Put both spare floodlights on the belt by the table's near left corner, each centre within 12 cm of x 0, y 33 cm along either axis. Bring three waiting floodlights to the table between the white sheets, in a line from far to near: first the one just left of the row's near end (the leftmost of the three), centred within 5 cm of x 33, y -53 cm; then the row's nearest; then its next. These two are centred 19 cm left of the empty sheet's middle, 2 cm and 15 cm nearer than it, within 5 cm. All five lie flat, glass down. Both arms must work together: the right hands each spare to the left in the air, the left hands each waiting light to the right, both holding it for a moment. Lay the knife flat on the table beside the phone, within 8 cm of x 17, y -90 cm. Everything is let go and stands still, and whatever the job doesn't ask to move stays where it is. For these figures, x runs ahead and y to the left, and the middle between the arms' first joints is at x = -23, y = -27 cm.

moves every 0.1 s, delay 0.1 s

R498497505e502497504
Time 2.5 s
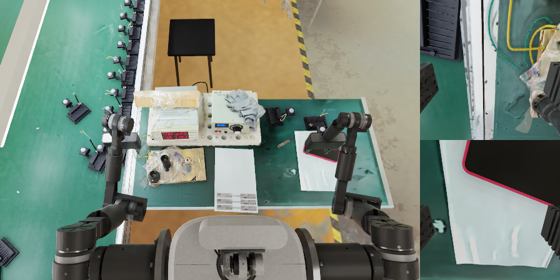C566 R621805370500600496600500502080e632782305 L407804369500600497600500503080e407783303

R493489518502497500500e510488515 L501498501
R488476535505495501500e519475528 L501498501
R487465545505495500500e527462540 L501498501
R489457549505497499500e533448546 L500498501
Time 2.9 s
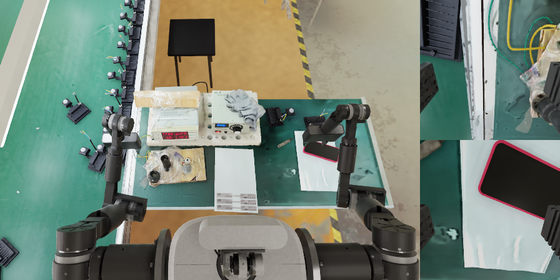C566 R617798380498600501600502506080e637774313 L407804369500600497600500503080e407783303

R497452548504500498500e537437545 L500498502
R507449544503503498500e540429541
R519448538501508497500e541424533
R530450530500513497500e540423523
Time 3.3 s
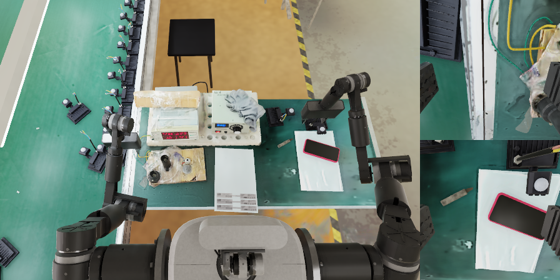C566 R614778399499600505600501503080e651749330 L407804369500600497600500503080e407783303

R536453524501515499500e537429513
R538458518501515499500e532439505
R533468511500513500500e523454501
R521480506500508500500e514472499
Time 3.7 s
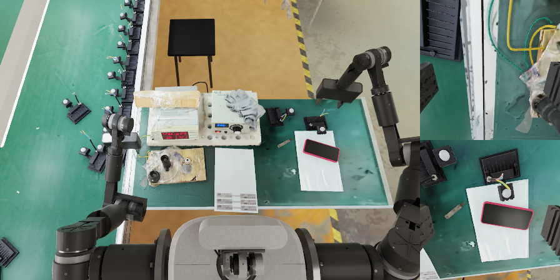C566 R626761408501600506598500482080e664723336 L407804369500600497600500503080e407783303

R510492503e506489499
R504499500
R501501499
hold
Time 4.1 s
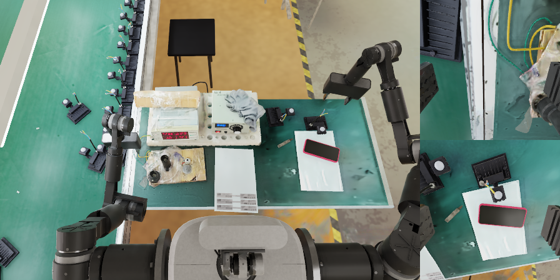C566 R630757409501600506597500477080e667717336 L407804369500600497600500503080e407782303

R501502499
R501501499
hold
R495507503500498500500 L500494501
R491513506501497500500 L499488501
R479524510501495500500 L498475505
R471535514501493500500 L497465507
R464542516501492500500 L494460512503500503500
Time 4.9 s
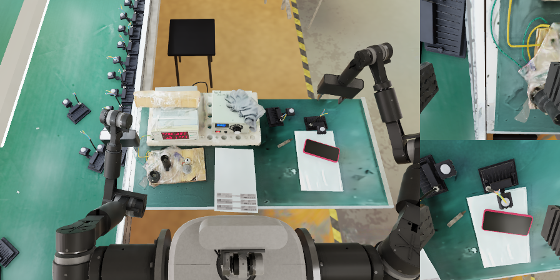C566 R626762413501600508598500481080e665719337 L407799370500600496600500503080e407780306

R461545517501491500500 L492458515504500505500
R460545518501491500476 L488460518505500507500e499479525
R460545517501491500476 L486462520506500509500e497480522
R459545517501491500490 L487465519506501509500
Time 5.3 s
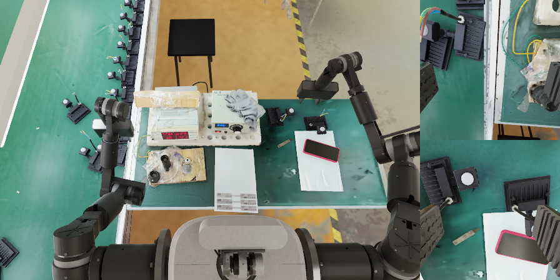C566 R609782422500599511600500495063e651727341 L402780376492600502600508504080e406771317

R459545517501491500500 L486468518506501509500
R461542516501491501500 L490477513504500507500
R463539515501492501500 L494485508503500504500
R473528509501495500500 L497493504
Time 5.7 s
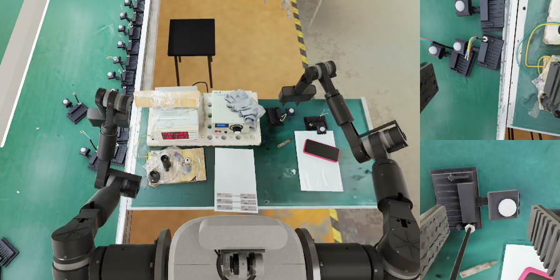C566 R594800430499599514600500508058e636731344 L398769382481598509598519504080e403765324

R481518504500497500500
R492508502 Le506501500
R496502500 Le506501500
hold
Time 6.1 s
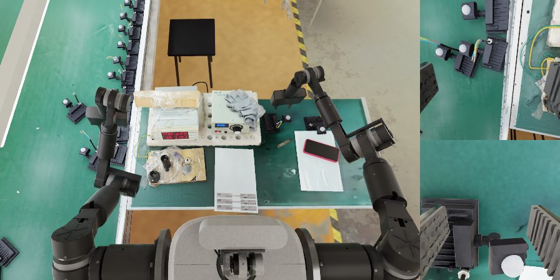C566 R588808432499599514599500512058e628732345 L397767383479597509598521504080e403764324

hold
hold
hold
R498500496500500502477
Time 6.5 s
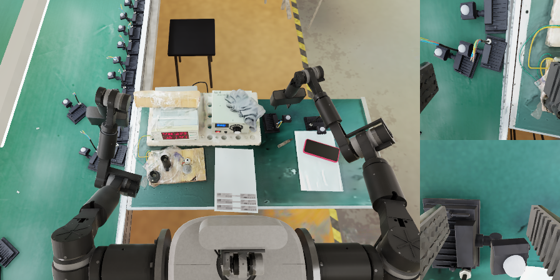C566 R588808432499599514599500512058e628733345 L397767383479597509598521504080e403764324

R495500492499501504477
R493502486498502507491
R491504482498502509500
R493512487499502506500
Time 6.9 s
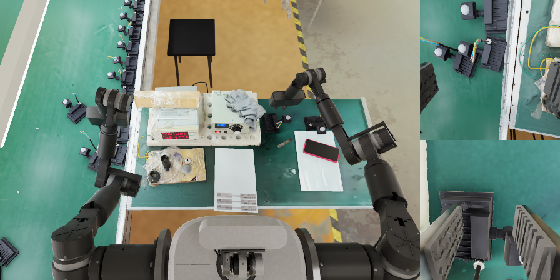C566 R584807428491599513599508512037e631735343 L397767383479597509598521504080e403764324

R495519492499501504500
R495520496
R497521500
R498517500
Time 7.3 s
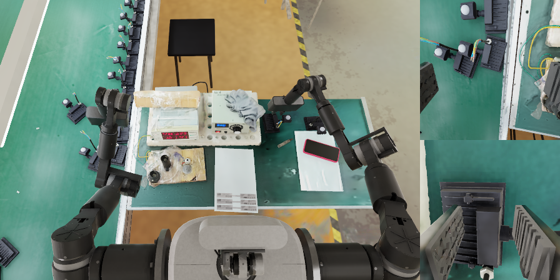C566 R582814425485598512599514510036e633740340 L397767383479597509598521504080e403764324

R497513500
R498508500
R499505499
R500503500500500500465
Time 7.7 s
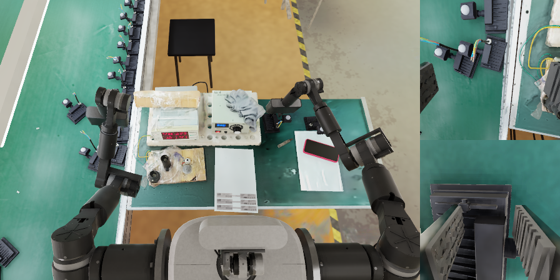C566 R581819426485598511599514510036e631742340 L397767383479597509598521504080e403764324

R500501500500500500465
R500500500500500500477
R500500500500500500477
R500500500500500500477
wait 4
R501497499 L510500499498497498500
R502494499 L520499498495493495500
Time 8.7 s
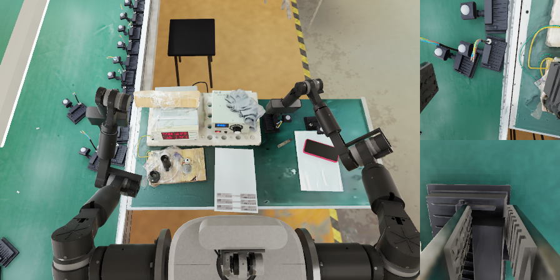C566 R581819426485598511599514510024e631742340 L398768383480598509598520504080e405764325

R506485496 L540498497491486490500
R512477493 L556496496489481486500
R513468486501492499490 L567495497487479484500
R511461481503484498490 L571495497486478483500
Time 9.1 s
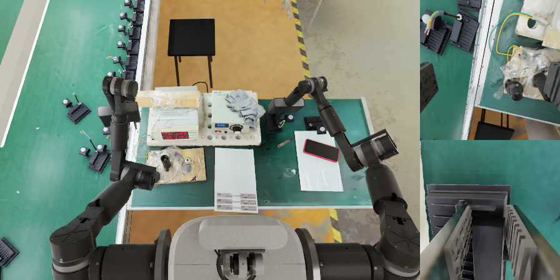C566 R584812422484598511598514512024e637741339 L415767381495599491596507527080e422758330

R505456476506474497490 L572494498486478483484
R498453472507466497490 L572494499485477483484
R495452470507463497490 L572494499485477482494e537479499
R493451470507462496490 L571494498485477482500e513496497
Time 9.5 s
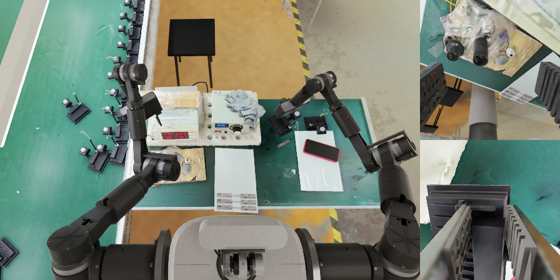C566 R583793411483598511584508554024e649737337 L445765380526593473580495560067e444748332

R493450471508463496490 L567496498485477483500
R491450471508462497490 L565497498485477484500
R488460468506462497490 L564497495486478485500
R483469465504463497490 L562498493486479486500
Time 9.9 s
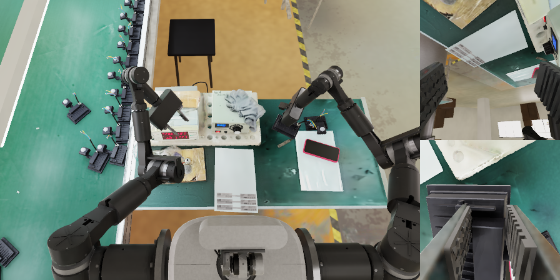C566 R579773397481598511539497592024e656729338 L475763381560575470549495587066e448750329

R475487460502462498490 L557500485488484490500
R468502457500461498490 L550501477491488495500e495533476
R464509454499462497490 L534502478494493498500e495524482
R462511453499462498490 L520504481497499500500
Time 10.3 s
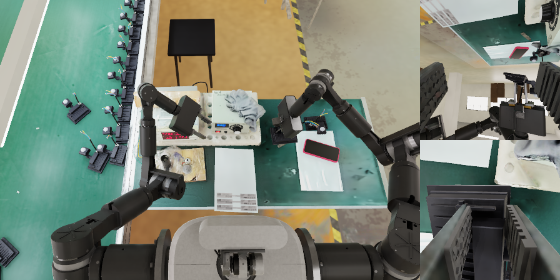C566 R569769379481598501481495598024e653726340 L499761375575561476528504596066e448762321

R461512451499461498490 L509502491
R462512452499461497490 L503500497e483506502
R457509463499463497490 Le474507505
R451507474500465498490 L496503500
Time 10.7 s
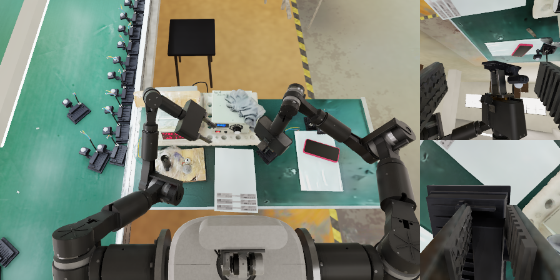C566 R553774359488599490429498570024e639728343 L503761371576560475527506596066e445765319

R445503492501469499490 L498502501
R441500507501473499490 Le478503505
R454497508501482499490 Le469505507
R468497505501489499490 L495504500
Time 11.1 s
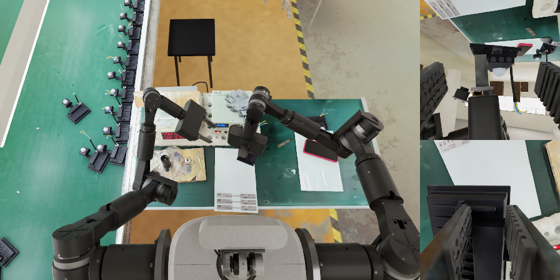C566 R531776357495599488406500533024e617725347 L503761372576560475527506596066e439766320

R485499502501494500490
R495499500 L502499499e485501503
Le485501503
hold
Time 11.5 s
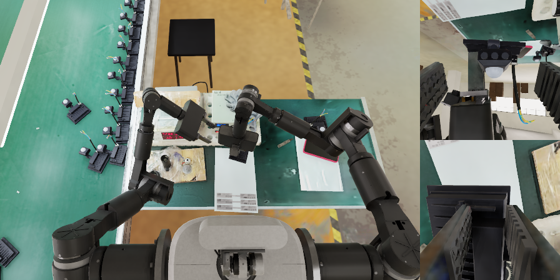C566 R525775358496599489403499526024e609723348 L502762372575561475526506596066e435767321

hold
hold
hold
hold
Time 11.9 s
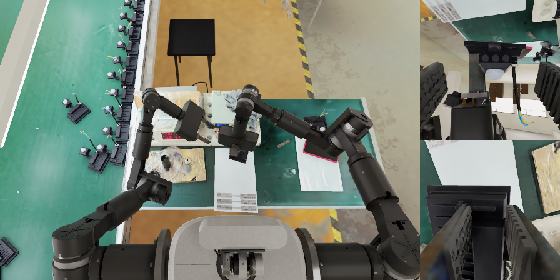C566 R525775358496599489403499526024e609723348 L502762372575561475526506596066e434767321

hold
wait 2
L504501499500499501493
L508503498500499501493
L516506496501500501500e488501503
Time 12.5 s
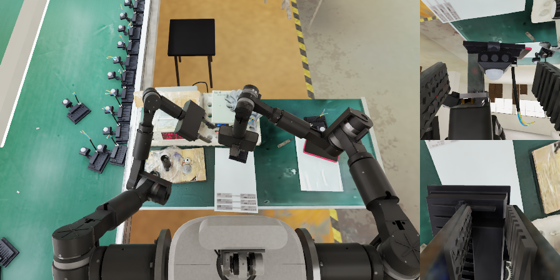C566 R525775358496599489403499526024e609723348 L502762372575562476526506596062e434767321

L521509495501500502500e484501504
L518515494501500504500
L521516494
L519514494e490503500
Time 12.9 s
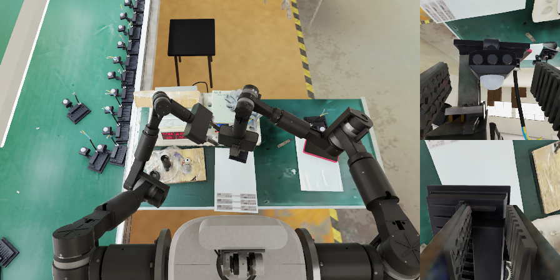C566 R525775358496599489403499526024e609723348 L511766370574564478525505597060e430768321

L515512494e483501503
L505511497
L503506498
L502502499500500500460e491498503
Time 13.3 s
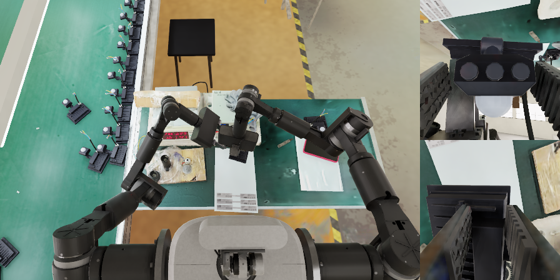C566 R525775358496599489403499526024e609723348 L517770368574564477525505597060e428769321

L501501500500500500460e490498504
L498502501500500501460
L499500500500500500462
L499500500500500500462
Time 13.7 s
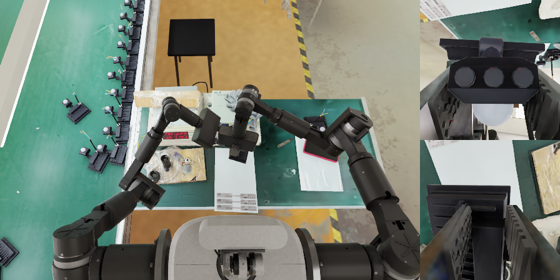C566 R525775358496599488403499526024e609723348 L518770368574563477525506597039e426769322

L500500500500500500462
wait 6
R500500500500500500514
R500500500500500500512
R500500500500500500507
hold
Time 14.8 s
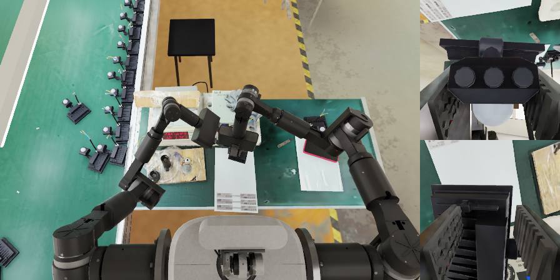C566 R525775357496599488403499526037e609723348 L518771368573564477525506597039e426769322

hold
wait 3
R501495498
R503490497
R512483488 L493499502e484496506
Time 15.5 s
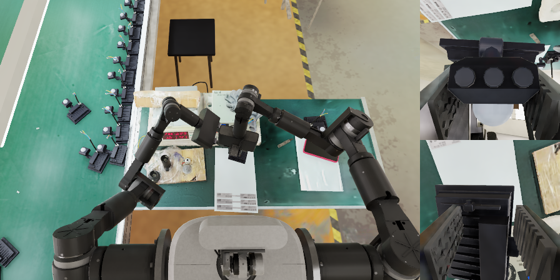C566 R526774357497599489403500526037e610722348 L518771368573564477525506597039e425768322

R520476479 L486498505e478494508
R532480480500506499500 L468499508
R540485483499512499500 L457498509500499500490
R543495500497523498500 L446500505500497498490
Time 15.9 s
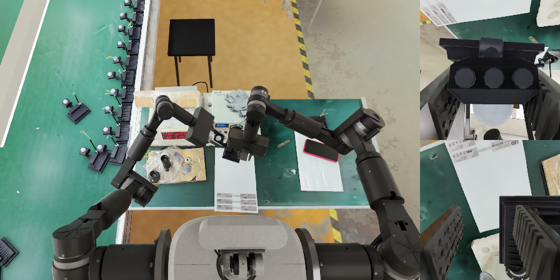C566 R536765349497599488405501532037e619721348 L509770369573564477525506597039e417768323

R542503514495532497500 L439502500500496497490
R542507520494536496500 L435505497499495498490
R542508524494538496500 L433505496499495498490
R541508525494538496500 L433505495500495497490
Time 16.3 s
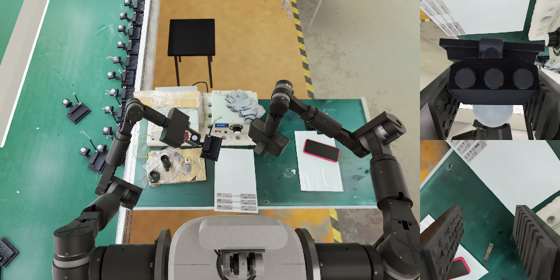C566 R553766355495599484432508573037e634724346 L484770368577560480521506598039e401772316

R541508524494538496500 L433506495500495497490e468511473
R541509524495538496540 L433506495499495498490e470509474
R540510525495539496540 L435505494499495497490
R540509525495539496527 L434505494499495497490
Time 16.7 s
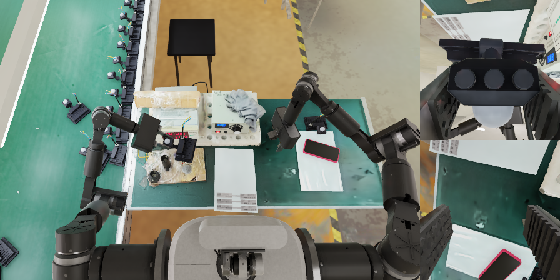C566 R570769365490597480484518597063e648726342 L456771366581556485515505599039e386775305

R540509525495538496507 L433505495499495497490
R539510525495538496500 L433505495499495498490
R539510524495538496500 L433505494499495498490e475497480
R539510524495538496500 L437508489499494498490e480500476
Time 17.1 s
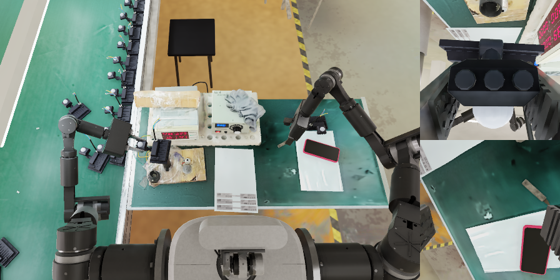C566 R586773376483597481542524587079e659728337 L429772362585552490509505599039e372775294

R539509525495538496500 L441512485499493498490
R539509524495538496500 L446520476498491500490
R538509524496538496500 L450526468498489501490
R538509524496538496500 L453530463498489501490
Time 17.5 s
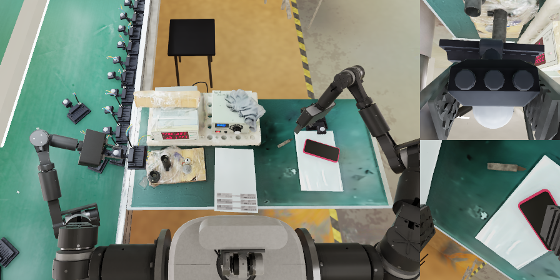C566 R601776387479597486585525546079e666729333 L405778354587550499498506600039e365777281

R539509524495538496500 L454532462497489501490
R539509524495538496500 L457532459498491501490
R538510524495538496500 L461530456498493501490e505508457
R537509524495538496500 L466530451498495501490e507508459
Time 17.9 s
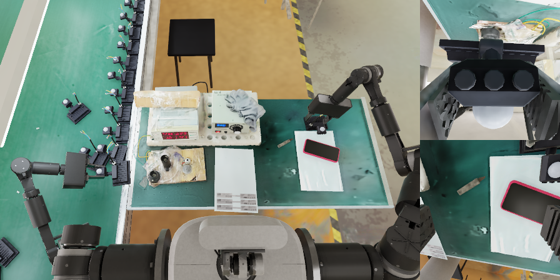C566 R618780398479597492597520488079e670729330 L386790338585552510484507598039e363780260

R537509524495538496500 L470529449
R537509525496538496500 L472530447
R536509524496537496500 L473529446500499500490
R530519521496537496500 L474528446
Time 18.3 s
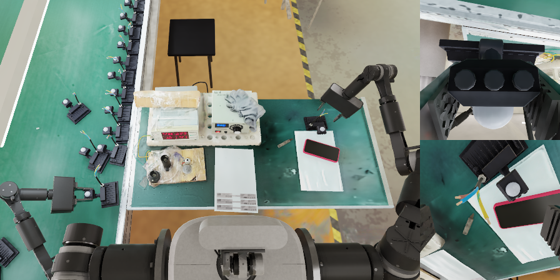C566 R634785409482598497574511434079e670728330 L373802316584552512482506598039e365782243

R525529518495538496500 L474529445
R517539512495536497500 L475528448e504497473
R511546509496534496500 L476526451499499501490e503496477
R506536505496524497500 L483518466
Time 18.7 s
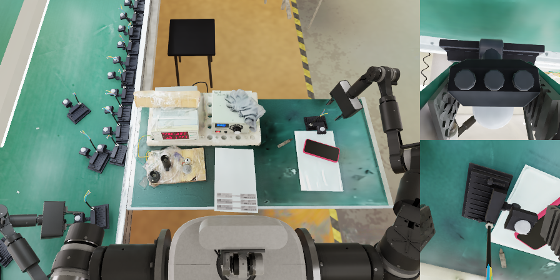C566 R645797417488599501526504403079e667730332 L362814294584553513482506598039e366780230

R503524502497515499500 L489511477
R501511501499507500500 L495505489
R499502500 L499501498
hold
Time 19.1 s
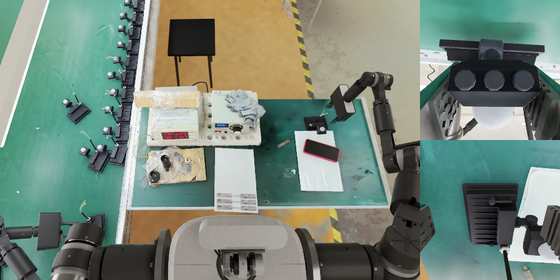C566 R646806419490599500506500400079e663733333 L359818286584553513481506598039e367779226

hold
R499503499 L500502500
R499506499 L500504500
R498513499 L501507501
R496518498 L501510501
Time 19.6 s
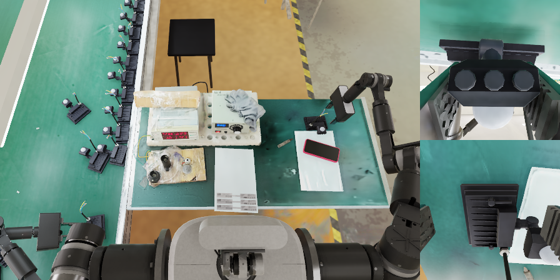C566 R646808418490599500506501400079e663734333 L358819285584553513481506598039e367779226

R495521497 L501509501
R495523497 L501507500
R496522498 L501505500
R497521499 L501503500
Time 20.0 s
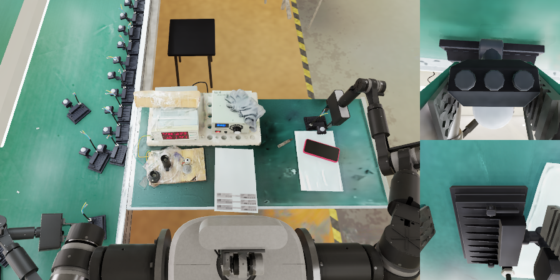C566 R644816418490599500506501400079e660737333 L359823285584553513481506598039e367779226

R497516499 L500501500499500500523
R497512499 L500501500499500500523
R498508500 L500500501500500500518
R499505499
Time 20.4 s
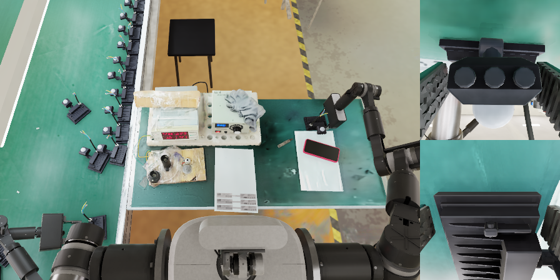C566 R643823418489599500506501400079e658739333 L359823285584553513481507598061e367779226

R499502499500499500460
R499501500500499500460
R500501500500500500460
R500500500500500500460
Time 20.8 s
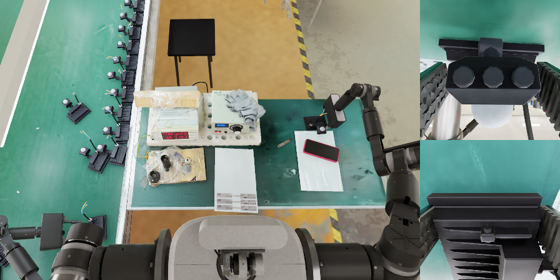C566 R643823418489599500507500400068e658739333 L359823285584553513481507598062e367779226

R500500500500500500460
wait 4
R500497500 L495497499
R500493500 L489493498
R499483500500499500490 L484483501503502501500
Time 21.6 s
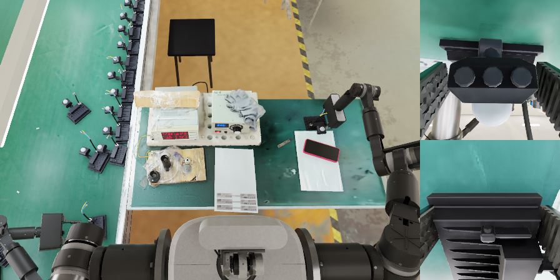C566 R643823418489599500507500400068e658739333 L358823285584553513481507598062e366779226

R497474499500497500490 L481474504505504502500
R487471494501487500490 L492463513512508504500
R478471490501478500490 L504454522518512506500
R470477484500469499490 L513450527521514508500
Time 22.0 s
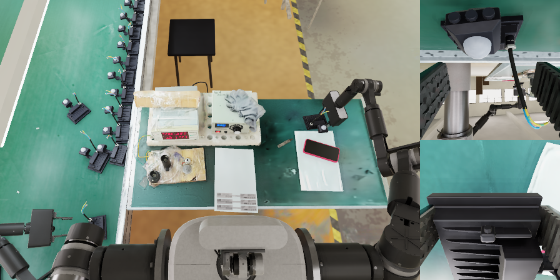C566 R638813415489599498521500402068e661738332 L354810289583554512489494599062e361776229

R462481481500463499490 L518447531524516509500
R458482480500461500490 L524453534520515508500e500505530
R457482481501461500490 L527461536514513506500e499505535
R457482481501462500490 L534475542506510503500
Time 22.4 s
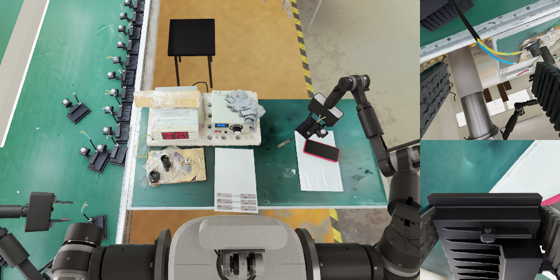C566 R623805406493599493570500428068e660737333 L362789302579560511513465593062e360777238

R457482480500461500490 L541487545498507502500
R458482481500461500490 L545494545493507501500
R457481481501461500490 L546496546491507500500
R458479480501461500490 L546497547491506500500
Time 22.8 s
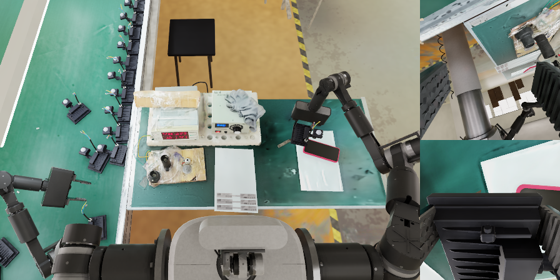C566 R605797397498599490598500481068e656734336 L379784321578562499524471593062e359777255

R459478479500461500490 L546497547492506500500e510498557
R459477480500461500490 L546496547492506500500e515497561
R459477479501461500490 L548495549491506500500
R459476479501462500490 L548495547491506500500
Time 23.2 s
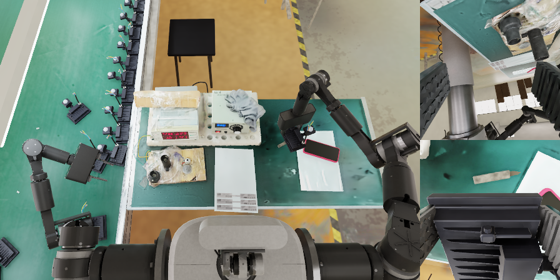C566 R588788388504599490592500540068e649731340 L398784341577561484531485594062e362775277

R460477479500461500490 L547494548492506500500
R459477480501461500490 L550492541493505500500
R458477479501461500490 L554488535494504500500
R457483479500461500490 L558484523497503500500
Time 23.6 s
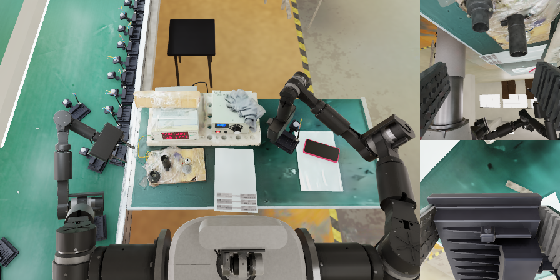C566 R573780380508599494559500581068e641726344 L415783357576559472537497593062e369771298

R455489480500461500490 L561479514
R454495480501461500490 L563478509500501500500e541502523
R453500480501461500490 L564478508500501501500e544501522
R452502479500461500490 L565477507
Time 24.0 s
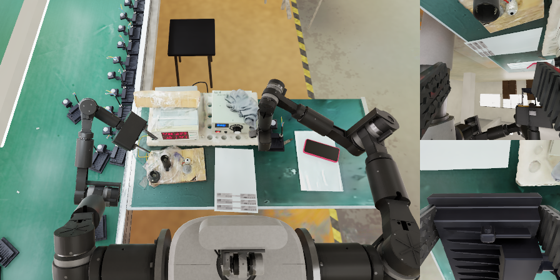C566 R555775370511599500502500600068e628722348 L440776365575559469538501593062e383770311

R452502479500461500490 L565477506500501500500
R452502479500461500490 L564478507
R451502479500461500490 L564478507501502501500
R454502480500463500490 L560478506
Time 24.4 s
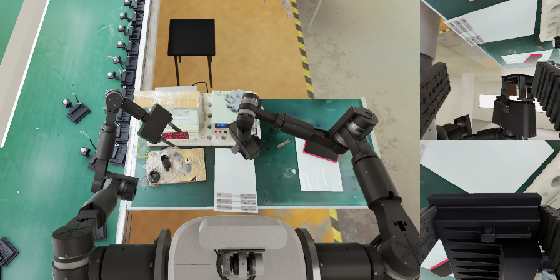C566 R535777361509599506444500583068e613720349 L467767369574560468538502592062e399768320

R456502480500464500490 L559479505500501501500e543486517
R467501485500475500490 L543484503e532489512
R478500490500485500460 L529488501
R490500495500492500460 L513495501
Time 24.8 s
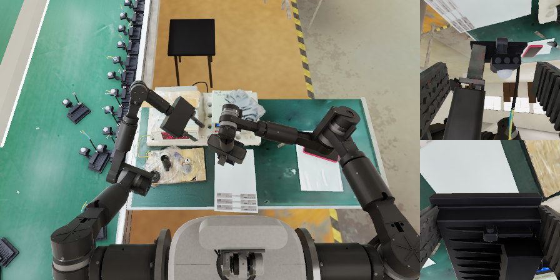C566 R517778353504599509410500544065e599717347 L491759372572561468539502592062e415762328

R498500499501498500460 L503499501
L501500500
hold
hold
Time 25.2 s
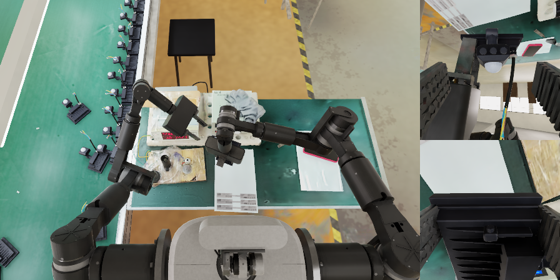C566 R515778353504599510408500540065e597717347 L492758373572561468539502592062e417761328

hold
L503502499
L507505497
L514510494
L519514492
L521516490e500509493
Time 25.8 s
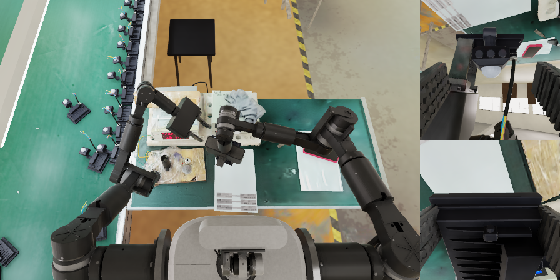C566 R515778353504599510408500540065e597717347 L497761372572561468539502592062e418762327

L521517489e498508493
L516517491
L515513492
L510508494
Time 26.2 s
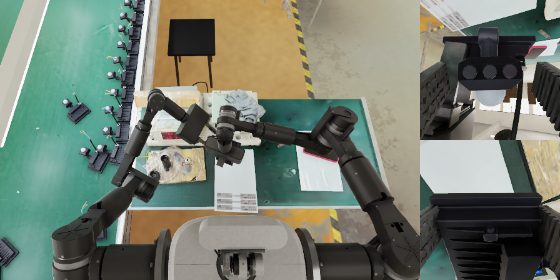C566 R515778353504599510408500539065e597717347 L505768368572561468539502592062e419765325

L505505497e492501500
L502502499500500500460e491499502
L499501500501500501460
L500500500500500500460
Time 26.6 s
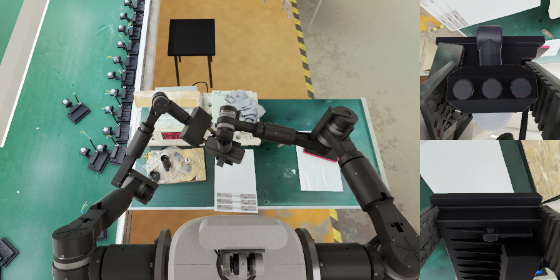C566 R516778353504599510408500540065e597717347 L507770367572561468539502592043e419766324

L500500500500500500462
L500500500500500500462
L500500500500500500462
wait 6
R500500500500500500516
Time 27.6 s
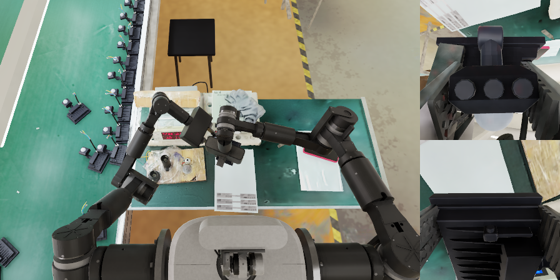C566 R516778353504599510408500540065e597717347 L507770367572561468539502592040e419766324

R500500500500500500516
R500500500500500500511
hold
hold
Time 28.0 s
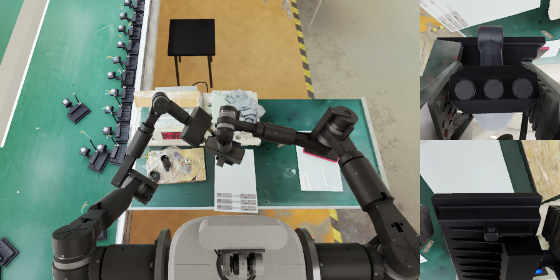C566 R516778353504599510408500540081e597717347 L507770367572561468539502592040e419766324

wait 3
R499495498
R499491497
R501483491 L493500503
R504476485 L487500507
R516478481500501500500 L470501510500499500490e476498502
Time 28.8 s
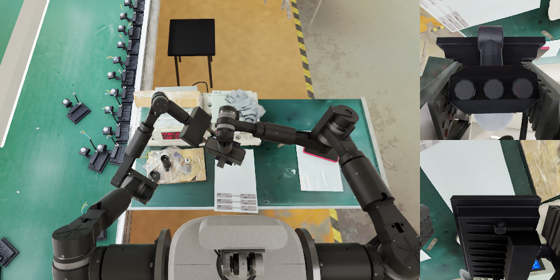C566 R516774351505599510408500539081e597715347 L507770367572561468539502592040e418766324

R528482478 L456501510500498500490e467500498
R537497492501505500500 L442505504501495501490
R542512509502509500500 L437506496501494501490
R547524523501511499500 L433508491500494502490
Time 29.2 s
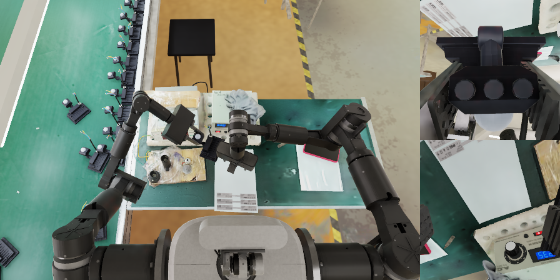C566 R528768344505599511410499544081e607714349 L487770369573562471536501593040e404767322

R547531532501513498500 L432508489500493502490
R549533534501514498500 L431508488500493501490e462514469
R549532532501514498500 L432509488500493501490e466512468
R553530529502513498469 L434510486500492498490
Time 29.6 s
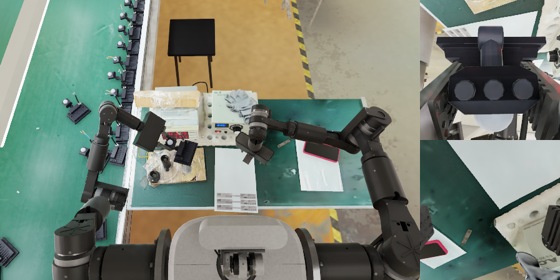C566 R546779357508599512420499559081e625719348 L458772364575563478527502596040e387773310

R556529525502512497469 L433511484499492496490
R558528524502512496485 L434513482499492495490
R558527523502512497500 L434514481499491495490
R551531526502512497500 L434515480498491494490
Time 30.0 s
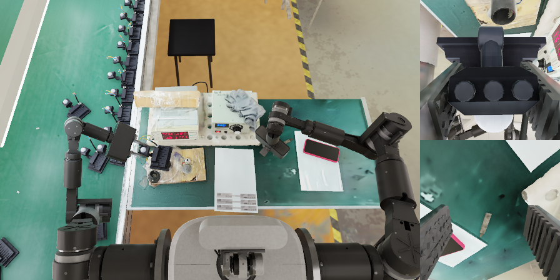C566 R568791369514598514431499572053e642723344 L431776357581557487516500599040e374777293

R544535530502512497500 L434514481498492494490e483505462
R533537532501512497500 L436518479498492496490e487505464
R526539533501512497500 L441520477499492497490
R516529524501508499500 L445529473499492501490
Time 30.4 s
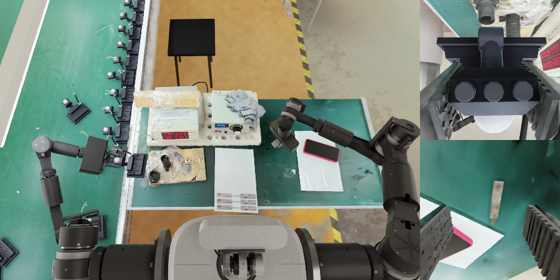C566 R585806383521597514446499584052e650727341 L405782348586550495506499600040e366779276

R509519514500505499500 L449534470498492504490
R504509507 L451536468498493504490
R501502500 L451537468498493504490
L451538467498492504490e497501469
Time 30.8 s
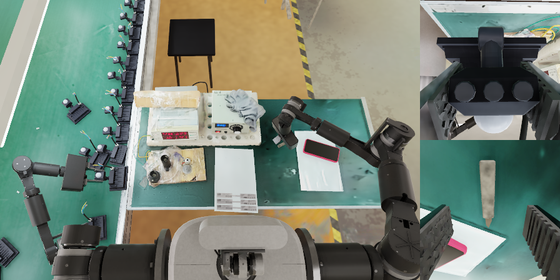C566 R589813389523596513451500587052e648730340 L383796335584554504495500600040e361779261

L452537467498493505490e498500472
L455534469498493504490
L456533470498493504490
L468524478498495503490
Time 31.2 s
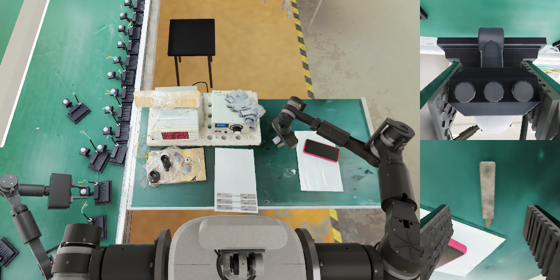C566 R589813389523596513451500587052e648730340 L363811322580559511485501599040e360779249

L480515485499497502490
L490507493
L497502498
hold
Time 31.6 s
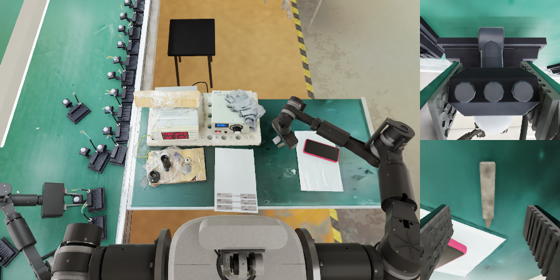C566 R589813389523596513451500587052e648730340 L356817316578562514481502598040e358777245

hold
hold
R500504501500500500480 L500502499
R500508500500500500480 L500504499
R501515500500499500493 L500507499
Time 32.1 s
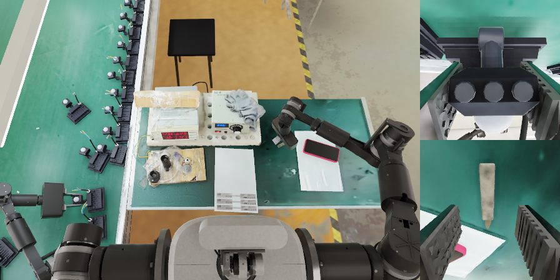C566 R589814389523596514451499587037e648731340 L355817316577562514481502598040e358777245

R503521501 L500510499501500500490
R504521500 L500509498
R505519501 L500508498
R504515501 L500506499
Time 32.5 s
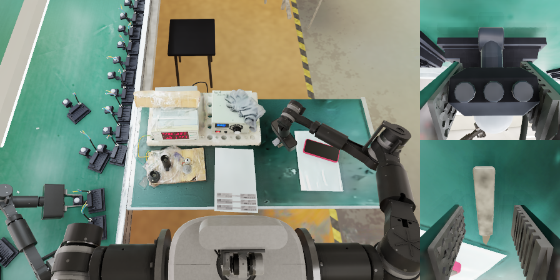C566 R590820390522596514451499587034e647734339 L355820316577562515481500598040e359778245

R502511499 L500503500
R500507499 L500501500500500500523
R500504500 L500500500500500500523
R500502500500500500466 L500500500500500500517
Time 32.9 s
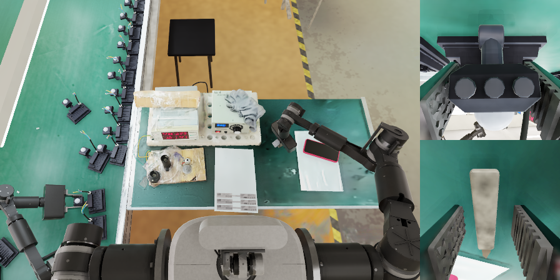C566 R591825390522596514450499587034e647736338 L355822316577562515481501598053e359778245

R500501500500501500466
R502505496499500500481
R501501498500500500487
R502503496499500500487
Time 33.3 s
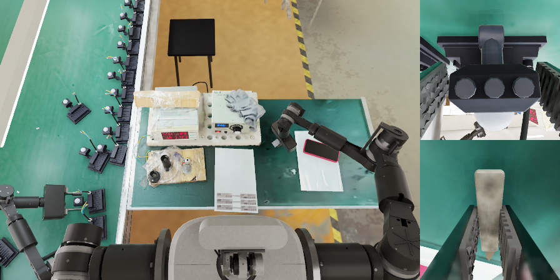C566 R590825390522596514450499587014e647736338 L355822316577562515481501598062e359778245

R501501498500500500487
hold
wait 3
R500498500 L495496499
R500496500 L489492498
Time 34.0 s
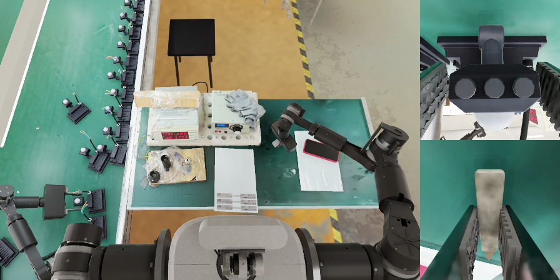C566 R590825390522596514450499587014e647736338 L355822316577562515481501598062e358777245

R503488499 L485484499502504502500
R505481498 L482477500504508503500
R519482494 L492477506508518507500
R532485488 L503478512512527511500
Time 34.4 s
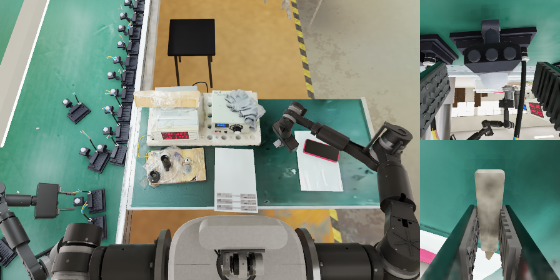C566 R592821388522597513450499587014e651734337 L350815315576564510491495600062e353773247

R548493482 L506487520514531512495
R558499478 L505494527516533513495
R563500475 L503499532516533513500e490488531
R563499474 L502502534515533513500e492489532
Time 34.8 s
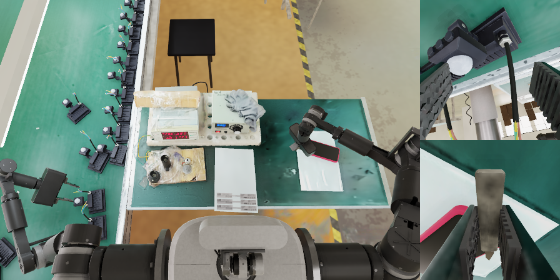C566 R611817381522597515450498587014e669729330 L351811324563577491540477589058e347768256

R563498473 L502503536516533513500
R563497473501501499490 L501504536516533513500
R563498473 L501503535515533513500
R563499472 L501503535516533513500
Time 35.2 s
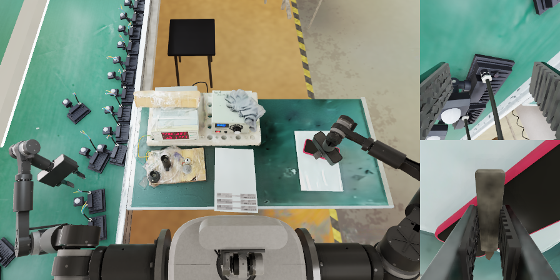C566 R636816371522596516450497587014e689722315 L351813339540590485582472550058e343763267

R564503473 L503503535516533513500
R564506474 L505502534515533514500
R561507475 L506502532515532513500e502499510
R557507477498502499490 L506502530514530512500e502502506
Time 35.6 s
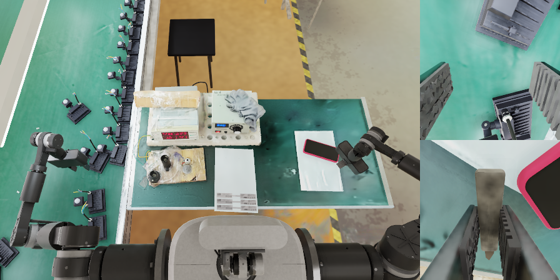C566 R661818361522596516450497586014e703714297 L351815354514599495599486497058e341759273

R542505483 L505502522510521508500
R528503489 L504501514506514505500
R514502494 L501501506502507503500
R504501498
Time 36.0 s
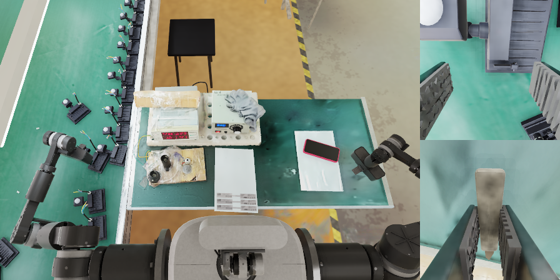C566 R676820355523596514451499587014e709709287 L353815363503600506594499467058e341759275

hold
hold
hold
R500502499 L501503500500500500480
R500505500 L502505501500500500480
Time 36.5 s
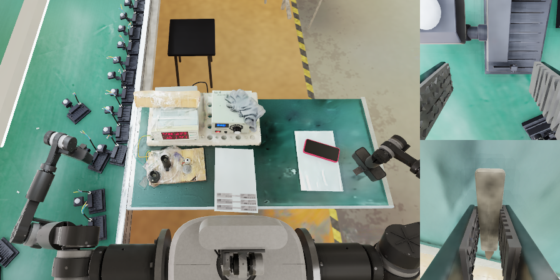C566 R676820355523596514451499587014e709709287 L353815363502600506594500466052e341759275

R500508500 L504512501500500500492
R500509500 L505518501
R500507499 L504520501
R500505499 L503520501
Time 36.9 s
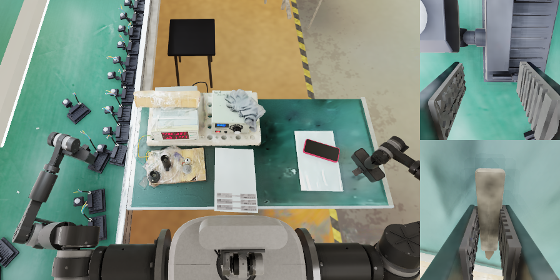C566 R677823355523596514451499587014e709710287 L354820364502600507594500466039e343761275

R500502500500500500519 L502516500
R500500500500500500519 L502512500
R500500500500500500511 L501508500e506507499
L501505500e506506499
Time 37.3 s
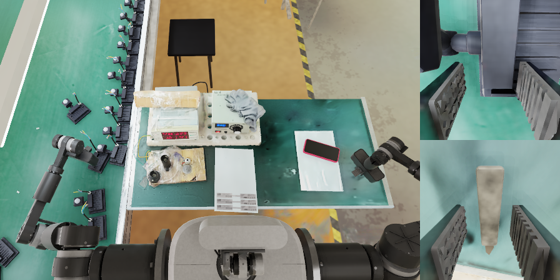C566 R677824354523596514451499587032e708711287 L355826365502600507594500466039e344763275

L501503500500500499462
L500501500500500500462
L499501499500500500478
L500499499500500500480
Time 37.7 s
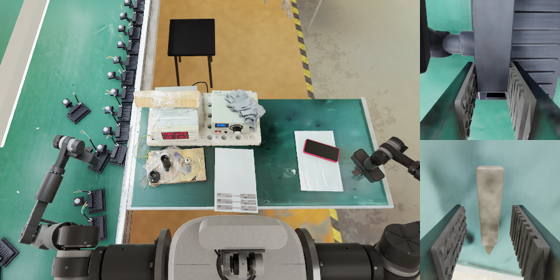C566 R677824354523596514451499587032e708711287 L356827364502600506594500465021e346764275

L500500499500500500480
L500500500500500500480
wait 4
R500495500 L499500498
R500490500 L498500496
R494481501499503500500 L496499492
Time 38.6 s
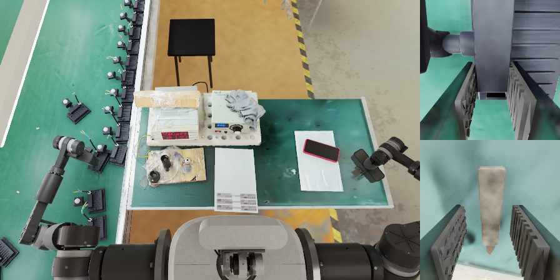C566 R677823354523596513451500587032e708711288 L355827364503600507594500466021e345764274

R489474502498507500500 L495497488
R470473506495517500500 L494491485497500500490
R455474507491526499500 L493485483494500500490
R442475511490530499500 L498472488491502500490
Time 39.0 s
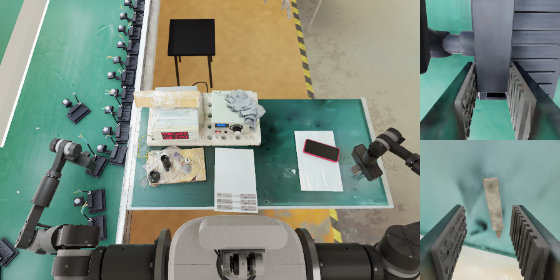C566 R670814352526597500471508595032e705711294 L354825357503600502594498465021e344763272

R435476512490533500500 L504461491488504500490
R432477512489533500500 L521457494490513498490e501487531
R434477512489533500500 L537458496492520495490e506491532
R434477510488533499500 L550462495492525493490
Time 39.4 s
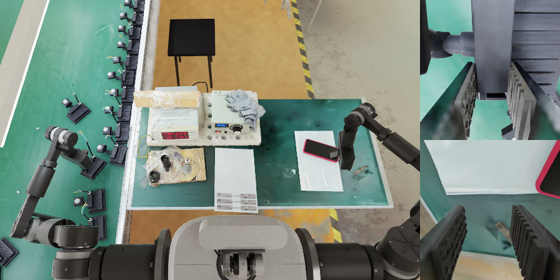C566 R644803354520594471522524594032e689720316 L359810352504599485588489454021e342757281

R434477509488534500500 L556463495494529492490
R434477509488534500532 L558463494494530491490
R435478509488534500532 L558464494494530491490
R435478508488534500516 L559466497495529492490
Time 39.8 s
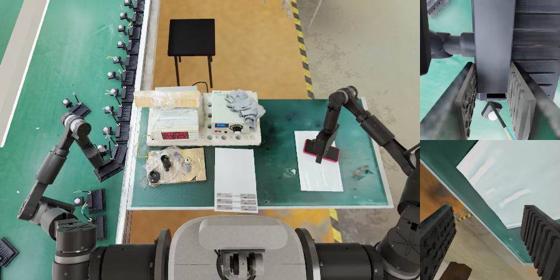C566 R617792358499586449568538563056e673726329 L383794348508595470559472424021e347754296

R437477507488534500500 L560468498496529492490e537501543
R437477507488535499500 L563476506500531493490e543503543
R437477507488534499500 L566483515504531493490
R439478507488534500500 L566488519506531493490
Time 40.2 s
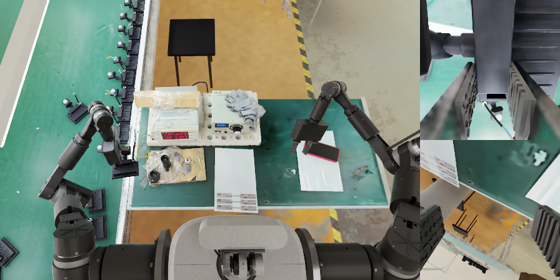C566 R590782360470576442590543511065e662732334 L408783349503593464516464408021e362754313

R439477507488534500500 L567492523508531493490
R439477506488534500500 L567493523509531493490
R440478506488534499500 L567493523509531493490
R441478506488534499500 L566493523509531494490
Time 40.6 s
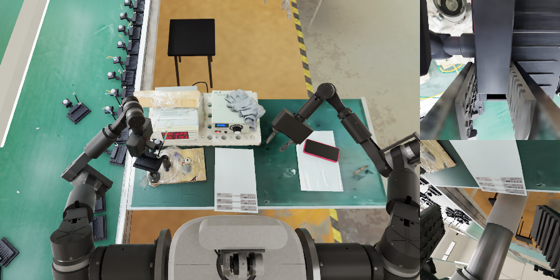C566 R563772364442567454580538454065e659737333 L435780359498597476468477408021e380751328

R440477506489534500500 L567493522508531494490
R444479505490532500500 L566493520508530494490
R447480503490530499500 L566493519508529494490
R461484501492521499500e493496505 L567494511505526495490e555495511
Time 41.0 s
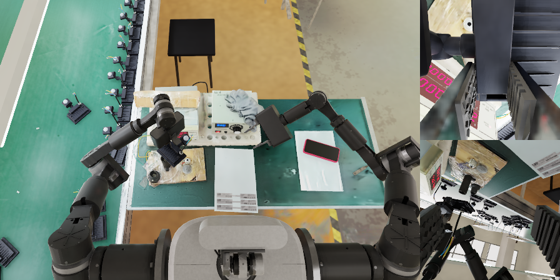C566 R538763368424561479544525414065e657741331 L463778369499599489428492431021e399746337

R475489500496512500500 L568494504503524496490e562499506
R488495500499506500500 L570495496501522497490
R497499499 L567496492500520498490
L548496494500514499490
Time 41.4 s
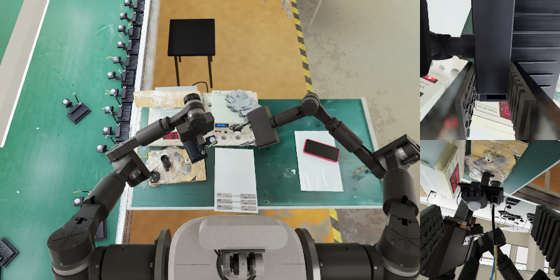C566 R528759368421561489528520406065e655741333 L490777371502600493408499460021e420743341

L530496495500508499490e531499497
L515497497500504499490e518504496
L507500498
hold
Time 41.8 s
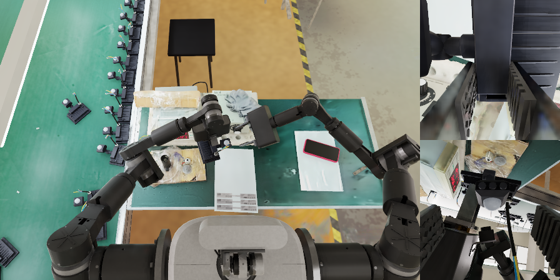C566 R528759368421561489528520406065e655741333 L502775369502600493404500470021e432741341

hold
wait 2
R497503499500500500494
R494506499500500500494
R488513497
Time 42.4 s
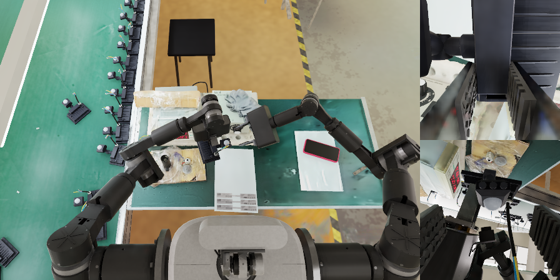C566 R528759368421561490528520406061e655741333 L502776369502600493404500470021e432741341

R483518495
R480519494499499500500
R479519495
R480516496
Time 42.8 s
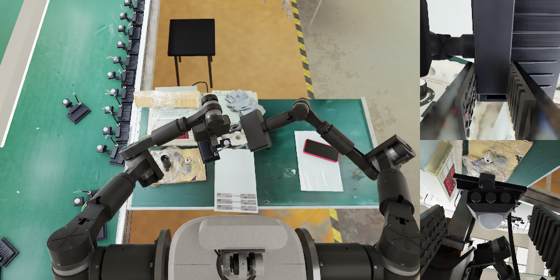C566 R521766366421561489528520406060e650745333 L502776369502600493404500470021e432741341

R483513495
R489508497
R493504498
R497502499500500500460
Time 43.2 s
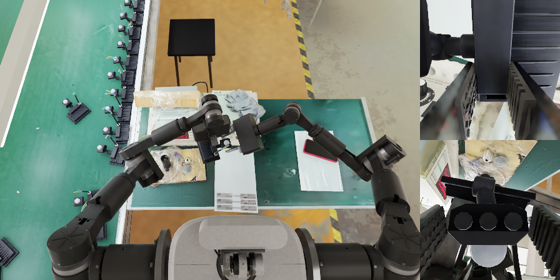C566 R515771365421561489528520406060e645747333 L502776369502600493404500470021e432741341

R499501499500500500460
R500500500500500500460
R500500500500500500462
R500500500500500500462
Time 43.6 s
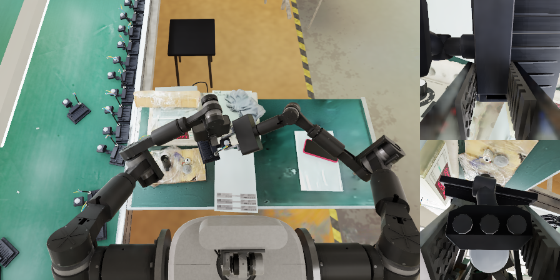C566 R514771365421560489528520406039e645748333 L502776369502600493404500471021e432741341

R500500500500500500462
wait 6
L500500499500500500515
L500500499500500500515
L500500500500501500509
hold
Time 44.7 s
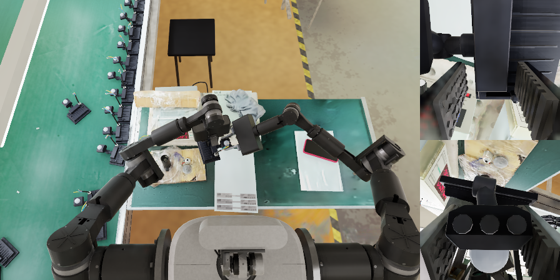C566 R514772365422561489529520406039e645748333 L502776369502600493404500471036e432741341

hold
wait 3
L499495501
L497490502
R507500501 L486480506
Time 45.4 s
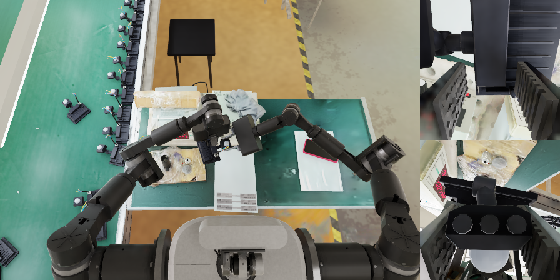C566 R514772365422561489529520406039e645748333 L501775369502600493404500471036e431741341

R513500503 L475473509
R528503506 L459478511501501500500
R540507507 L447487511501503500500
R551516506500503500490 L440505510502507501500
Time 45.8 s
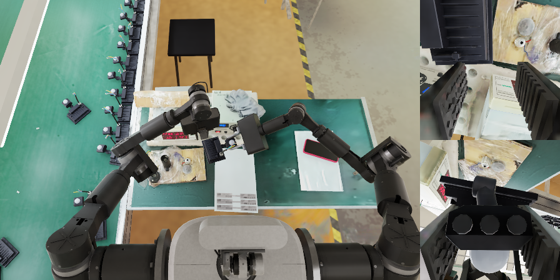C566 R522773366421561488529520406039e651748330 L489766372502600493404500473036e423738343

R556522504499504500490 L437521508503510501500
R560526503499505499490 L437529504503512501500e446526482
R561526503499505499490 L436532504503512501500e446526478
R563525504499505499490 L436532500501510501500
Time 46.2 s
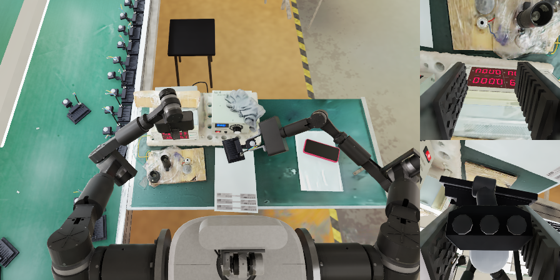C566 R545781368421560492525519405039e668749320 L463773375500600498400500491036e401744338

R563524507500505499490 L434530497500508501500
R563523507500504500490 L434527493499505500521
R563522507499505500490 L431525490498502501521
R563522508499505499490 L432524489498501500507
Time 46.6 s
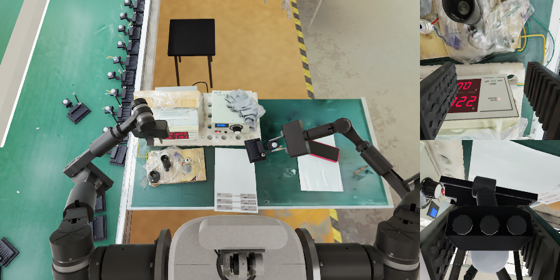C566 R570789371420559496519520404039e682748308 L437785373500600498400501503053e377750327

R562522508499505499490 L432524488497501500500
R548524517499505499490e506504487 L432524488497502500500
R534526525500504499490e494511499 L433524488497502500500
R512525535500504500490 L435528491499502501500
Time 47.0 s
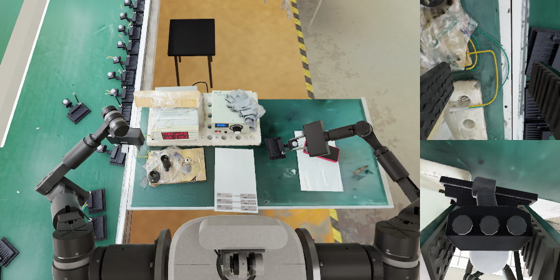C566 R593799377421561501513519403039e688747301 L410794369502600495400503508057e356750311

R498526543500504500490 L438532494502503501500
R492518534 L445538497505505501500
R492511522500502501490 L451543500508507501500
R495504511 L466534499506505501500
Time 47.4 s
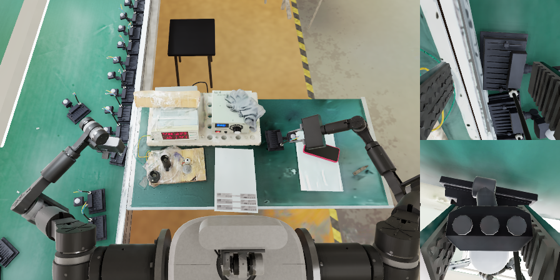C566 R594809391421561504509519402039e679752307 L387808368503600502401502516057e342749296

R498500503 L476524496503503501500
L489511498e489488493
L496504498e492488500
L497500500
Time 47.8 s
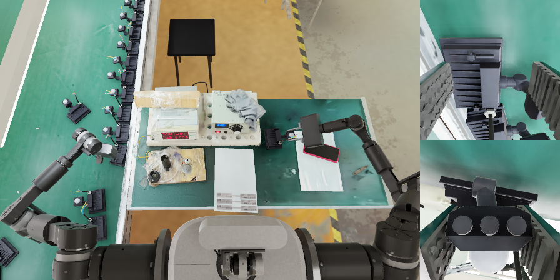C566 R593810393421561505508519402039e677753308 L379817368502600507402501520057e337747287

hold
hold
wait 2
R501503500 L501500503500500500481
R502507500 L503501506500499500481
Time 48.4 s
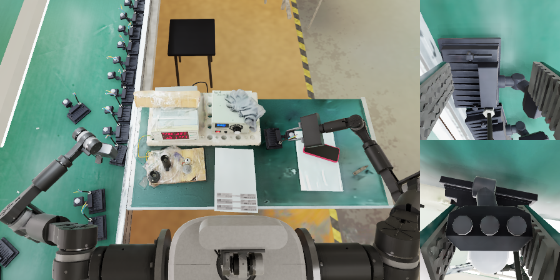C566 R593810393421561505508519402039e677753309 L378816368502600507402500520051e337746288

R502509500 L505507508500499500492
R502511500501500500490 L506513508e502496510
R501509500 L504518505e499493508
R500505499 L500520502
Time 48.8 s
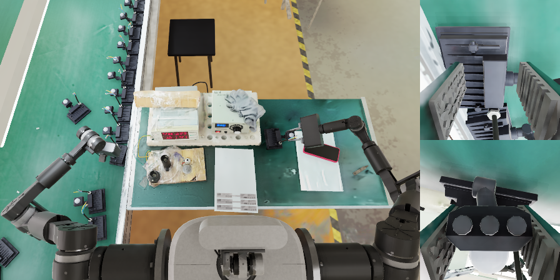C566 R594813393421561506509521403039e676754309 L381821371502600507402501520039e338747291

R500502500500500500524 L500517501
R500501500500500500524 L500515500
R500501500500500500517 L500510500e497493504
L501506500e495488505
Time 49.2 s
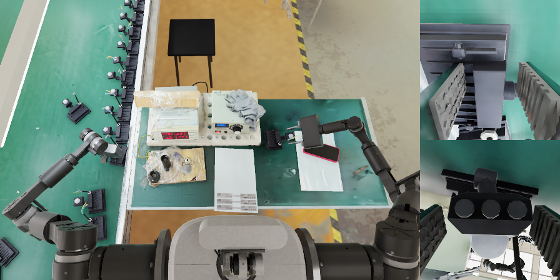C566 R594813393421560506509521403062e676755308 L380826372502600507402500519038e339747291

L500500500500500500500
L500500500500500500500
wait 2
L500500498
L499500496
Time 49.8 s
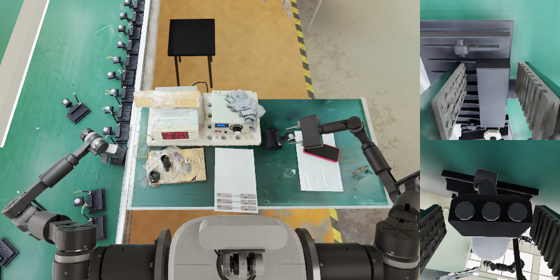C566 R594814393421560506509521403062e676755308 L381826373502600508402500520037e338746292

L498501496499500501500
L498503497e495488505
L500504499e494486505
L497503500
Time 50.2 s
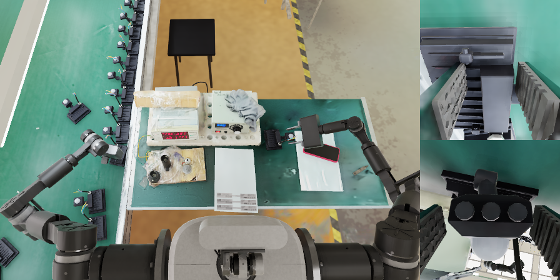C566 R594814393421560506509521403062e676755308 L381827371502600507402500521037e337745292

L499502500500500500464
L500502500500500500463
L499503498499499500479
L500500498499500500480
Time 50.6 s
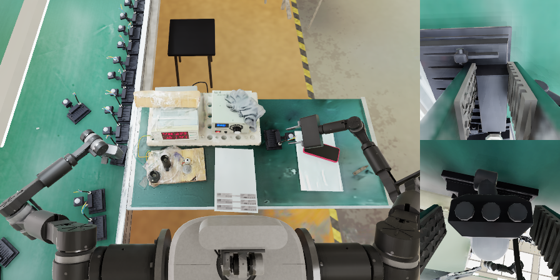C566 R594814393421560506509521403062e676755308 L381827371502600507402500520022e336743292

L499500500500500500480
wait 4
R505496500 L500498499
R510492499 L499496498
R514483501 L497487496498500500490
R516474503499499500500 L496478495496500500490e493479509
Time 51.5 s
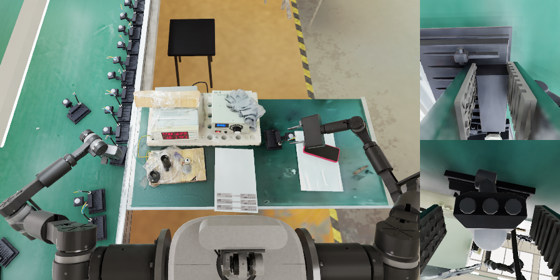C566 R596812393420560506509520402062e677753309 L380826370502600505402501520021e336742293

R501464510498498499500 L500468497493496501490e497476516
R485457517497498499500 L502459499491492501490
R472452520497497500500 L518458503495482501490
R464450520497496500500 L529459504498472502490
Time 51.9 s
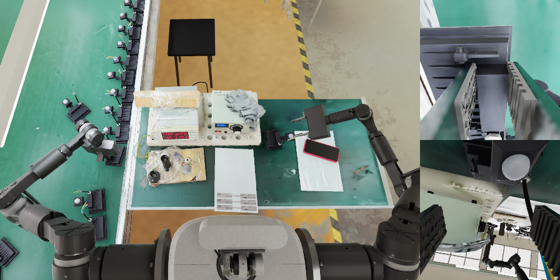C566 R594796397421561501511516402062e677747314 L381813367501600494400501509021e336735299

R459455507499496500500 L537462503499468502490
R456460493500496499500 L542463504499464503490
R455468477500497499500 L544464504500464503490
R453473467502497499500 L544464503500464502490
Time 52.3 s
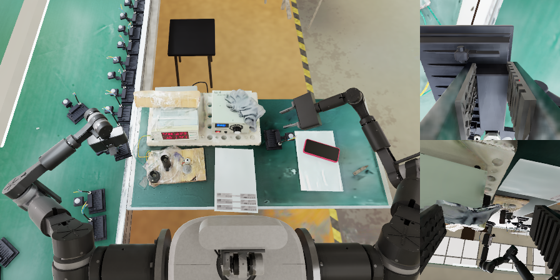C566 R577779397421562495516512402062e670742323 L396797367499600491410495456021e343736308

R452477465501496499500 L543463503500464502490
R450478468499496499500 L543463503500464503490
R446479473497495500500 L545465503500464502490
R443479475496494500500 L545467503500464502490
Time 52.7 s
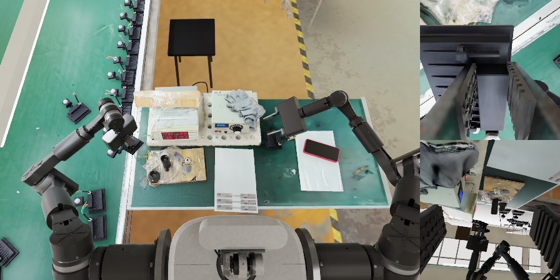C566 R557769383423563491520511403062e667741326 L413782368500599489451491413021e355738320

R443480477496494500500 L550476503501464502490
R446480479496495501500e461503519 L554484503501465502490
R461486485497496501500e469504513 L557491503500464502490
R473491490498497501500 L560496503501464502490
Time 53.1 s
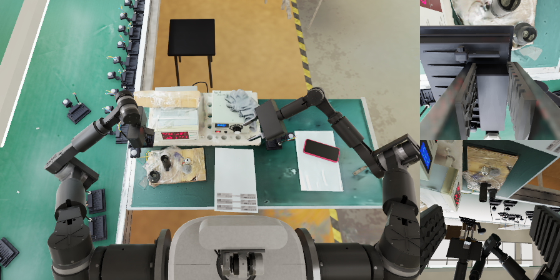C566 R535762373424562481528505404062e654741334 L434773369502599490507490401021e372739331

R487496495 L562498501501465502490
R496498498 L561498500501465502490
L559499500500464502490
L557500500500464502490e562515504
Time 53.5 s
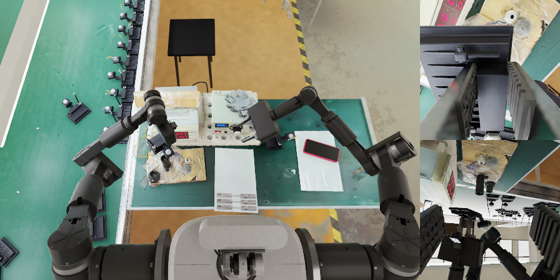C566 R530760372424561479529504404062e649741335 L458773371502600492562493422021e394743337

L554502498500465502490e562516499
L554504495499464501490
L551503496499464502490
L549503497499464502490
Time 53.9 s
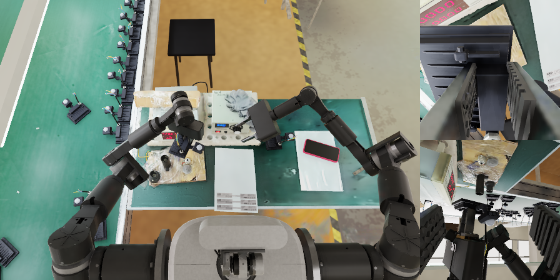C566 R530760372424561479529504404062e649741335 L479774371501600493595497469021e417748338

L547503497499466501490
L545503496499467501490
L533502497499477501490
L523501497499487501490e513492502
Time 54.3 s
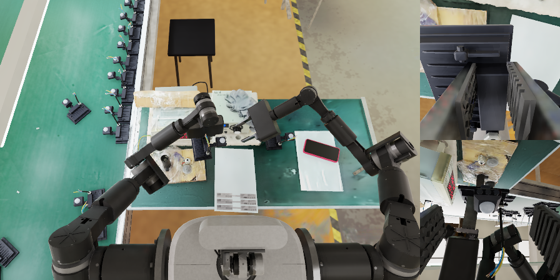C566 R530760372424561479529504404062e649741335 L497775371502600493598500520021e435749336

L511501499500493500490e501492504
hold
hold
hold
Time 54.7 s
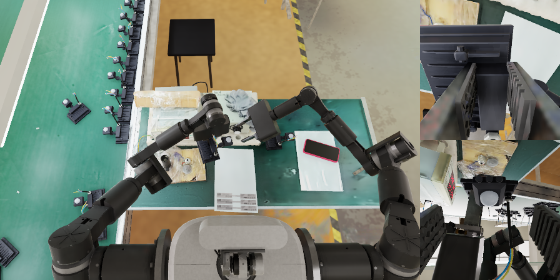C566 R530760372424561479529504404062e649741335 L502776370502600492596500529021e438747336

hold
R498504499
R495507498
R489514496
R485520495
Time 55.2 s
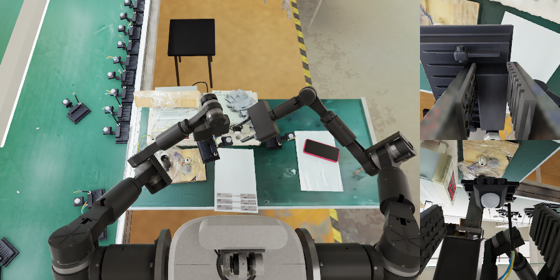C566 R529761372424562480528504404062e648742335 L502776370502600492596500529021e438747336

R482522493
R480521493
R481517493
R483513494
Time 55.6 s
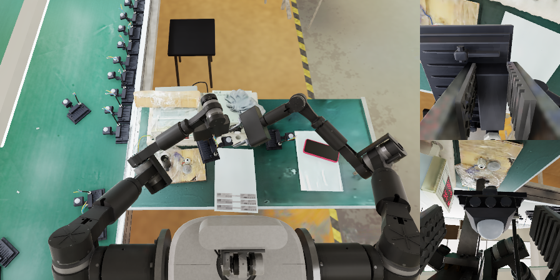C566 R522770370424562480528504404062e644746335 L502776370502600492596500529021e438747336

R488508496
R493505497
R497502498500500500460
R500501499500500500460
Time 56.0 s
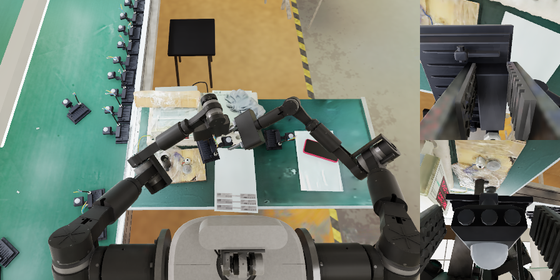C566 R517773369424561480528504404054e640748334 L502776370502600492596500529021e438747336

R500501500500500500460
R500500500500500500462
R500500500500500500462
R500500500500500500462
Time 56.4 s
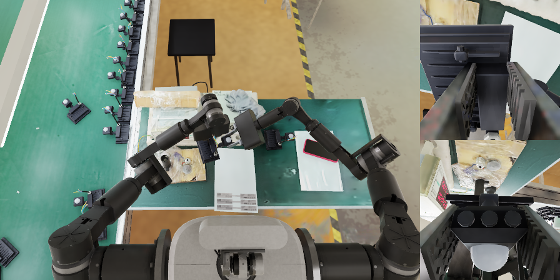C566 R517773369424561480528504404039e640748334 L502776370502600492596500529021e438747336

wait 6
L500500500500500500515
L500500500500500500515
L500500500500500501509
hold
hold
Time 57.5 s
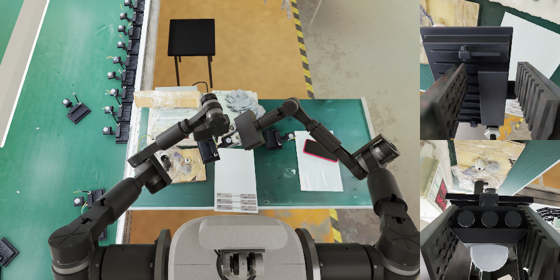C566 R517774368424562480529504404039e640748334 L502776370502600493596500529036e438747336

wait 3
L499494501
L498489502
R507501501 L486480505
R514500503 L474473509e476482514
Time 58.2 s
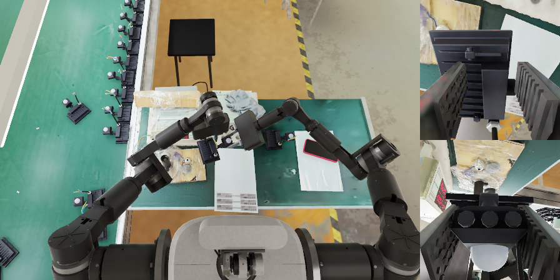C566 R518774368424562480529504404039e641748334 L500772371501600493596501529036e436745338

R529504502 L458479512e460486514
R541508500 L443486514502501500500
R550518493500503499490 L438502511503502500500
R555525485500504499490 L435516509504503501500
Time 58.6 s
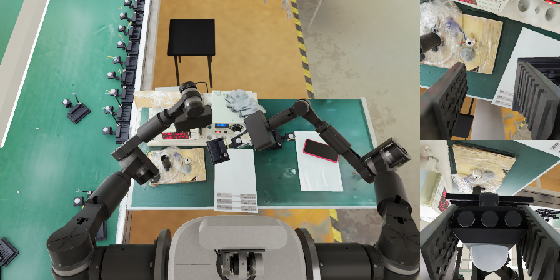C566 R530776368424562480528504404039e651749329 L482765375502600494596500527036e422742341

R558530478500504499490 L433523507504504501500
R557532475499505499490 L433526506503503501500
R557531470499505499490 L432523507503502501500
R557530468499505499490 L430520508503503501500e447514477
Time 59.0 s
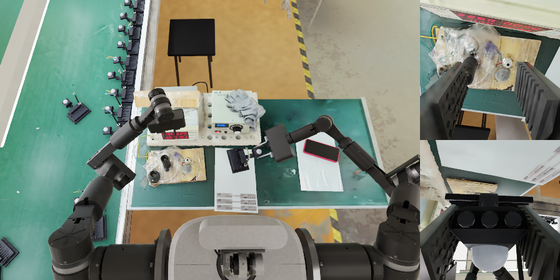C566 R553787359423562485523504403039e672751314 L455773377501600500598499520036e398749335

R556529471499505499490 L429515509503503502521e450510476
R555529476499505499490 L430513509502502501521
R553530495499505499490 L431516511502502501506
R552531512499505498490 L434520512503502502500
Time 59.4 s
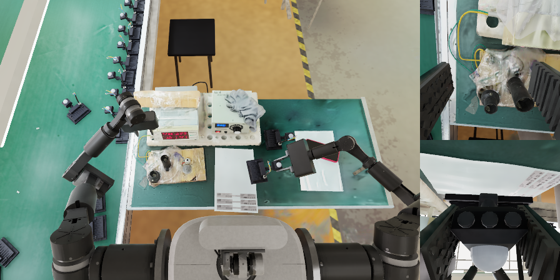C566 R575798350422561490516505401039e690748296 L426779382501600505599499514057e377752325

R547528526499505499490 L440530515503502502500
R543526532499505500490 L445539517502502502500
R529518526500504500490 L447545517501503501500e479509475
R518511517 L449546518502503501500e485510478
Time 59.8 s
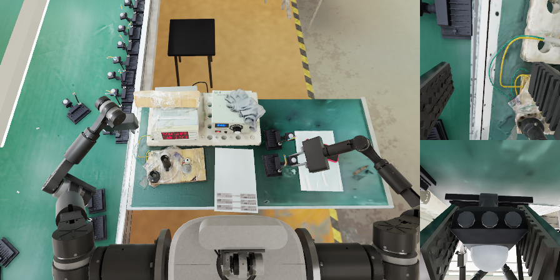C566 R594808361422562495510504401039e693748292 L403792389500600510600499508057e362753315

R508505508 L453545517502502501500
R502501503 L456543516501502501500
L467531511501502501500
L477520506
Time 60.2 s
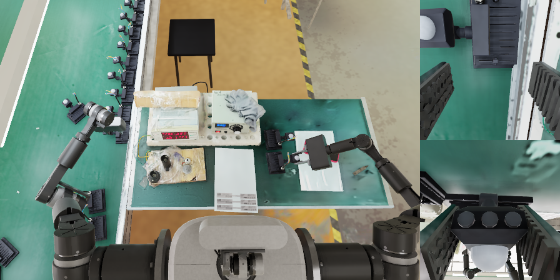C566 R597811363422562495509504400039e692749292 L384810397500599513600500504057e357755308

L489510503
L497503500
hold
hold
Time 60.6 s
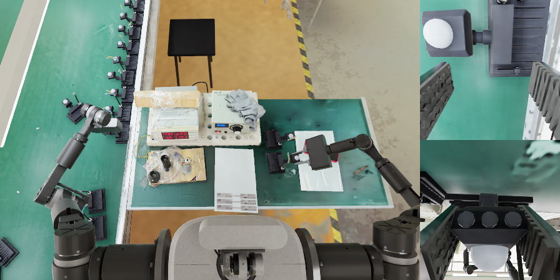C566 R597811364422562495509504400039e692749292 L380814398499599513600500503057e356755307

R501503500 L503503499500500500481
R502505501 L506505499500500500481
R502508501 L507513500500499500493
R502510501 L507519500
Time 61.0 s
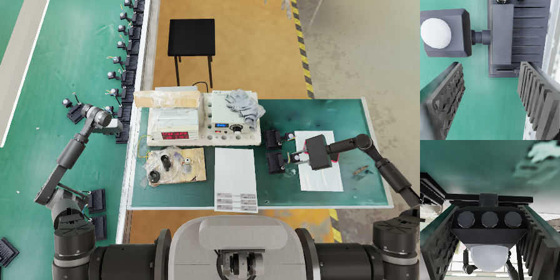C566 R597812364422562496509505401039e692749292 L381815398499599514600501504040e357756306

R501508500 L504522500
R500505500 L501522502
R500502500500501500524 L501518501
R500501500500501500524 L501514500
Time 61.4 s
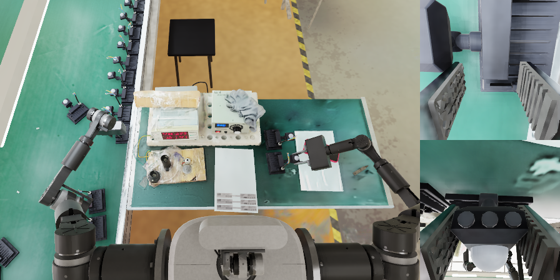C566 R598815364421562496509504400041e691751292 L382824399499599514600500505039e359759306

R501501500500500500518 L500509500
L500506500
L500503500500500500462
L500501500500500500462
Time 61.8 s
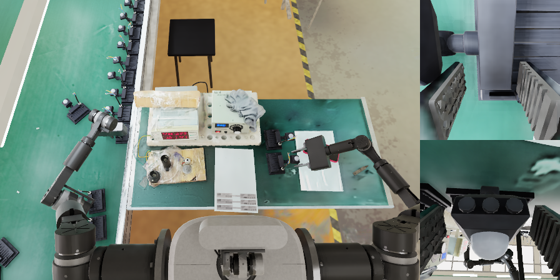C566 R598815364421562496509505400062e691751292 L382827399499599514600500504031e360760306

L500502499499500500478
L501500498499500500480
L501500500500500500480
L500500500500500500480
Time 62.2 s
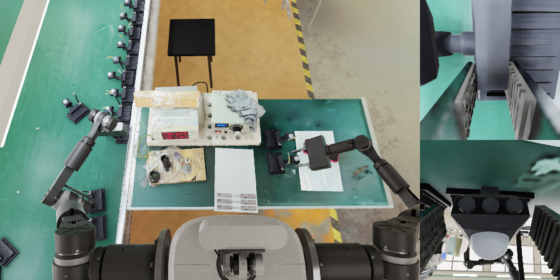C566 R598815364421562496509505400062e691751292 L383827399500599514600500504021e360760306

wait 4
R505496500 L500498499
R510492500 L499496498
R514482500 L498486496
R515473499 L497477495
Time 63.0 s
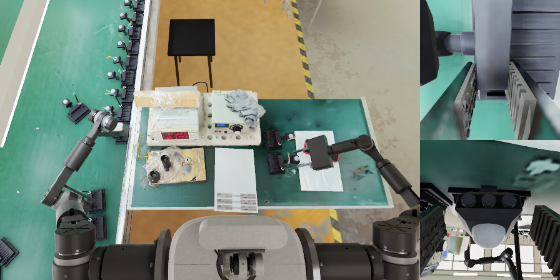C566 R600812364421561496509504400062e692749292 L382826398499599513600500504021e360759306

R499462496500498500500 L499465493501504500490
R483455494501496500500 L502456490500508500490
R471450492501496500500 L508448485500519500490
R466447491501496500500 L515443481500529500490
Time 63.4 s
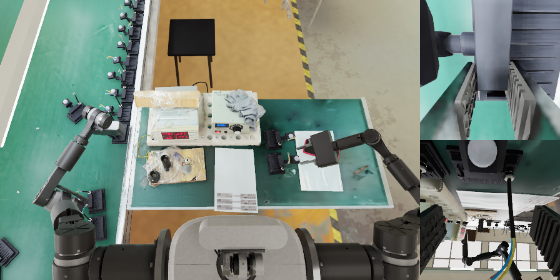C566 R599798362421561494511504401062e696743292 L383814394500599512600500498021e355756305

R461449492501495501500 L518441477500533501490e486478505
R457452494501495501500 L519440476499536500490e489477508
R449462499501495500500 L525446478499537499490
R443470504501495500500 L528450481500536500490
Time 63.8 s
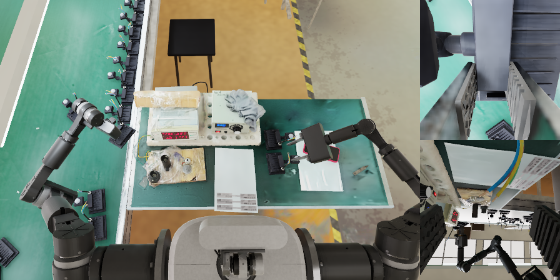C566 R581776359422561489517504401062e692740302 L393786383508599507583498444021e349746308

R438475507500495501500 L542466485501537500490
R436478508500496500500 L555482490501537499490
R434480513500496500500 L564492491500538498490
R436481517500495501500 L568497493500538498490
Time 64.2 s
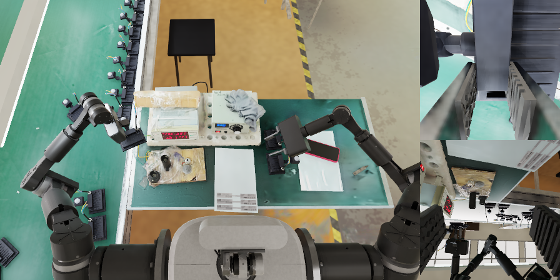C566 R556767361423562484522503403062e675742319 L412775377511599502539497408021e354740317

R440483520500495501500 L569499493500538498490
R443485523500496500500 L571499492500538498490
R458488517 L571499492500537499490e554502531
R472491510 L571498493500537499490e559501528
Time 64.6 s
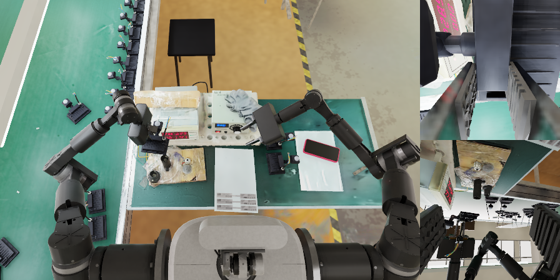C566 R533761370424562480528502404062e653741333 L440774373513599494481497402021e371740330

R487496504 L572499494500536498490
R496499501 L571499494500534498490
L571499495500533499490
L571499496501533499490e575503511
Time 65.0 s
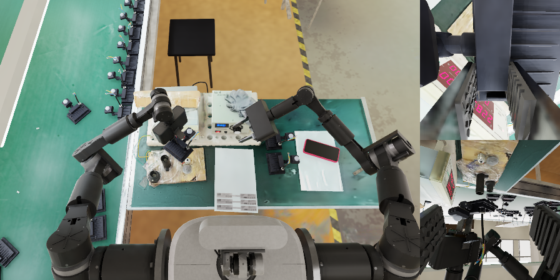C566 R528760372424561479528502404062e647740336 L465775371510599489438497422021e392739340

L568499495501531499490e575506504
L569500493500529498490
L551499494501521499490
L532498497501513499490e534499497
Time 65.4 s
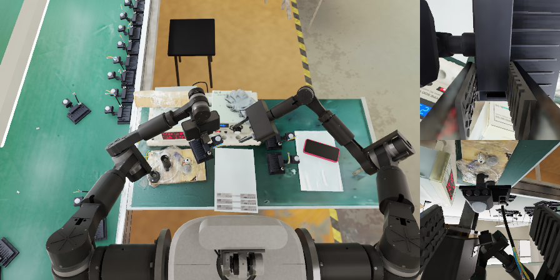C566 R528760372424561479528502404062e647740336 L496775370505599486407500463021e421737344

L515499499500507500490e520504496
L507500497
hold
hold
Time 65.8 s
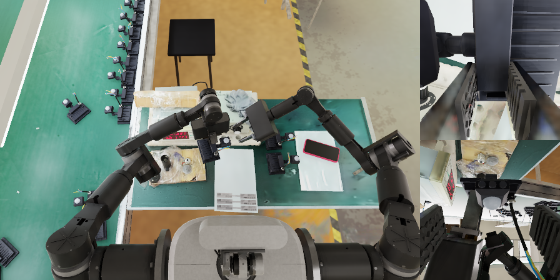C566 R528760372424561479528502404062e647741336 L502775370504599487404500472021e429737343

hold
R497503499
R495506498
R489513494
R484518493
R481519492
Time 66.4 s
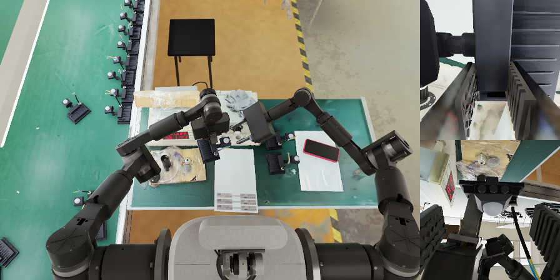C566 R525763371424562480528503404062e646742336 L502775370504599487404500472021e429737343

R480519491
R482516492
R484513494
R489508496
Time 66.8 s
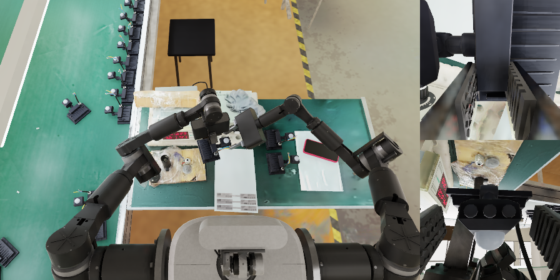C566 R518770368424562480528503404062e641746335 L502775370504599487404500472021e429737343

R494504497
R497502499500499501460
R499501499500500501460
R500501500499500500460
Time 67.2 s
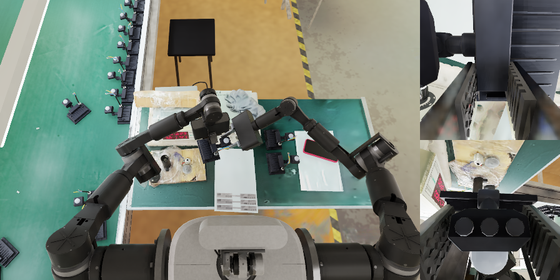C566 R515772367424562479528503404043e639747335 L502775370504599487404500472021e429737343

R500501500499500500462
R499499500500500500462
R500500500500500500462
hold
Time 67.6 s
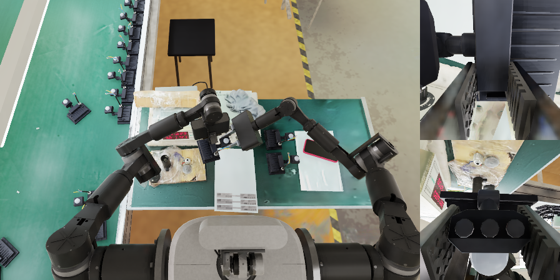C566 R515773367424561479529503404039e639748335 L502775370504599486404500471021e429737343

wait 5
L500500500500500500515
L499500500500500500515
L499500500500500500509
hold
hold
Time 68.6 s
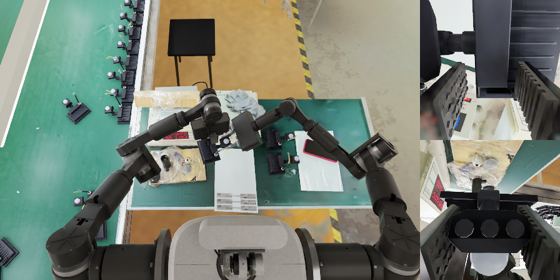C566 R515773367424562479529502404039e639748335 L502775370504599486404500471036e429737343

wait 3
L500495501
L499491502
R508500501 L489482505
R515500503 L478475508
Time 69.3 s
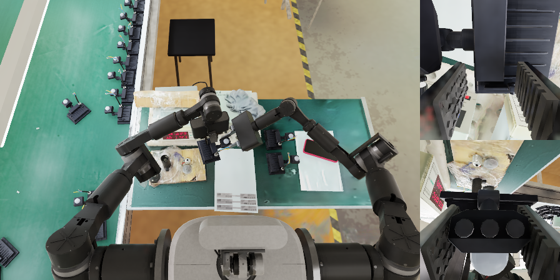C566 R515773367424562479529502404039e640748335 L501772370504599486404499471036e428736344

R531501499 L463474512e478497503
R543500494501502500490 L450475513e470500502
R551502481501504500490 L447482511500499499540
R555503468501505500490 L445487511501499500540
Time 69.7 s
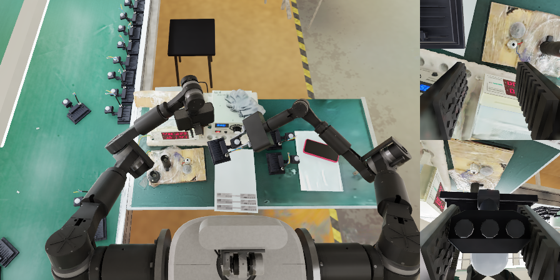C566 R528773365423561480528503404039e652747330 L484762374504599486404500472044e420734345

R558506462501505500490 L459493508500499500528
R560507462500505499490 L473496505500499500508
R562513464498505497490 L487499503
R563517468498504496490 L496500501
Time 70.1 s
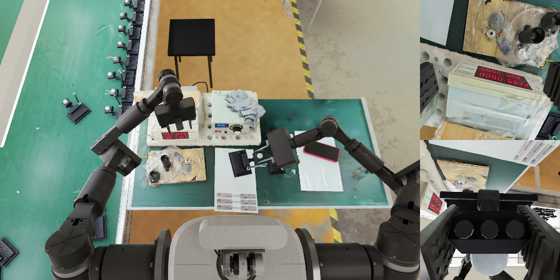C566 R551774350422561486521504402039e678746313 L469759376504599486404500471080e408733345

R560528475498504497490
R555538479498504498490 Le504505499
R550549481498505498490 Le505505498
R546554483499505499490
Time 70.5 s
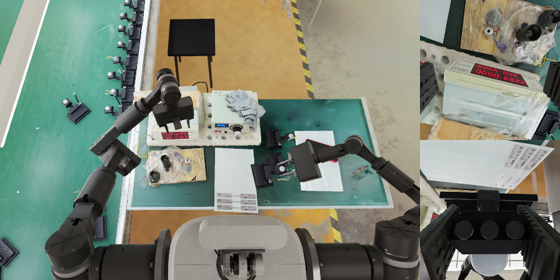C566 R574785340422562489516502401039e696740294 L468759377504599486404500470080e408734345

R543554482499504500490
R541553483499504500490e515489470
R530540486498504499490e510490481
R521525491499503499490
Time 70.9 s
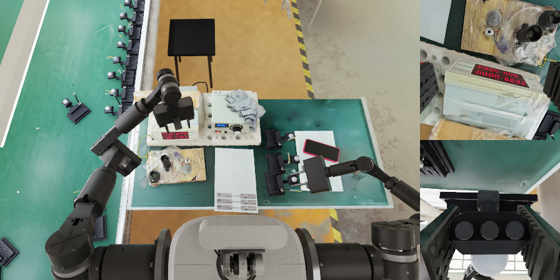C566 R591806335421561494510503401039e704737280 L468759377504599486404500471080e408734344

R509512494
R503505497
hold
hold
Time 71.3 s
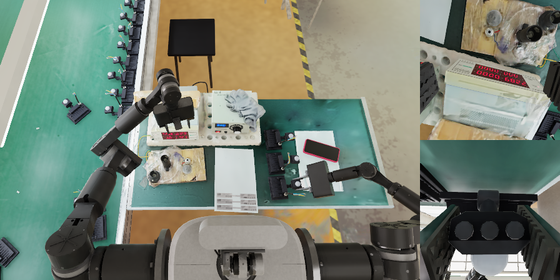C566 R594811333421561495508503400039e705736277 L468759377504599486404500471080e408734344

hold
R499502500
R499504499
R498508498
R497511497501499500490
R497510498
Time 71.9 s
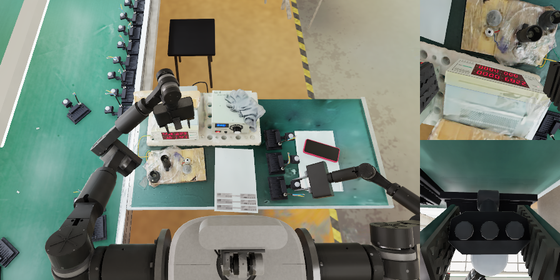C566 R594813333421562495509503400039e705737276 L468759377504599486404500471080e408734344

R498509498
R499506499
R500504499
R500502500501500500524
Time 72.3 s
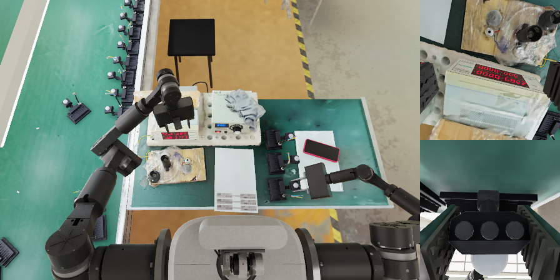C566 R593816333421562495509504400039e704739276 L468759377504599486404500471080e408734344

R499500500500500500524e501496502
R500500499500500500518e501495503
hold
hold
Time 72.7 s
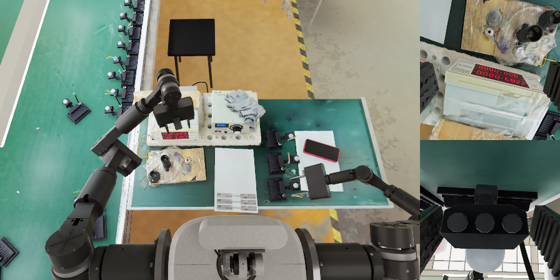C566 R593816332421561496509504400063e704738277 L468759377504599486404500471080e408734344

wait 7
R506495501
R511491501
R524480503
R534471505
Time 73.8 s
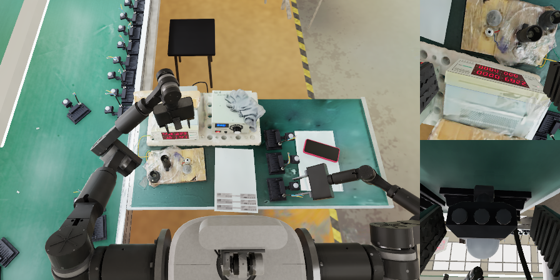C566 R596814332421561495509503400063e706735276 L468759377504599486404500471080e408734344

R541464509500501499518
R543458512500501499518
R533468510501500499505
R522479508
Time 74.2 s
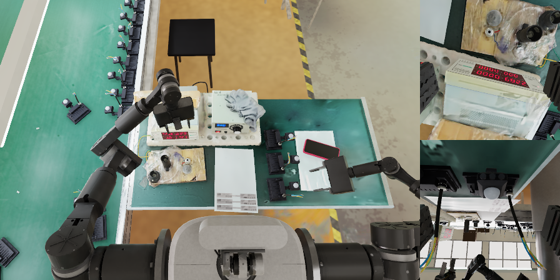C566 R612798335421561495509503400080e711721273 L468759377504599486404500471080e408734344

R511490504
R504498502
hold
hold
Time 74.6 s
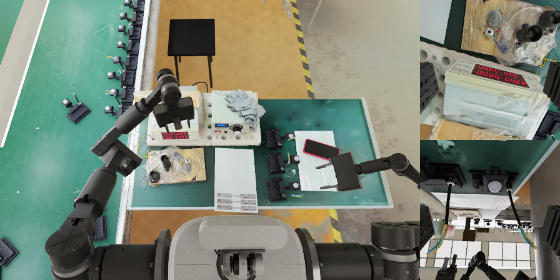C566 R615794336421561495509504400080e712716272 L468759377504599486404500471080e408734344

hold
hold
hold
hold
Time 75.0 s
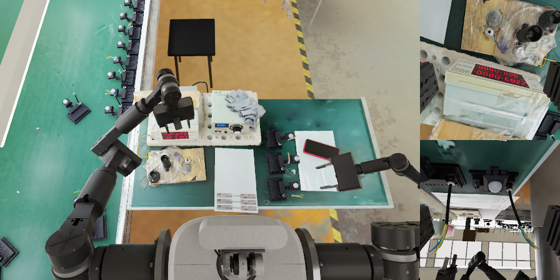C566 R615794336421561495509504400080e712716272 L468759377504599486404500471080e408734344

hold
hold
hold
hold
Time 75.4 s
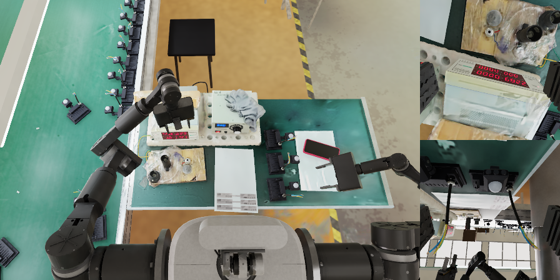C566 R615794336421561495509504400080e712716272 L468759377504599486404500471080e408734344

hold
hold
hold
hold
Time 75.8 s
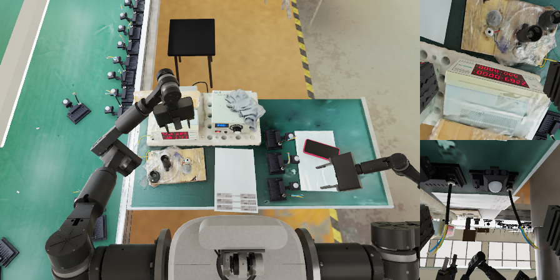C566 R615794336421561495509504400080e712716272 L468759377504599486404500471080e408734344

done
